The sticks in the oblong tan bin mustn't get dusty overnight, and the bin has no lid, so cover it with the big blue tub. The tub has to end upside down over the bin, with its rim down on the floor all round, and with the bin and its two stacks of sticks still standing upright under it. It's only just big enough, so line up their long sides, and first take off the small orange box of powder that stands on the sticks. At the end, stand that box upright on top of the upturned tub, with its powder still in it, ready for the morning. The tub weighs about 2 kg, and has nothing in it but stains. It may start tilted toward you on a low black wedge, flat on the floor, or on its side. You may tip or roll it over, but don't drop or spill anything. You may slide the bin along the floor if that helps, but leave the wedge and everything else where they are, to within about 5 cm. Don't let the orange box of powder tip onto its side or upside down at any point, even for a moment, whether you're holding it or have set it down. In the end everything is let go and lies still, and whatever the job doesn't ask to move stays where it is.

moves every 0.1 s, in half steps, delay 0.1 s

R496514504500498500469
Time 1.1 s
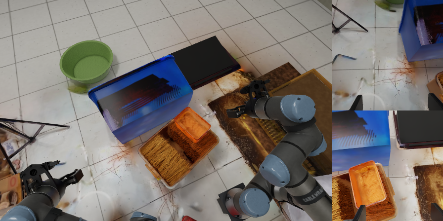C564 R578686346480587546592499540088 L409687275481587545592499540087

R491528509499496502469
R479566521498490504469
R470598530498486504490
R457640541497480505480
R450670551498474508494
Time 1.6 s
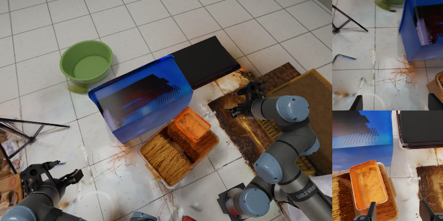C564 R575694348477587545590501544057 L409687275481587545592499540087

R442694558497470510500
R440706562497468510500
R438714563497468510500
R439716561497468510500
R443702557496470509500
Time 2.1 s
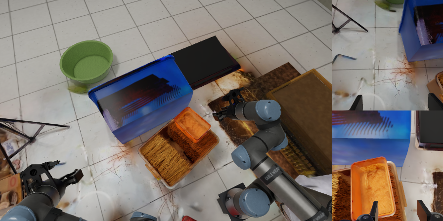C564 R566724358467586539581506558057 L409687275481587545592499540087

R447688552496472507500
R459650542497478505500
R468618533497482505500
R479578521498488504500
R488548512499492502500
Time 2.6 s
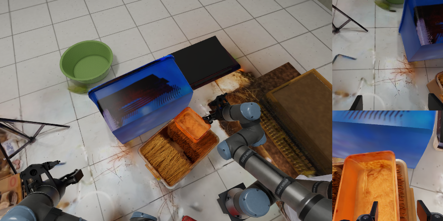C564 R559748365459585533573509567057 L409687275481587545592499540087

R493526505
R496514503
R499506502
hold
hold
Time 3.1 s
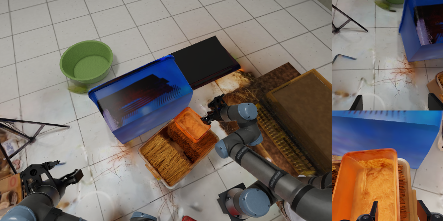C564 R558751365458585532572509569057 L409687275481587545592499540087

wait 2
R496508503
R493514505
R484532510
R477548515
R467564522500502500500
R461576525
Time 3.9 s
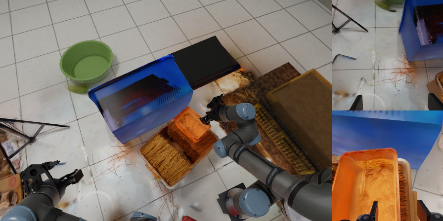C564 R556755367458585532572510569057 L409687275481587545592499540087

R460576527
R463574526
R470560521500502500460
R477546515500500500460
R484530510500500500460
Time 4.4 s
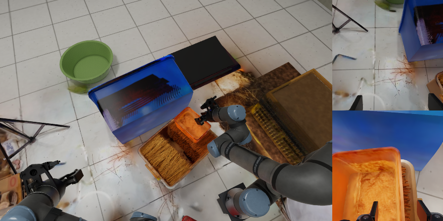C564 R551766371458585532573510568057 L409687275481587545592499540087

R491518505
R494510504500500500460
R497504501500500500469
R497500501500500500483
R497496501500500500484
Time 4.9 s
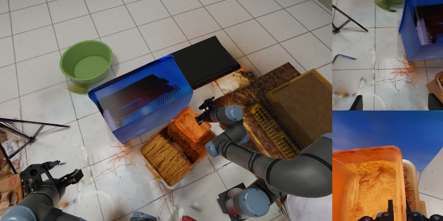C564 R550768371458585532573510568009 L409687275481587545592499540087

R497484501500500500492
R497474501
R500448500
R502428501
R525416503502504501497
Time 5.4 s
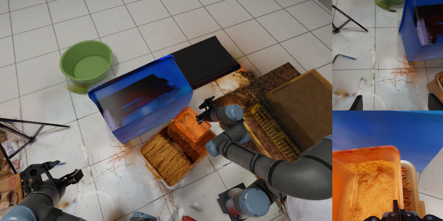C564 R550765371459585532573510568004 L409687275481587545592499540087

R548412506
R593426510504508502497
R631442516504512502497
R669462519504516502497
R697476522503518504497
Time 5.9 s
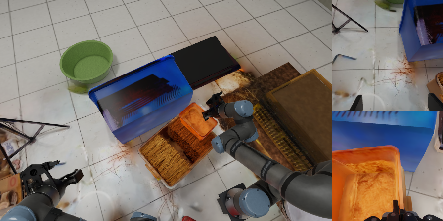C564 R562754373459585535575509565004 L409687275481587545592499540087

R715488521503520504497
R726496520503520504497
R731500520505520503497
R733502521505520503497
R725518509505520503497
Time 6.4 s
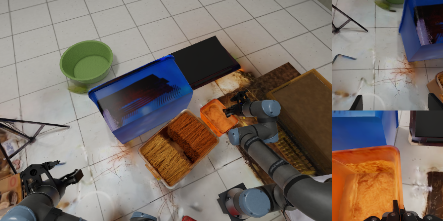C564 R595753376462583540581509557004 L409687275481587545592499540087

R717532498504518502497
R701562477504518502497
R688588459504516502497
R673612438504516502497
R663634422504516502497
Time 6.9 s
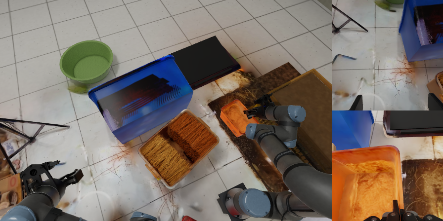C564 R626761374465582545586509550004 L409687275481587545592499540087

R654644413504514502497
R650650409504514502497
R646654407504514502497
R642656407504514502497
R627660415504512502497
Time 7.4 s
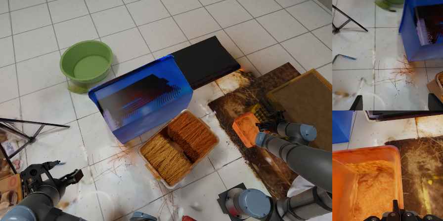C564 R650784361468581549590509543004 L409687275481587545592499540087

R614662423501510503497
R590664435501508503497
R571666446
R553656457
R539646466
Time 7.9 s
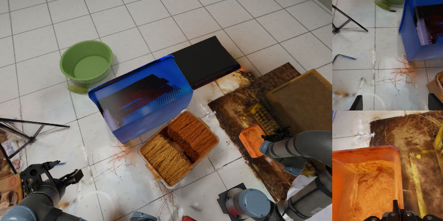C564 R664808351469581551591510539004 L409687275481587545592499540087

R527618473
R519594480
R512562488
R507536495
R504518497
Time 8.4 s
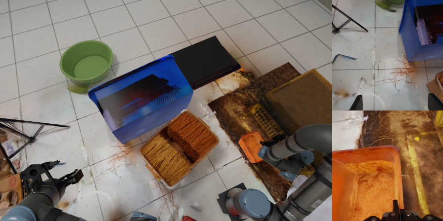C564 R668824348470581551592510539004 L409687275481587545592499540087

R503508499
hold
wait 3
R499504502
R499510502
R500522500496500500497
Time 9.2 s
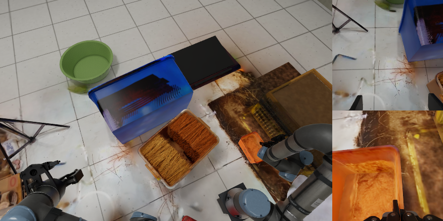C564 R668825347470580551592510539004 L409687275481587545592499540087

R498532499493500501497
R499542497490500502497
R497550496487500503497
R497550496489500504497
R497546496492500503497
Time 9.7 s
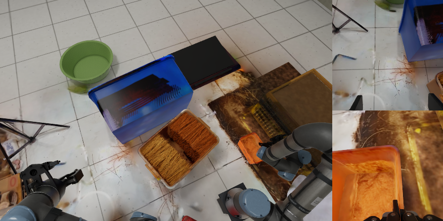C564 R668829347469582548592512538004 L409687275481587545592499540087

R499536497495500502497
R498528499
R498518499
R500510500
R500506500
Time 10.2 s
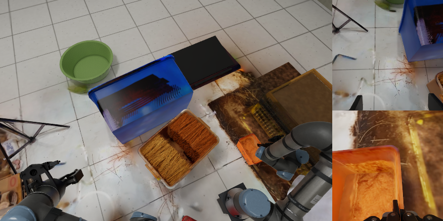C564 R668835347468583546591514538004 L409687275481587545592499540087

hold
R500502500498500499540 L497514510500496496460
R500500500498500499540 L494526517503492490460
R500500500497500501540 L487562540504482478460
R498500499499500502540 L481592562506474465490
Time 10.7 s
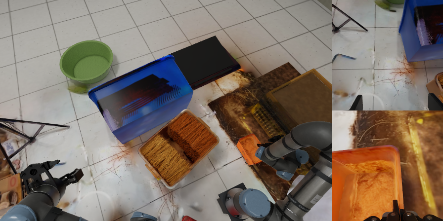C564 R668835347468583546591514538014 L409689276482587545591497542080

R499500502500500500540 L473630587509462451460
R499500502500500500528 L467658607510454440460
R500500500500500500514 L465678621511448432460
R500500500500500500513 L463690629513444428460
R500500500500500500505 L464696632512444426460
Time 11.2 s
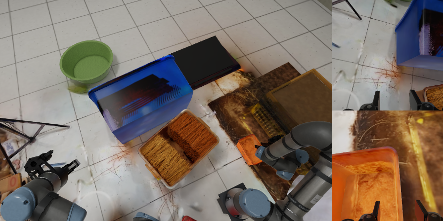C564 R668835347468583546591514538056 L403710291497588548575470559033

L463698633513442424467
L463698633513442424482
L463698633513442424491
L463698633513442424494
L463700633513442424500
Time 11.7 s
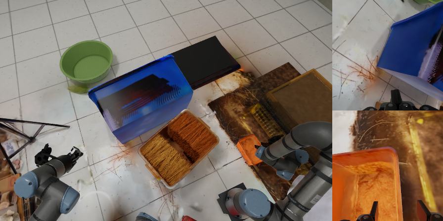C564 R668835347468583546591514538057 L397739311515581556537443573000

L463700633513442424500
L463700633513442424500
L466698633513444424500
L466694633512446426500
L477680627512452435500
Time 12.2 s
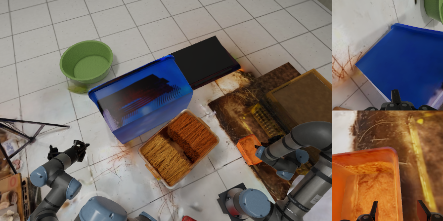C564 R668835347468583546591514538057 L391769332526569568489432573000

L488670623510458445500
L509648614507470459500
L526632606505480471500
L540616600504488484500
L551606596502494492500
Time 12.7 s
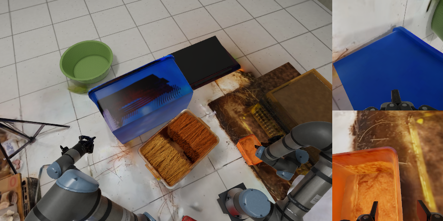C564 R668835347468583546591514538057 L390792350528559575461435566000

L552594588
L551586581
L541568565
L533554550
L522536533
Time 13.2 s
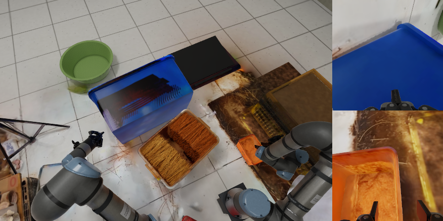C564 R668835347468583546591514538057 L397804362528559576459436565000

L513522520
L508512511
L504508506
L503504504
hold
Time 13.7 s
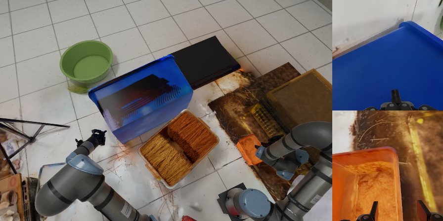C564 R668835347468583546591514538057 L399807364528559576459436565000

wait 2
R503492495 L494500508502504501500
R504484491 L487496513504508504500
R514462480 L469488531510520512500
R523442471 L453482546513530518500
R528412462 L432472565518544527500
R532388458 L418464580522554533500
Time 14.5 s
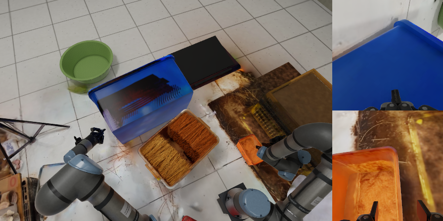C564 R670831344468583546591514538057 L395805368532557576469431565000

R526360466 L410458592526562537500
R520338474 L405456598528566538500
R496334504499498497460 L412454601528564538500
R474336530500494496460 L419452605528564538500
R439360573499492493460 L434452606527560536500
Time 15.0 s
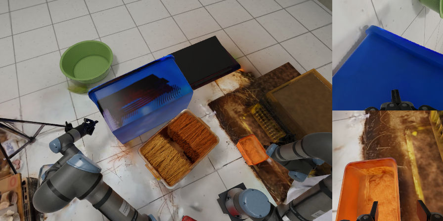C564 R672809341468583545591514538057 L381799383545555570504420560000

R414384607498488490490 L449452608525558535500
R384408635499486488460 L459452609523556534500
R365424652500484487470 L464452609524554532500
R346432658503484486483 L470456601521550530500
R334434659504484487484 L474460592520544528500
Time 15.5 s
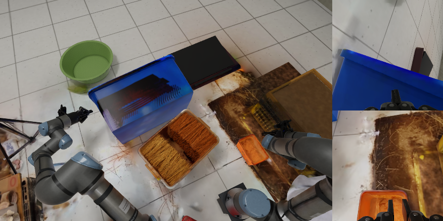C564 R657794359470585542589510544008 L374792400555556563535417543000

R321434650506486487492 L482470573516536521500
R311434643509486491500 L485476557512528517500
R302432630511488492500 L491486536508518511500
R296430620512488495500 L496492522505512507500
R289428606513488497500 L499496511503506504500
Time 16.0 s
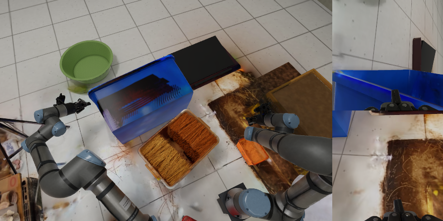C564 R629784380471586543586503551001 L371788409559557558549418531000

R284426594514490498500 L499498506
R278424580515490501500
R275424567516490504500
R271422552517490506500
R269420539516490508500
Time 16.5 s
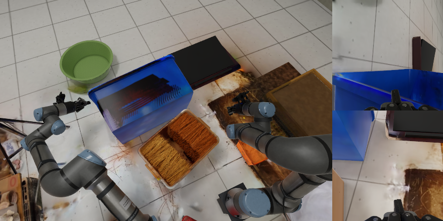C564 R597774393469583547583500556001 L371788410559557557550419530000

R268420526517490511500
R268420517516490512500
R281436514514492512500
R294454514513492511500
R322488521509494509500
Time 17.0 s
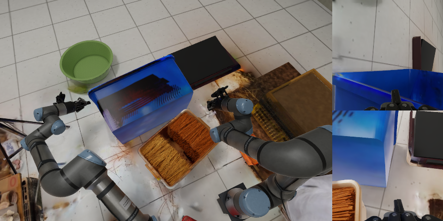C564 R563764397462577551580499560001 L371788410559557557550419530000

R344520526508496506500
R376546530504498504500
R397560532
R424556527
R444548523
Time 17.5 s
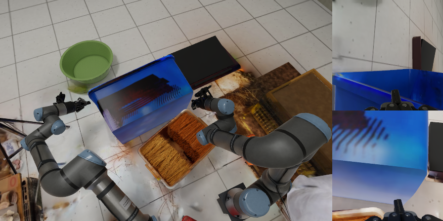C564 R542769401459575553579500561001 L371788410559557557550419530000

R463532517
R479520512
R488510507
R493504505
R496500503
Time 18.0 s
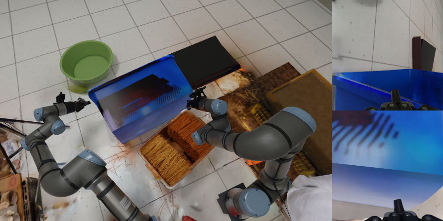C564 R538773402459575553579500561001 L371788410559557557550419530000

R496498503
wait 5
R495506502 L505506513
R489516504 L511514528500504500500
R486526511 L522524537
R481534515 L531534542
R480536522 L535534537500506500500
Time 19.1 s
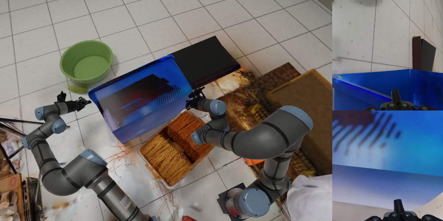C564 R536775403459574553579500561001 L373789413560557556550419529000

R480536523 L536534531
R482532522 L532528520500506500500
R484530519 L528522507500506500500
R487522522 L520514496500506500500
R489518526500498500500 L511510487499506502500
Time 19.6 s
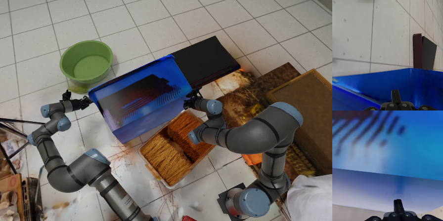C564 R534780407459574553579500561001 L377793416561557555551419528000

R490512538500496500500 L507508477497508501500
R489506548500492500500 L502502470499508502500
R486504564500490500500 L499496462498512504500
R481502575500488500500 L499498453498514504500
R473502587500486500500 L501498445497516505500
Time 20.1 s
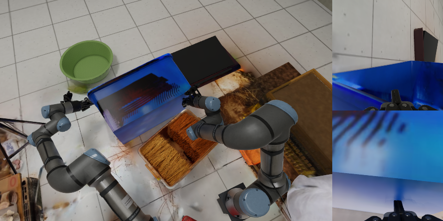C564 R531781414457574552577500564001 L378795412563558551553419526000

R466502597500484500500 L501498436496516504500
R469502612498482499500 L496500427496516504500
R475502624498482499500 L493500419496514504500
R464502618498482499500 L490500412496514503500
R455500609500482500500 L486500406496514503500
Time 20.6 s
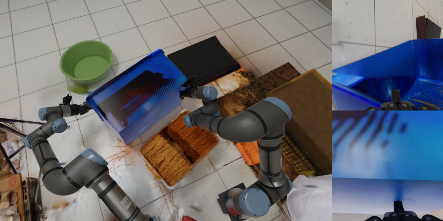C564 R526781430453574548571500570001 L378795402566561545557421523000

R440500595500482500500 L486500402496514503500
R428500583500482500500 L485500399496514503500
R420502572500482500500 L484500396496510503500
R413502564500482500500 L483502394496504503500
R405502553500482500500 L483500391
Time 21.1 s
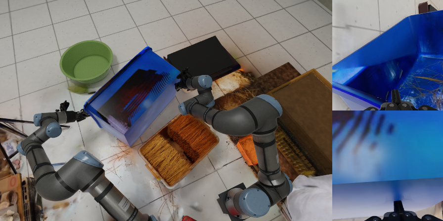C564 R517781444449574544565500576001 L376796387568562540559422521000

R399502546500484500500 L481500390500496500500
R395502537498484499500 L480498387
R391502531498484499500 L479498385502494496500
R388502523498484499500 L481496381503494495500
R385502517500484500500 L480496378501494494500
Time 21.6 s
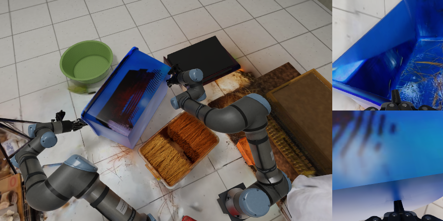C564 R501781450446574539558500581001 L373796370567562541558422522000

R383502507500484500500 L481496377501492494500
R379502501500484500500 L479496376504488493500
R377502492500484500500 L480496374504484493500
R376502485500484500500 L479496371504480493500
R373502477498484499500 L477494370505478494500
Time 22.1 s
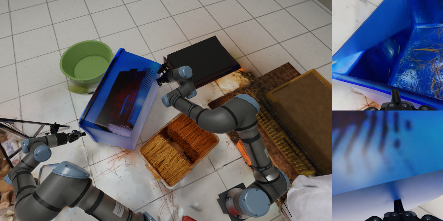C564 R483781451443574535551499586000 L370796352567559545554419525000

R372502470498484499500 L478494369505478494500
R377502464498486499500 L478494373505478494500
R381502461499486502500 L481494377505480494500
R397502460499488502500 L483496391505482494500
R409502462499490502500 L484496405504486496500
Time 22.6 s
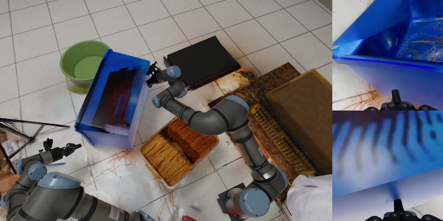C564 R465781447440574530545500589000 L367795332564555554548417529000

R431502468500492500500 L487496427504488497500
R446502473 L490496444504492497500
R464502482 L494496463503494499500
R478502489 L495496478
R487502494 L497496487
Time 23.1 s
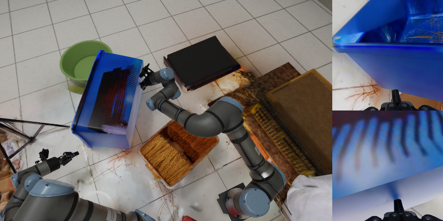C564 R456781443439574529542499591000 L366795323562553558545416530000

R494502495 L498496495
R497502496 L499498497
R497502496
hold
hold
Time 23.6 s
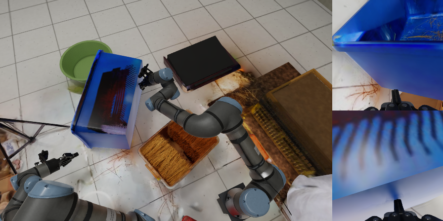C564 R455781442439574528542499591000 L365795322561553558545416530000

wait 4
R508492497 L496498504494498495540
R516484495 L492498507487494491540
R534462486 L481498515472488480540
R550436480 L476500522459482471540
R572406471504498502500 L465500530441474457540
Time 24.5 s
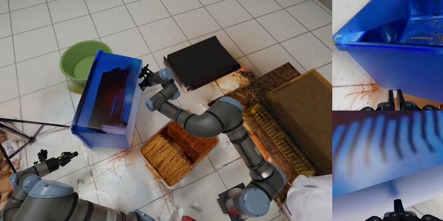C564 R457779441439575528541500591000 L364794324562554557540416537023

R586384462506496501500 L457498537427468448533
R594358450517490502500 L453498541418464444518
R598340441525486503500 L451498545412462439515
R602324430538478503500 L461502552410460438512
R602314421547474505500 L472504557410460438500
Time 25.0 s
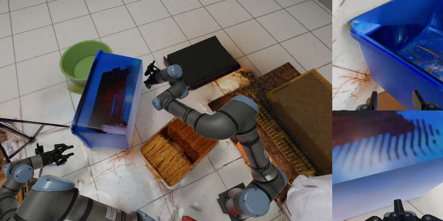C564 R468763435438573529538495592000 L357793329568556547512428568054

R604310411554470504500 L490510566410462438500
R607310401561468503500 L506514574412462439500
R611314392564466502500 L517516573418466444500
R616320383566466502500 L525518571427468448500
R622330375567468500500 L524516559442474460500
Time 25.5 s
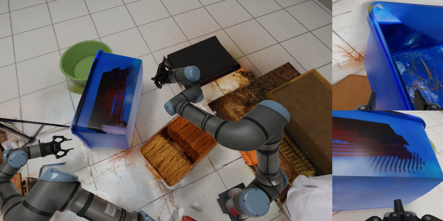C564 R485732419430561538522467592000 L356794340578552536476472593056

R626340368569470501500 L523514547453480468500
R630352359570472499500 L516512530469486478500
R634362352571472497500 L511510519480492486500
R637374345573474496500 L506508510490496493500
R639384337574476494500 L504506504496498496500
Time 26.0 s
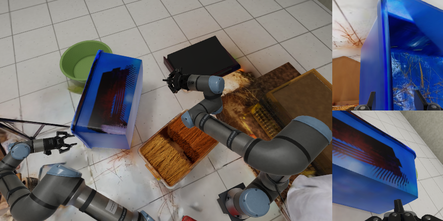C564 R503710398424546546507436577000 L358796346581548534465493594056

R641400331574478494500 L504506502
R644412326575480493500 L502504501
R644426321577482493500 L502504501
R645438320578482492500 L502504501
R633452329572486493500 L503506499
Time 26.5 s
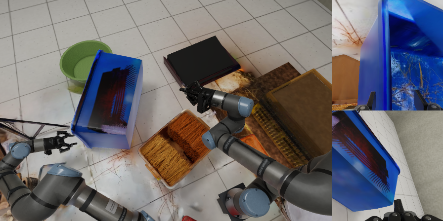C564 R524696373419529551498412547000 L358796346581548534465494593056

R624462340566488493500 L503506499
R600474371555492494500 L503506499
R579482399543494494500 L503504499
R553488433529496496500 L503504499
R536492460517498497500 L503504499
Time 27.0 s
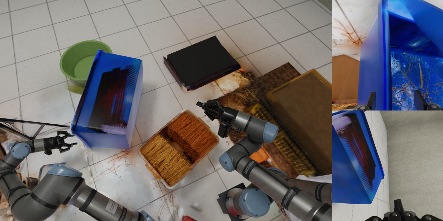C564 R540691352417517553492402519000 L359796346581547534465494593056

R520496478509498500500
R512496490
R506498496
R505498498
R504500500
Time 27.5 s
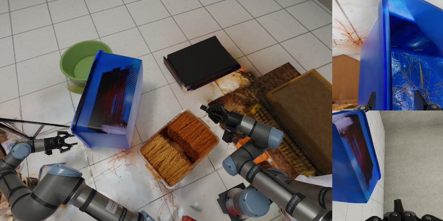C564 R542690349416515553492401515000 L359796346582547533465494593056

R504500500
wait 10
L504502500500504500500
L512504499498508499500
L528510498499518497500
L541514498497526496500
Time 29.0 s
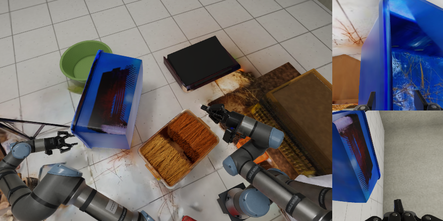C564 R542690349417515553492401515000 L360797346582547532467495594056

L557518497496538494500
L567522495495548493500
L565520494495552493460
L562518493494552495460
L549514495496544496460
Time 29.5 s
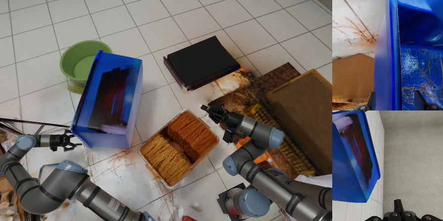C564 R542690349417515553492401515000 L368799345589545512488498599056

L536510495497534496490
L524508496499522497460
L514504498500514500467
L508502497500508500482
L503502499500504500485
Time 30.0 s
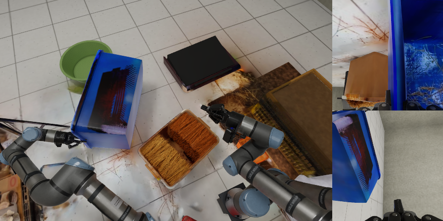C564 R542690349417515553492401515000 L373801345590544499502499600013

L501494494497502501487
L502488492497500501487
L501470480495498502487
L501452471491498505490
L498424459488496507490
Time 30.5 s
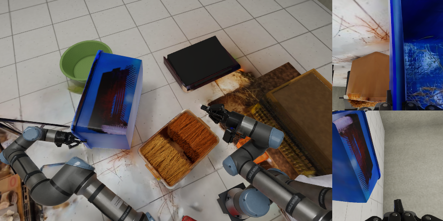C564 R542690349417515553492401515000 L373800344590544497503501600013

L496402449487496509490
L497382438483494512490
L499368430480494513490
L500356424478492514490
L501346420476492513490
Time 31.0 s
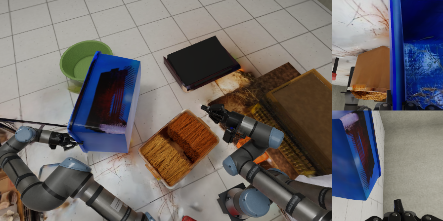C564 R542690349417515553492401515000 L373784335587548496500510600013

L503338417473492514490
L504330415471492514490
L508324412468490515490
L510320411468490515490
L513318410465490516490
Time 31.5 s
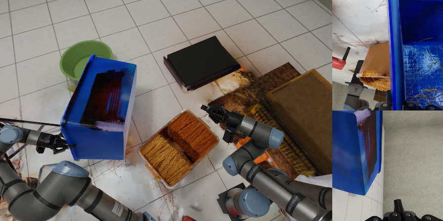C564 R542690349417515553492401515000 L374760323584554492494524597013

L515316411465488516490
L518316413463488517490
L520316414461486516490
L525318418459484515490
L527320422457482514490
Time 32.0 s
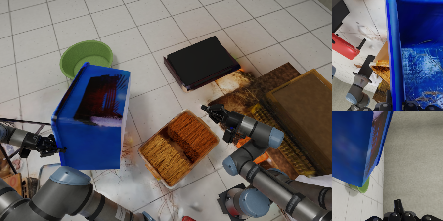C564 R542690349417515553492401515000 L376733310580558486486542590013

L531328428456478512490
L534336432455474509490
L536350440454468506490
L537362447455464505490
L540378455456458503490
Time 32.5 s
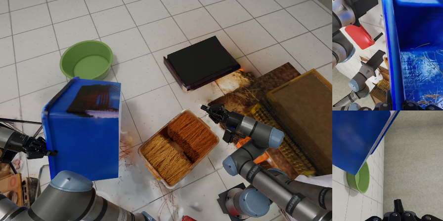C564 R542690349417515553492401515000 L381709300580558483472560575013

L541390462457454501490
L542404469460452500490
L541414476461448498490
L540428482462446499490
L540436486465444498490
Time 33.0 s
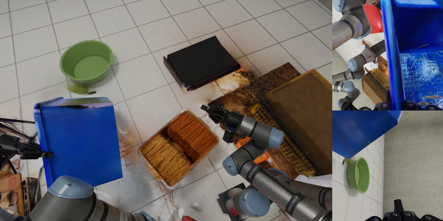C564 R542690349417515553492401515000 L386695296583555490457574551013

L536446491465444498490
L532454494465444498490
L524462496465446498490
L519468498463446497490
L513474500462448495490
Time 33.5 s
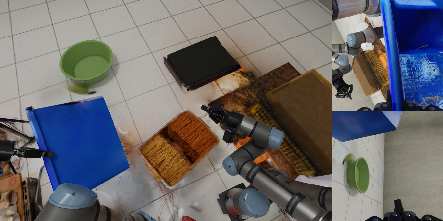C564 R542690349417515553492401515000 L391688295584553504447582522013

L508478502462450490490
L504480504465450485490
L501482507467452481490
L500482509469450478490
L499482511469450476490
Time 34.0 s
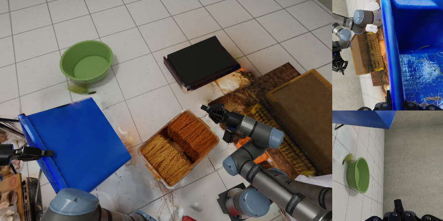C564 R542690349417515553492401515000 L391686295585550516451587492014

L497482514474448476490
L500500500500500500490
L500500500
L504506487506512505490
L506506487506512505490
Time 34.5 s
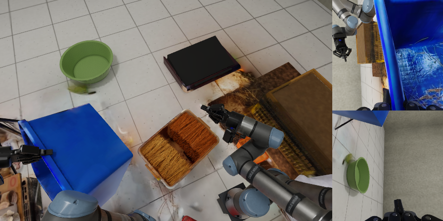C564 R542690349417515553492401515000 L391686296586548520454588486015

L504506491503506504490
L503502495
L504498497
L504496497
L505494498
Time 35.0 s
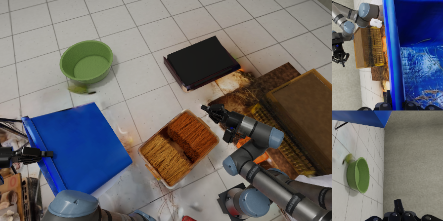C564 R542690349417515553492401515000 L391687295586549518453587488013

L505494498
L503494499
L503494499
L503494499
L503494499
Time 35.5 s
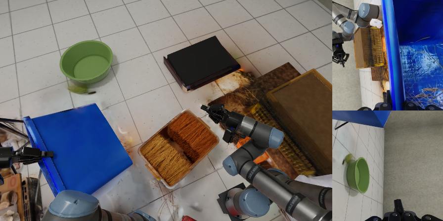C564 R542690349417515553492401515000 L391687294586549518453587488013

L502494501
L503494504499498497490
L500492509496496496490
L496492513494492495490
L492492521489488490490
L488494525487486489490
L488494530486484488490
L487494531485484486490
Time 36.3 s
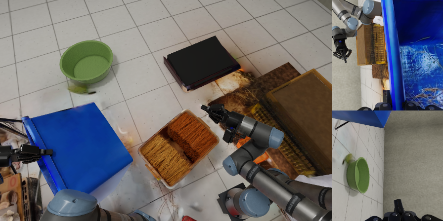C564 R542690349417515553492401515000 L391686297586546520457588482013

L486494533485482486490
L485492535485482486490
L487494540488478488490
L487494545490474488490
L488494552494468490490
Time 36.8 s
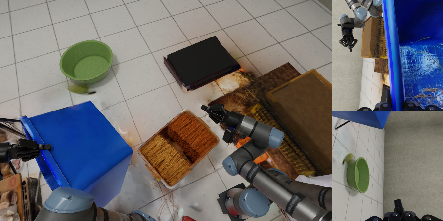C564 R542690349417515553492401515000 L389685302587542526465589472013

L487496558496462494490
L483496561500456496490
L481494564502452496490
L479496565504448497490
L474496565504446497490
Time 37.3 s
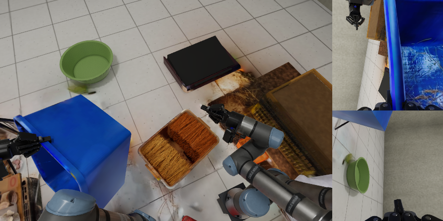C564 R542690349417515553492401515000 L386685311581540543474590464013

L473498563504446497490
L472498562504448497490
L473498558504450497490
L474498556503452499490
L478496554503454499490
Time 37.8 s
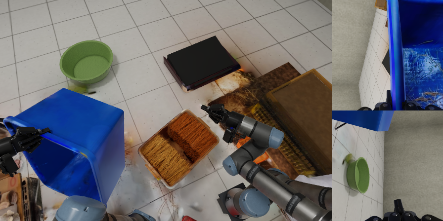C564 R542690349417515553492401515000 L382685320567539564486591460013

L479496552503456499490
L482496549504458500490
L483496547504460500490
L487494545504462500490
L488494543504462500490
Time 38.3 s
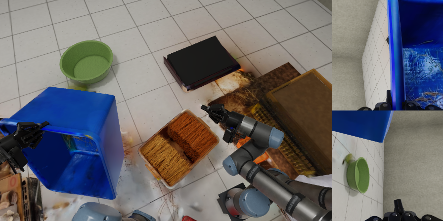C564 R542690349417515553492401515000 L379685328551538577495591459013

L490494542504464500490
L491492540504466500490
L491492540504466500490
L494492539504466500490
L495492542504464500490
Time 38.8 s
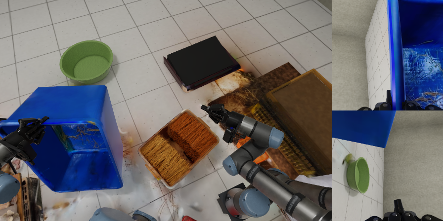C564 R542690349417515553492401515000 L377686334535538586503591459013

L495492542506464501490
L497492543506464501490
L497492541506462501490
L498492544506462501490
L498496546504460500490
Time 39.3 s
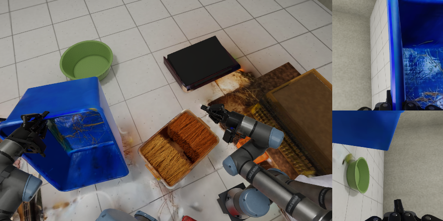C564 R542690349417515553492401515000 L376685340518536591510592462013

L498496550504456500490
L496496554504452502490
L497496556505448503490
L498494559505446503490
L500494563507444504490
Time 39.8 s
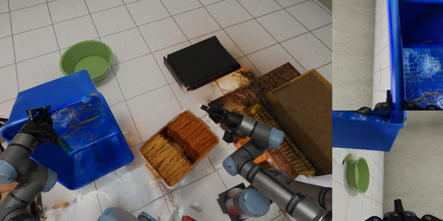C564 R542690349417515553492401515000 L375685348495536593519592466013

L502494563507442504490
L504492560507446504490
L504492555505448503490
L505492545505458503490
L505488536505468503490
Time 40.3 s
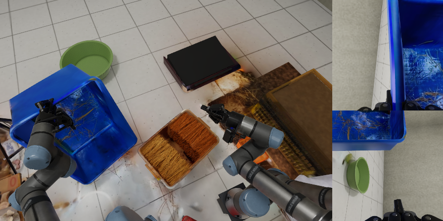C564 R542690349417515553492401515000 L376686357469534589527593473013

L502488523505478503490
L502488514504488502490
L500488509503492504490
L500490504
L498490504
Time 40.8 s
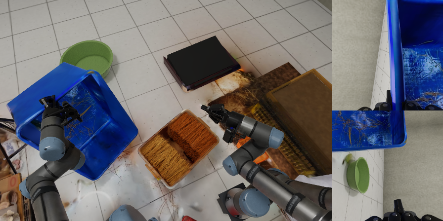C564 R542690349417515553492401515000 L376686360461534586529593477013

L499490502
L499490502
L499490502
L499490502
L499490502
L499490502
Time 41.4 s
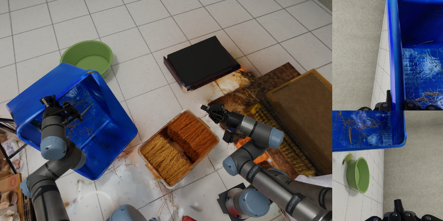C564 R542690349417515553492401515000 L376686360460533586528593477013

L500490500
L500494500
hold
hold
hold
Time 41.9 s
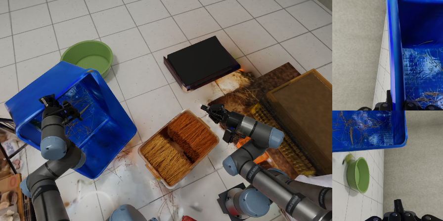C564 R542690349417515553492401515000 L376685360460532586527594478013

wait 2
R500500500500500500540 L503506499
R500500500500500500540 L507512499
R500500500500500500540 L514524498
R500500500500500500540 L520536496502500501490
R500500500500500500540 L525548495
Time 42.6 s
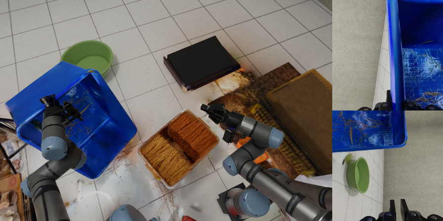C564 R542690349417515553492401515026 L377686360460532586527594478013

R500500500500500500531 L528554494503500504490
R500500500500500500517 L531552486
R500500500500500500516 L534546481504500504490
R500500500500500500508 L539538475505500507490
L542530469505500507490
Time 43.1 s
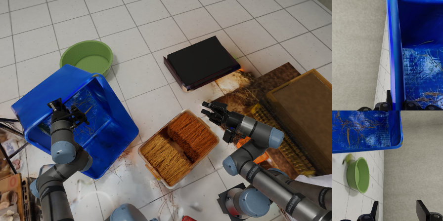C564 R542690349417515553492401515057 L381693358459530586525595480013

L546524465507500508490
L546522460505500507490
L547522459505500507490
L547524459505500507490
L547524459505500507490
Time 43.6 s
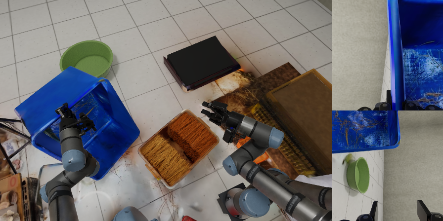C564 R542690349417515553492401515057 L388695353459524588521596484014

L547524459505500507490
L547524459505500507490
L547522459505500507490
L546522460505500507490
R498500499 L546522460504500506490
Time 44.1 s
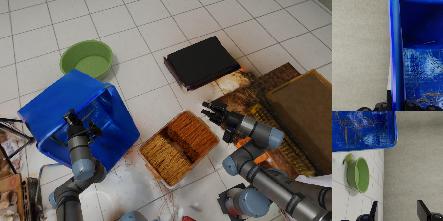C564 R542690349417515553492401515057 L395698347458519589517598487014

R479500497 L543522463504500506490
R462500492500496500500 L540520464504500506490
R419502482500490500500 L535518470503498504540
R384504474500486500500 L529514474503498504540
R342506464500480500500 L520512481501498503540
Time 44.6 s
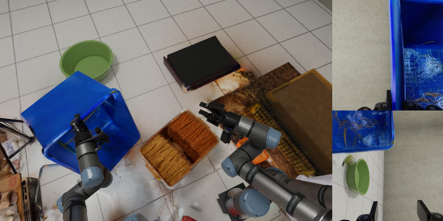C564 R536691348415515551492401515057 L401700342457516589514598489014

R312504456502476501500 L515508487500500500540
R290506452502472501500 L509510491498500499538
R278506448502472501500 L504514496498500499523
R273506446500470500500 L504512491498500499509
R271506445500470500500 L507512486
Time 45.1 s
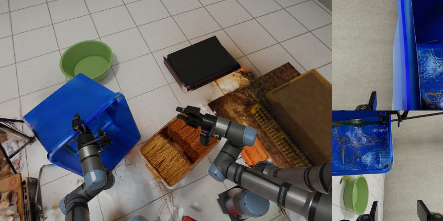C564 R507692342409515540490401513057 L403699341457514589512599491054

R269508444500470500500 L516508468
R269508444500470500500 L525504450
R273510450500472500500 L531490428
R279510455500474500500 L536476413
R291514470500480500500 L532448404
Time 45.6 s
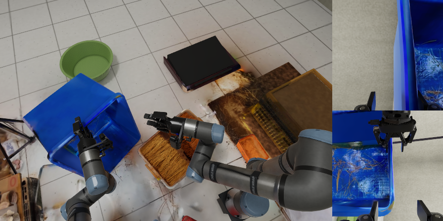C564 R472693334404515525488401511057 L406697334457513589512599491056

R304516481500484500500 L526424401
R318520497500490500500 L505400404494502495460
R327522511500494500500 L486374406496504494460
R335524519 L456376409492508489460
R339524523 L433376411491512487490
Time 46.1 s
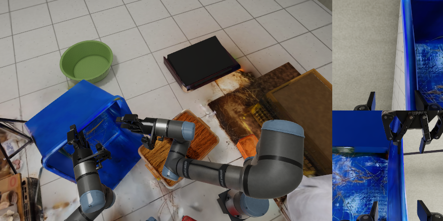C564 R444695333403515519487401510057 L407684320458517589515598488052

R352524525 L410376411490514484460
R363524524 L396386413489516481466
R390520519 L385388412490518479481
R414516516 L381390412488518479483
R500500500 L500500500500500500485
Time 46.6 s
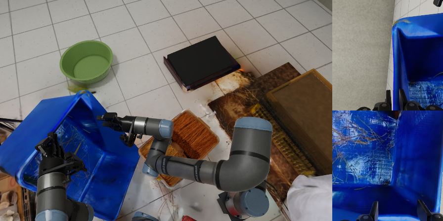C564 R425698336403515519487401510057 L396670310464523590519597483011

R500500500 L500500500500500500493
R513498497 L494506499
R507496499 L494506499
L496508498
L498508499
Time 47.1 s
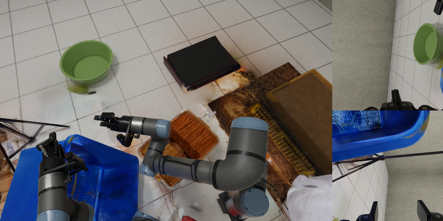C564 R424698337403515519487401511057 L397669310464522591518597484000

L498510499
L497510501
L497510501
L497510501
L497510501
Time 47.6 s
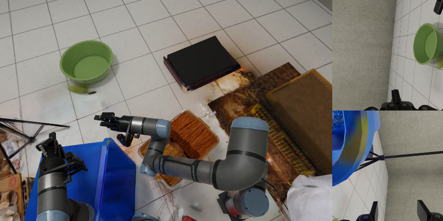C564 R424698337403515519487401511057 L397669310464522591518597484000

L497512501
L497512501
L497510501
L498508499
L500508500
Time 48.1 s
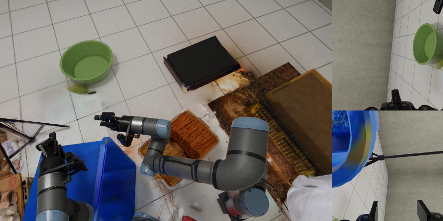C564 R424698337403515519487401511057 L396669310464522591519597484000

L500506500
R508500497 L500496500
R518498495 L502484501
R542494492 L504456502
R562492488 L505428503
R582490474500496500500 L509394504
R597488461500492500500 L511368505
R597490434500480500500 L512348508
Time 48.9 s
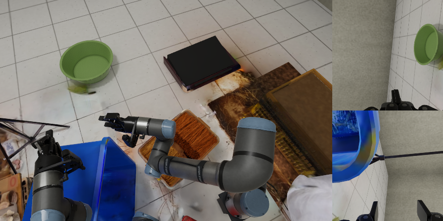C564 R432697334403515518487401511057 L397659311464523590519597483000

R595492411500470500500 L510336512
R584498381500458500500 L508332515
R575502358500448500500 L505330518
R560506347500444500500 L501346521
R549508341499442502500 L501360521
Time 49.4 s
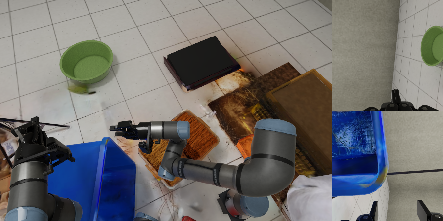C564 R445696318401515499485401508057 L398634313464522591519597483000

R531508348499444502500 L500388518
R515510351499448502500 L499414515
R498510359500452500500 L499444511
R486512366500456500500 L499468506
R479514371500460500500 L498486504
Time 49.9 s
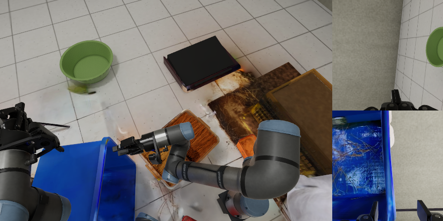C564 R448698296405514472484401504057 L398619315464522591519597483000

R473514375500460500500 L496496503
R473512384500464500500
R473512393500466500500
R478510413500474500500
R482508433500480500500
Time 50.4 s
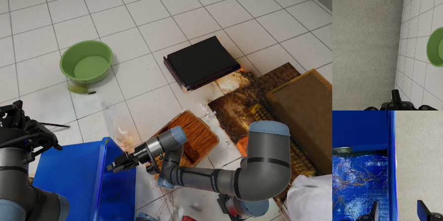C564 R445699279412514454484401501057 L398618315464522590519597483000

R486506455500486500500
R491504473500492500500
R495504484
R495502491
R498502495
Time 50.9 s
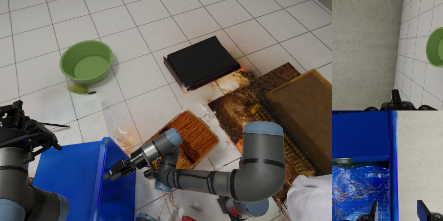C564 R443700273415514450484401500057 L398619315464523590519597483000

R497502496
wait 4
R491502496
R486500493
R472500484
R460502478
R446502469498502499500
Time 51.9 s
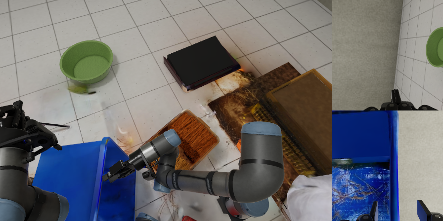C564 R441700272415514449484401500057 L398619315464523590519597483000

R435504464
R434506463
R435506464
R446506469498500499460
R455506473498500499460
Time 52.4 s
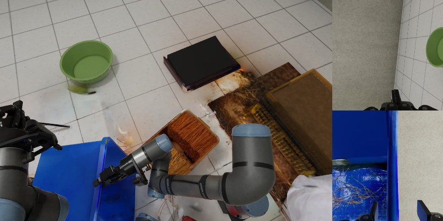C564 R432700266415513450484401501057 L398619315464523590519597483000

R469506482498500499460
R479504488
R487502494500500500460
R493502496500500500469
R496498498500500500483
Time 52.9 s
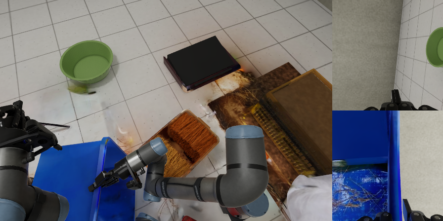C564 R428701264415514450483401501017 L398619315464523590519597483000

R498498499500500500483
R496494500500500500488
R492494498500500500488
R482492496501500498488
R474490494504500497490
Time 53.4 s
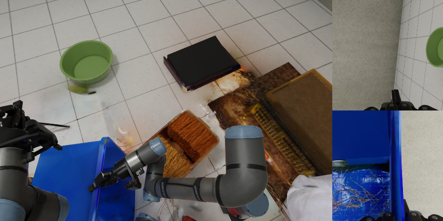C564 R427702264415514450483401501013 L398619315464523590519597483000

R465486494504500496490
R456484494504500493490
R447482498504500491490
R439480501503500490490
R430476506502500487490
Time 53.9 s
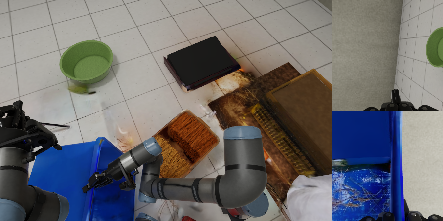C564 R421700263415518450480402500013 L398619315464523590519597483000

R422474508502500487490
R413470513501500485490
R406466514501502485490
R402460518501502485490
R398454521501502485490
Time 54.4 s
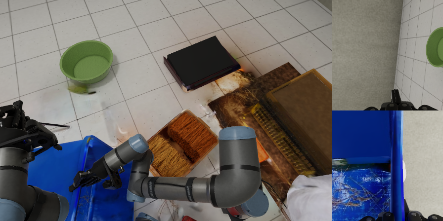C564 R408696264417525450472404499013 L398619315464523590519597483000

R399446533501500485490
R402440541500500487490
R408438564501502489490
R415438581500504491490
R421448606501508494490
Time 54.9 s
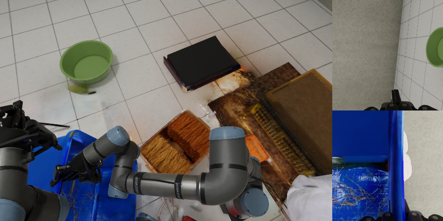C564 R393690270419532451464407499014 L398619315464523590519597483000

R427456625502512496490
R432468643501516498490
R437476654502518501490
R447482661501520503490
R458484667501524503490
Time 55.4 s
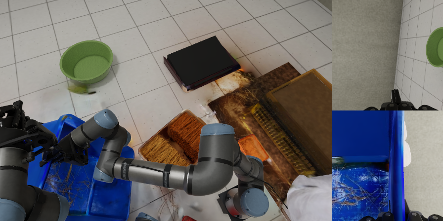C564 R382686290417534457461408502014 L398619315464523590519597483000

R475486668501526503490
R488486668499528502490
R502486668499530502490
R510486665501530503490
R515486655501530503490
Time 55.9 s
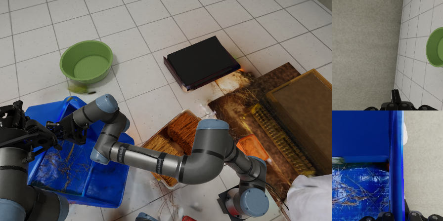C564 R379686315411534469462408507014 L398619315464523590519597483000

R517486642501528503490
R515486614501522503490
R513484591501518503490
R510484561501512503490
R506484537501506503490
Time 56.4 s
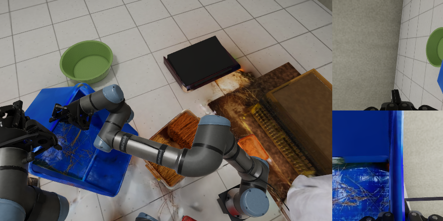C564 R381687333408534480463408511014 L398619315464523590519597483000

R505484521
R504484511
R504484506
R503484504
R504484502
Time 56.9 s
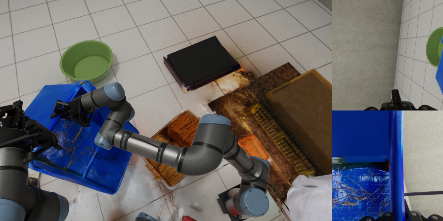C564 R381686336408534481463408512014 L398619315464523590519597483000

R504486502
R504486502
R504486502
R504486502
R504486502
R504486502
R502486501
R503486499
R503488499
R501490498
R501492498
R501494498
R501494498
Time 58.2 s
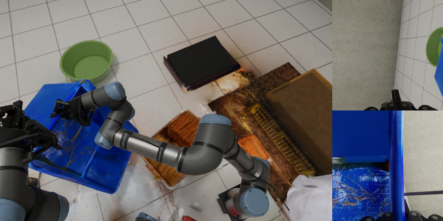C564 R381685336408534481464407512014 L398619315464523590519597483000

R501494498
R501496498
hold
hold
hold
hold
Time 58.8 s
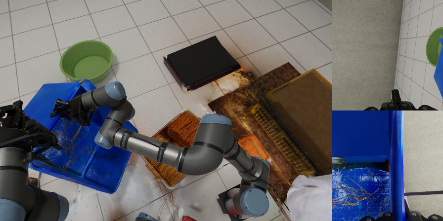C564 R381684336408533481464407511014 L398619315464523590519597483000

hold
R505502512500504500490
R513502524500506500490
R529498554500514500490
R543496584501522498490
R563494620503530499490
R578492645504536497490
R589490662504540497490
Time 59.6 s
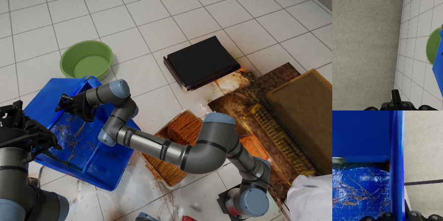C564 R387684346406534490465407514014 L398619315464523590519597483000

R597490673504542497490
R606486678504542497490
R615484677503540499490
R630476676503536499490
R639472674503534499490
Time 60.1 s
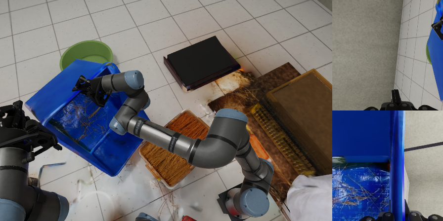C564 R402682372407535511468407520014 L398619315464523590519597483000

R652466671502530501490
R660462668500528500490
R665462667500526500490
R666462665500526500490
R670460662500524500490
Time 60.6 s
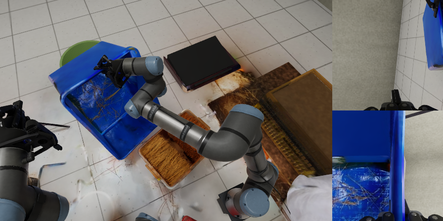C564 R425676398410534525471407524014 L398619315464523590519597483000

R670460662500522500490
R672458661500520500490
R673456659500518500490
R674456658500516500490
R674458658500514500490
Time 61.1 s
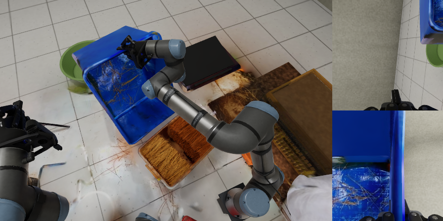C564 R451669422413534535474407526014 L398619315464523590519597483000

R674464658499514497490
R674466658499514497490
R678468655498516499490
R680470651498520499490
R680476645498528499490
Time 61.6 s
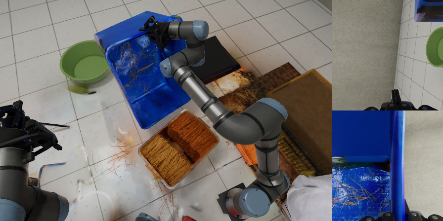C564 R477663445416534542476407528014 L398619315464523590519597483000

R683480640498536499490
R684484629498544499490
R684490620498550499490
R679494602500554500490
R675496589500558500490
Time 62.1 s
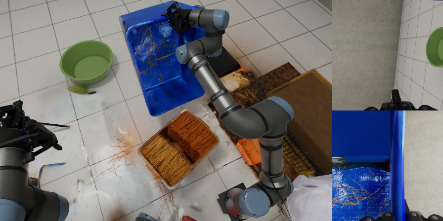C564 R504660465427535558482407534014 L398619315464523590519597483000

R668494565500560500490
R663494549500562500490
R657498535500562500490
R653498524500562500490
R652498513500562500490
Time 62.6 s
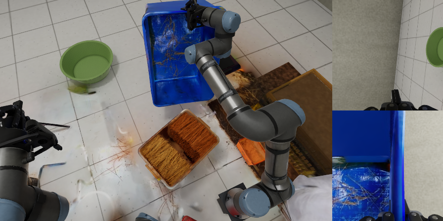C564 R528660474448535578493407537014 L398619315464523590519597483000

R650498503500562500490
R651500492500562500490
R649500482502562501490
R647500470502562501490
R646500463502562501490
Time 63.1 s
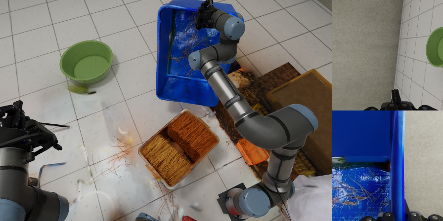C564 R551659473476535590506407537014 L398619315464523590519597483000

R646500447500562500490
R646502434500562500490
R645502414500562500490
R644504399500562500490
R640508384500558500490
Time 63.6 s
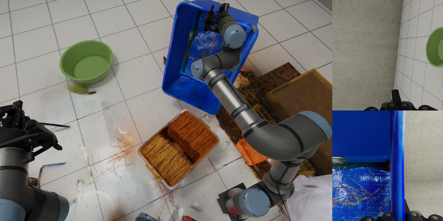C564 R573659464506535594518407533014 L398619315464523590519597483000

R637512376500554500490
R627522369498546499490
R621526364498538499490
R607540365499528497490
R596550369499522497490
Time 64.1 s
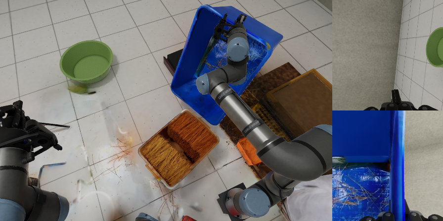C564 R592661444528535589525407528014 L398619315464523590519597483000

R582564380499514497490
R571574388500510500490
R556580405500506500490
R545580418
R534568436
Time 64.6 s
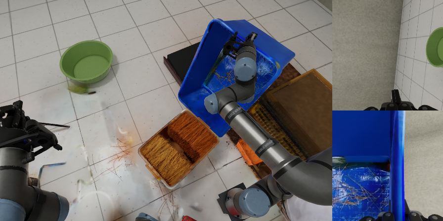C564 R603671427534535588527407526014 L398619315464523590519597483000

R524556452
R516538468
R510526480
R507516490
R504510496
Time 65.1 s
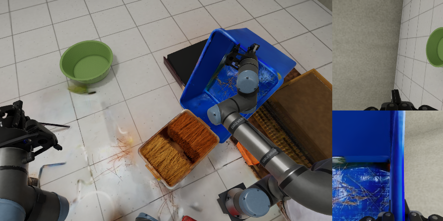C564 R606677421534534588527407526014 L398619315464523590519597483000

R503506499
R502504501
R502504501
R502504501
R502504501
R502504501
R502504501
R502504501
R502504501
R502504501
R499504502
R499504502
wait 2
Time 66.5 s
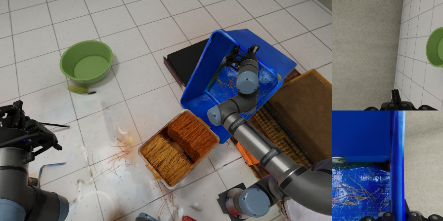C564 R606678421534535587527407526014 L398619315464523590519597483000

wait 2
R497506496
R495510491
R491526482503498499490
R485536472504496500490
R479550461507494499490
R475560452509492500490
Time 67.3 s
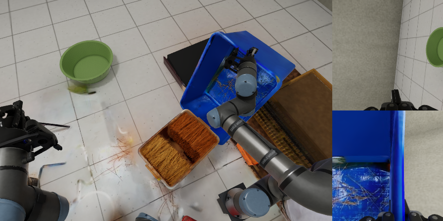C564 R605682419534534588526407526014 L398619315464523590519597483000

R473566451510492498490
R473566451510492498490
R471558455508494497490
R469550458508494497490
R465538458507496495490
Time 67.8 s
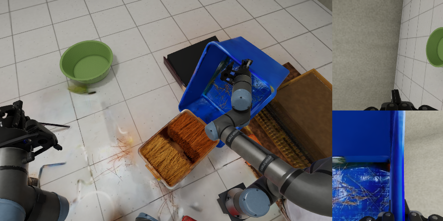C564 R601692412531530590524406523014 L398619315464523590519597483000

R462528459507498495490
R459520457508498493490
R457516456508500493490
R455516455509500491490
R453516455509500491490
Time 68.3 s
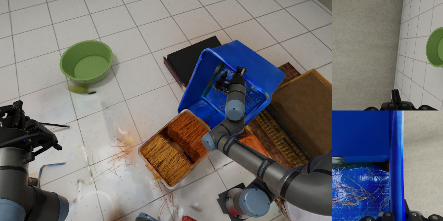C564 R595695406531525592521404519014 L398619315464523590519597483000

R452518456507500490490
R452518456507500490490
R452518456506500492490
R454520457506500492490
R454520457506500492490
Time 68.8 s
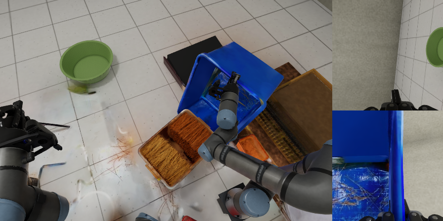C564 R588697399532520593517403515014 L398619315464523590519597483000

R455520460505500494490
R459520462505500494490
R460520464504498493490
R466518470503498495540
R470516474503498495540
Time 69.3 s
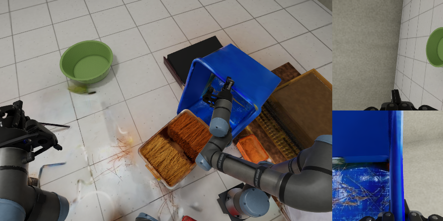C564 R582700394533516593514402512014 L398619315464523590519597483000

R480512481502500496540
R486510488501500498540
R490508493499500497535
R500500500500500500520
R500500500500500500506
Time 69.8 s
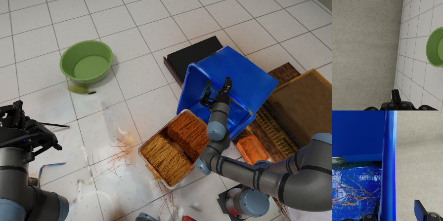C564 R580700392533514593513401511053 L398619315464523590519597483000

hold
hold
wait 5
R493500496500496500500
R486500493
R466500483502488501500
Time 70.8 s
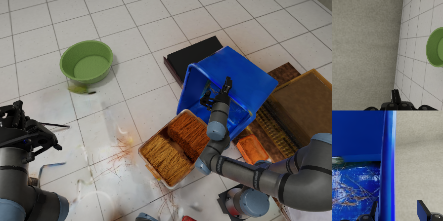C564 R579700392532514594513401511057 L398619315464523590519597483000

R449500477504480502500
R429498467504472502500
R413498459504466504500
R402496454504462504500
R398494449504460504500
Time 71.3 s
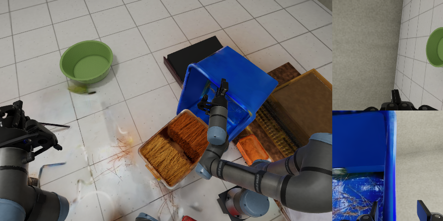C564 R570699388520513597513401511057 L398619315464523590519597483000

R408480448496462503500
R421468448491464500500
R447440449477468497500 L504510504499502497500
R469418449465470494500 L506520510497504496500
R510408462453476497460 L515548528494510490500
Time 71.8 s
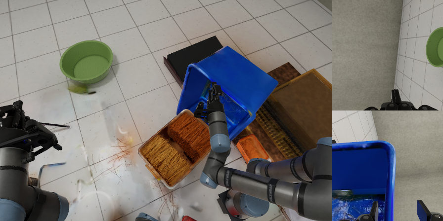C564 R558694380501518598511402518057 L398619315464523591519597483000

R542402474443480498460 L522576542490516484500
R589420501437486507460 L532612561485524477500
R624438524430492515490 L543638575481530471500
R657460549428496524460 L555658583478534467500
R677476565426500533470 L565670586476536463500
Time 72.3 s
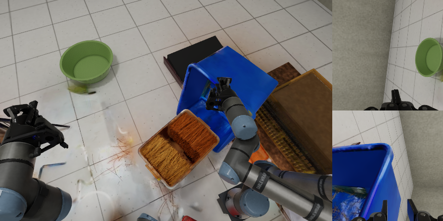C564 R568682381492547588510413548017 L402634323477532592527593474000

R688488580425504539483 L577676583476538463500
R690496590425508543484 L585678580474538463500
R685504600426514550492 L595678574476538463500
R678512608426520555500 L602676568474538463500
R667522618426528564500 L611674559475538461500
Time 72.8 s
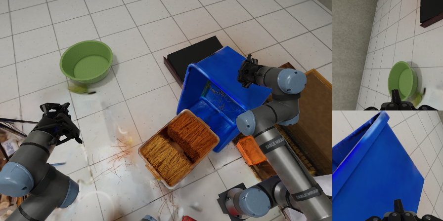C564 R595681394482575564528442576001 L414660336502546589537582456000

R659532625426534568500 L617672553475538461500
R649540632426540573500 L625670544475538461500
R645544636425544575500 L631666538475538461500
R637548637425546575500 L637662530475536461500
R633552637425546575500 L642660524476536459500
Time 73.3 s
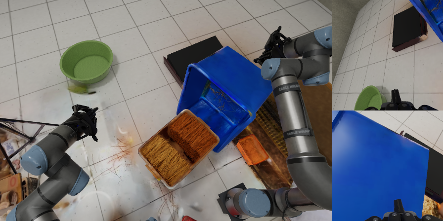C564 R617686414462585537556489582001 L432685343530554579542567439000

R614568635429542572500 L647656515476536459500
R598584631432538569500 L651652506476536459500
R568608619441530560500 L656648497474534458500
R545626607450522556500 L659644489473534460500
R520638586461516543500 L662640480471532459500
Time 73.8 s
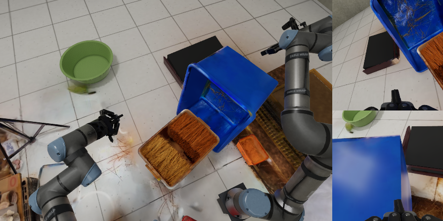C564 R632697433438577519566537565001 L455708345555554564541549423000

R503644566470510534500 L663636473471532459500
R490636542480506523500 L654624469472528462500
R484626523488504516500 L641612467475526465500
R484602510494502508500 L615590470478520471500
R486582502496502504500 L590570475485516477500
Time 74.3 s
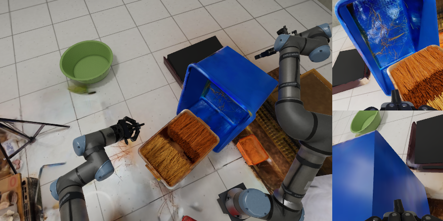C564 R632716441428569513562554557001 L478727341573549547537529412000

R487556498 L560546483490510484500
R490534497 L537528489494506490500
R492516498 L521516495496504494500
R494508499 L511508496
R496504500 L505504498
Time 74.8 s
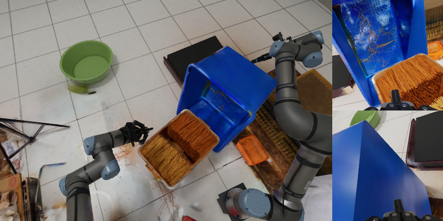C564 R631723441428568512562555556001 L485732339578546542534523409000

R496502500 L503502499
hold
hold
hold
hold
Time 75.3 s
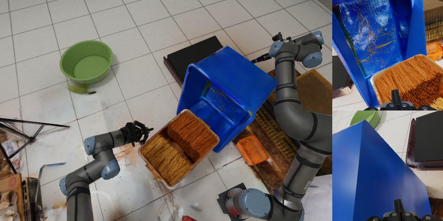C564 R630723441428568512562555556001 L485733339579546541534523409000

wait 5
R498500495
R494498490
R485496481
R477494475
R468492471
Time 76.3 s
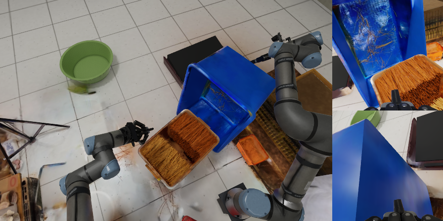C564 R629723440428568512562555556001 L485733339579546541534523409000

R460492469
R455490473
R452490476
R450486475
R448482474
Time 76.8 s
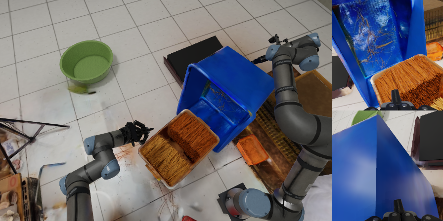C564 R623721436428568512562555556001 L485733339579546541534523409000

R444474465
R441466457
R434458448
R431454441
R424450433
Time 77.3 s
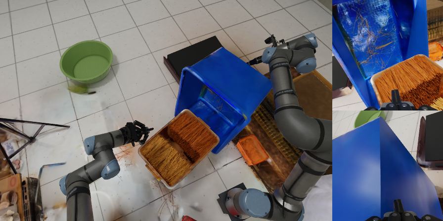C564 R614716430428568512562555556000 L485733339579546541534523409000

R418448426
R412448421
R408448416
R405450413
R404452410
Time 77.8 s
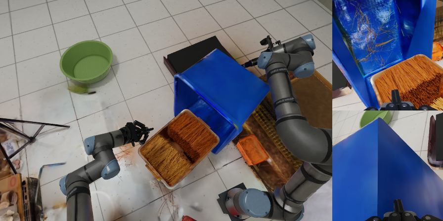C564 R601708418428568512562555556000 L485733339579546541534523409000

R404456410
R402460409
R404464410
R404468410
R406472411
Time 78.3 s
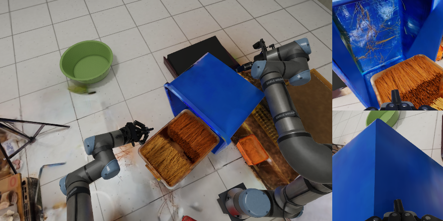C564 R587702405428568512562555556000 L485733339579546541534523409000

R407474412
R410478415
R413482419
R417486423
R422490428
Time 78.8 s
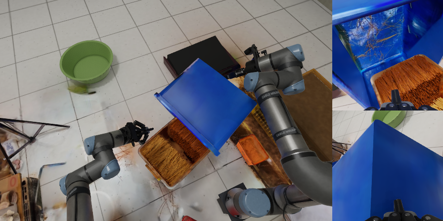C564 R573698392428568512562555556000 L485733339579546541534523409000

R428492433
R434494436
R440496441
R443498445
R450498453
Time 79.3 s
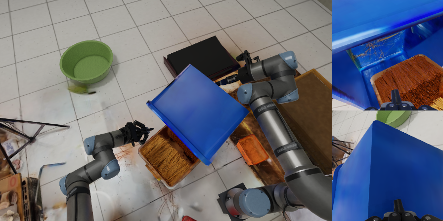C564 R563697382428568512562555556000 L485733339579546541534523409000

R455500460
R466500470
R474500476
R483500485
R489500490
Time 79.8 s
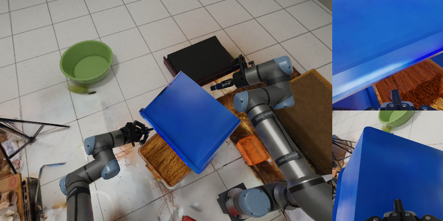C564 R557696377428568512562555556000 L485733339579546541534523409000

R496502496
hold
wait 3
R509494500 L496506496
R516486499 L489510490
R538476499 L477524480
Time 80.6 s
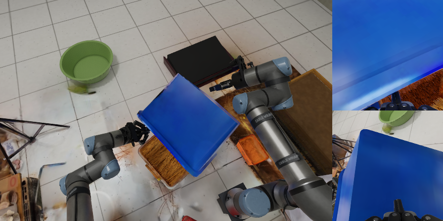C564 R556697376428568512562555556000 L485733338579546541534523409000

R558466500503500499500 L465534467
R588484508505502498540 L448552452
R610502517508504497540 L435566441
R632544532510508494540 L426580432
R646578543512510493540 L420588427
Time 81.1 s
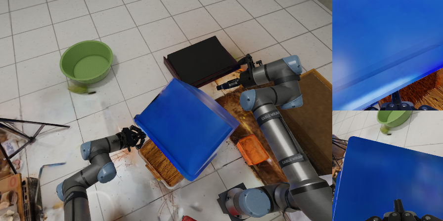C564 R568695377429569515563553557012 L478740332579546541534523409000

R657612549513512491540 L417596423
R665632550514512489531 L418602422
R669642541515514487517 L420610423
R674648532515514487516 L422614423
R676650518513514487508 L423616426
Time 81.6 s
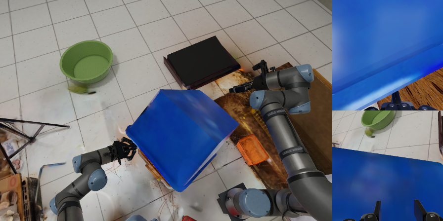C564 R592712384434571524569545556055 L466754321579546541534523409000

R677652507513514487500 L426620428
R678652492513512487500 L431624432
R677652480512512486500 L435628437
R675650466512512484500 L445634444
R674650455511514483500 L453638450
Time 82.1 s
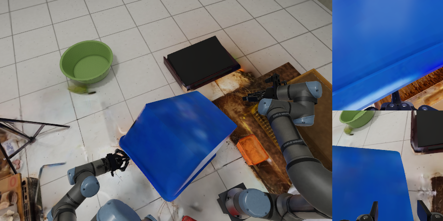C564 R618735384441573534576536554057 L455773311579546541534523409000

R670648441511514483500 L462644459
R666646430511514483500 L470648465
R660644416510512485500 L478652471
R656644405508512484500 L485654477
R648642390508512484500 L489654481
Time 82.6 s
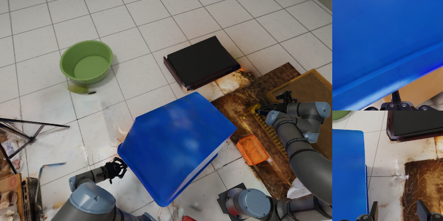C564 R643757375450576542582526550057 L450795306579546541534523409000

R642640380506512483500 L495652484
R633638367506512483500 L499650488
R626634359506512483500 L501646494
R612634355504512482500 L502642496
R600632353504512482500 L505638498
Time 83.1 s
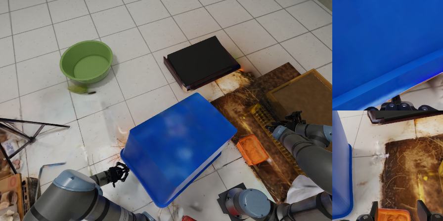C564 R664778356460578547587517546057 L449817305579546541534523409000

R579638372503510486500 L508632502
R563642391502508487500 L510624503
R542648425502506492500 L513614504
R527654451501504494500 L513604506
R514648471 L513594506
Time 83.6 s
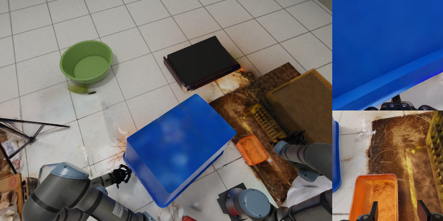C564 R674799340467580550590510542057 L450836305579546541534523409000

R508642484 L513586506
R503616490 L513576506
R500592496 L511566505
R501560498 L509552504
R503536499 L507538504
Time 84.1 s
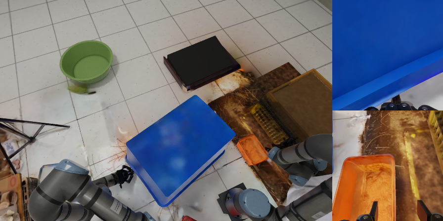C564 R675817338468580550590509542057 L451847306579546541534523409000

R502520501 L505526503
R502510501 L504516502
R502506501 L504508502
L502504501
hold
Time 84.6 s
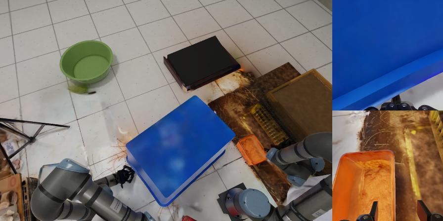C564 R675819338468580550590509542057 L452850306579546541534523409000

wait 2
R498508504 L497502496
R495514506 L495502493
R487530513 L484502488
R478546522500502500500 L474502480
R472562531 L464500473
R464574536499504502500 L454498466
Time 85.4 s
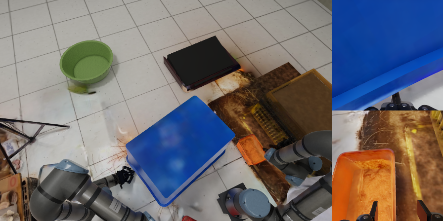C564 R674823340469580550591509541057 L450851305579546541534523409000

R466572537 L448482465
R469568536 L444468465
R475552528500502500460 L442438469
R482540522500500500460 L443412472
R488526514500500500460 L441382475
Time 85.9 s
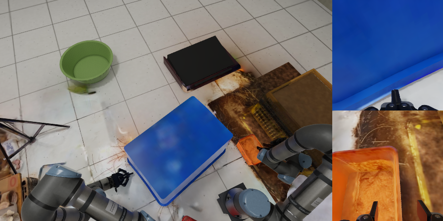C564 R669833345469580551591510540057 L442846300579546541534523409000

R493514510 L442360478
R496508504500500500460 L441342480
R496504503500500500469 L441332480
R497498501500500500483 L440326477
R499492502500500500484 L440322477
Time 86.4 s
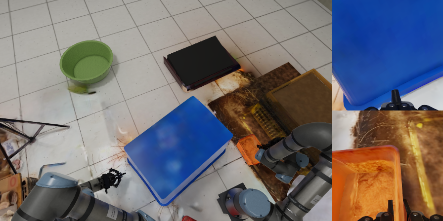C564 R668835346469580551591510540009 L433824297579546541534523409000

R497476501500500500492 L443330476
R497458501 L446342478
R496420504 L455372482
R493390505 L463398484
R488348510 L476432490
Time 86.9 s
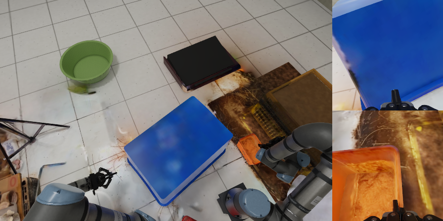C564 R668829346469580551591510540004 L425801294579545541534523409000

R482318513 L484458492
R476294517 L491478496
R470280521 L495490497
R457276523 L496494498
R446274527 L496498498
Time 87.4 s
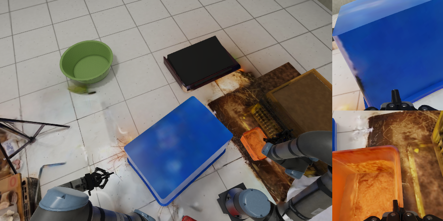C564 R666800349469580551591510540004 L424796294579545541534523409000

R433276532
R421278537
R410286538
R400292540
R379318534502496501497
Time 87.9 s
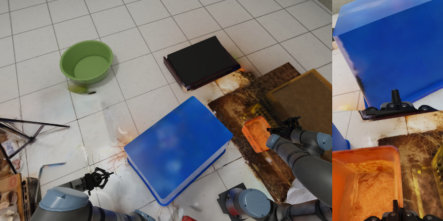C564 R655767355469581551591510540004 L423796294579546541534523409000

R359344528502492501497
R328384518502486501497
R306418509500482500497
R285446501500480500497
R273466495500478500497
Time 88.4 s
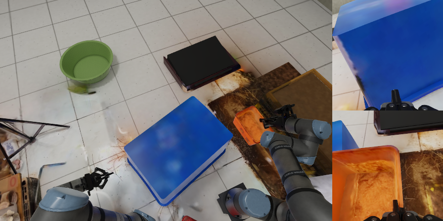C564 R631748359466580549589510545004 L423795293579546541534523409000

R267476494500478500497
R263482492502476501497
R261484491502476501497
R262486489502476501497
R267490488500478500497
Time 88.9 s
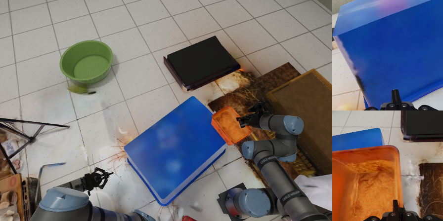C564 R595745358461580545583510556004 L423795293579546541534523409000

R273492486500480500497
R287502484500484500497
R299508483500488500497
R314518479502492501497
R324526478
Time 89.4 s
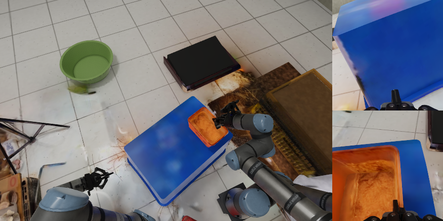C564 R563745357457581541577510563004 L423795293579546541534523409000

R343528478
R358528481
R387522484
R410518487
R440510490
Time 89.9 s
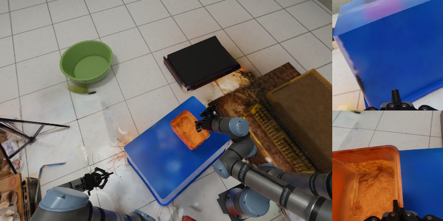C564 R542749354457580541577509563004 L423795293579546541534523409000

R462504495
R479500497
R490498497
R496498500
hold
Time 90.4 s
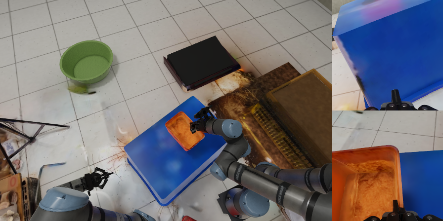C564 R537750353456580541577509563004 L423795293579546541534523409000

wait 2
R498502499
R498508499
R498516499
R501526498
R501532498
R501532498
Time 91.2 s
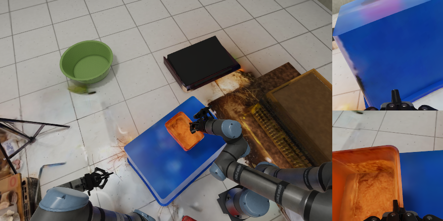C564 R537752354456580541577509564004 L423795293579546541534523409000

R501526498498500499540
R501520498498500499540
R501514498498500499540
R501508498500500500540
R501508498500500500540
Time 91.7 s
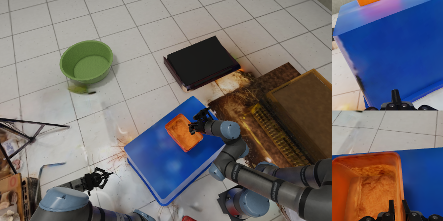C564 R537754354456580541577510564028 L423795293579546541534523409000

R501506498500500500528
R502504496500500500514
R504504497498500499514
R508494493498500499505
R512486488
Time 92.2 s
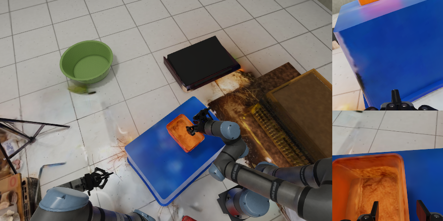C564 R537755354456580541577510564056 L423795293579546541534523409000

R522466478
R532446471
R541424462
R546406456
R557398466
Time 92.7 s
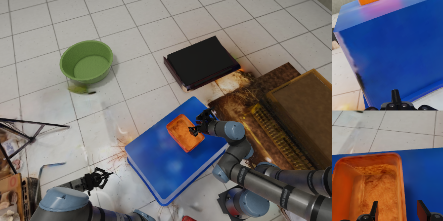C564 R541747350456580541577510563057 L423795293579546541534523409000

R565396476
R588408503
R607420526
R635440551
R659458572
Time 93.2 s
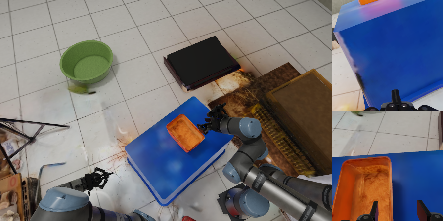C564 R553733350456580541577510563057 L423795293579546541534523409000

R675470584
R685480591
R690484594
R694486596
R695486597
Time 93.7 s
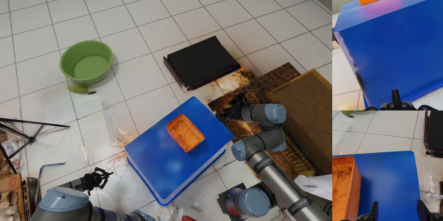C564 R579729363456580540577510563057 L423795293579546541534523409000

R695486597
R683488590
R670488584
R638492568
R609494554
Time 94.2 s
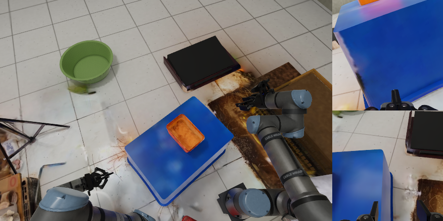C564 R607727377456580541577510563057 L423795293579546541534523409000

R573496534
R544498519
R522500509
R510502503
R504502500
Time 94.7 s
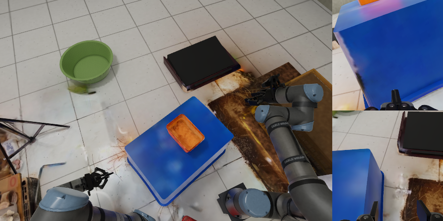C564 R615726382456580541577510563057 L423795293579546541534523409000

hold
hold
hold
hold
hold
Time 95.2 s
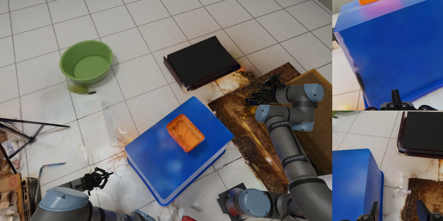C564 R616726382456580541577510563057 L423795293579546541534523409000

hold
hold
hold
hold
hold
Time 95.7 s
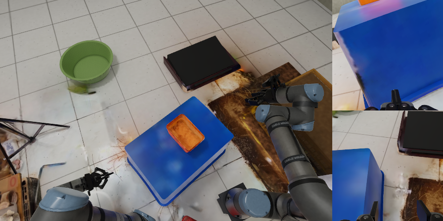C564 R616726382456580540577510563057 L423795293579546541534523409000

hold
hold
hold
hold
hold
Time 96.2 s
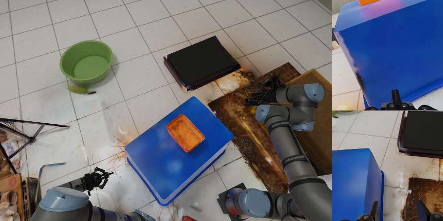C564 R616726382456580540577510563057 L423795293579546541534523409000

done
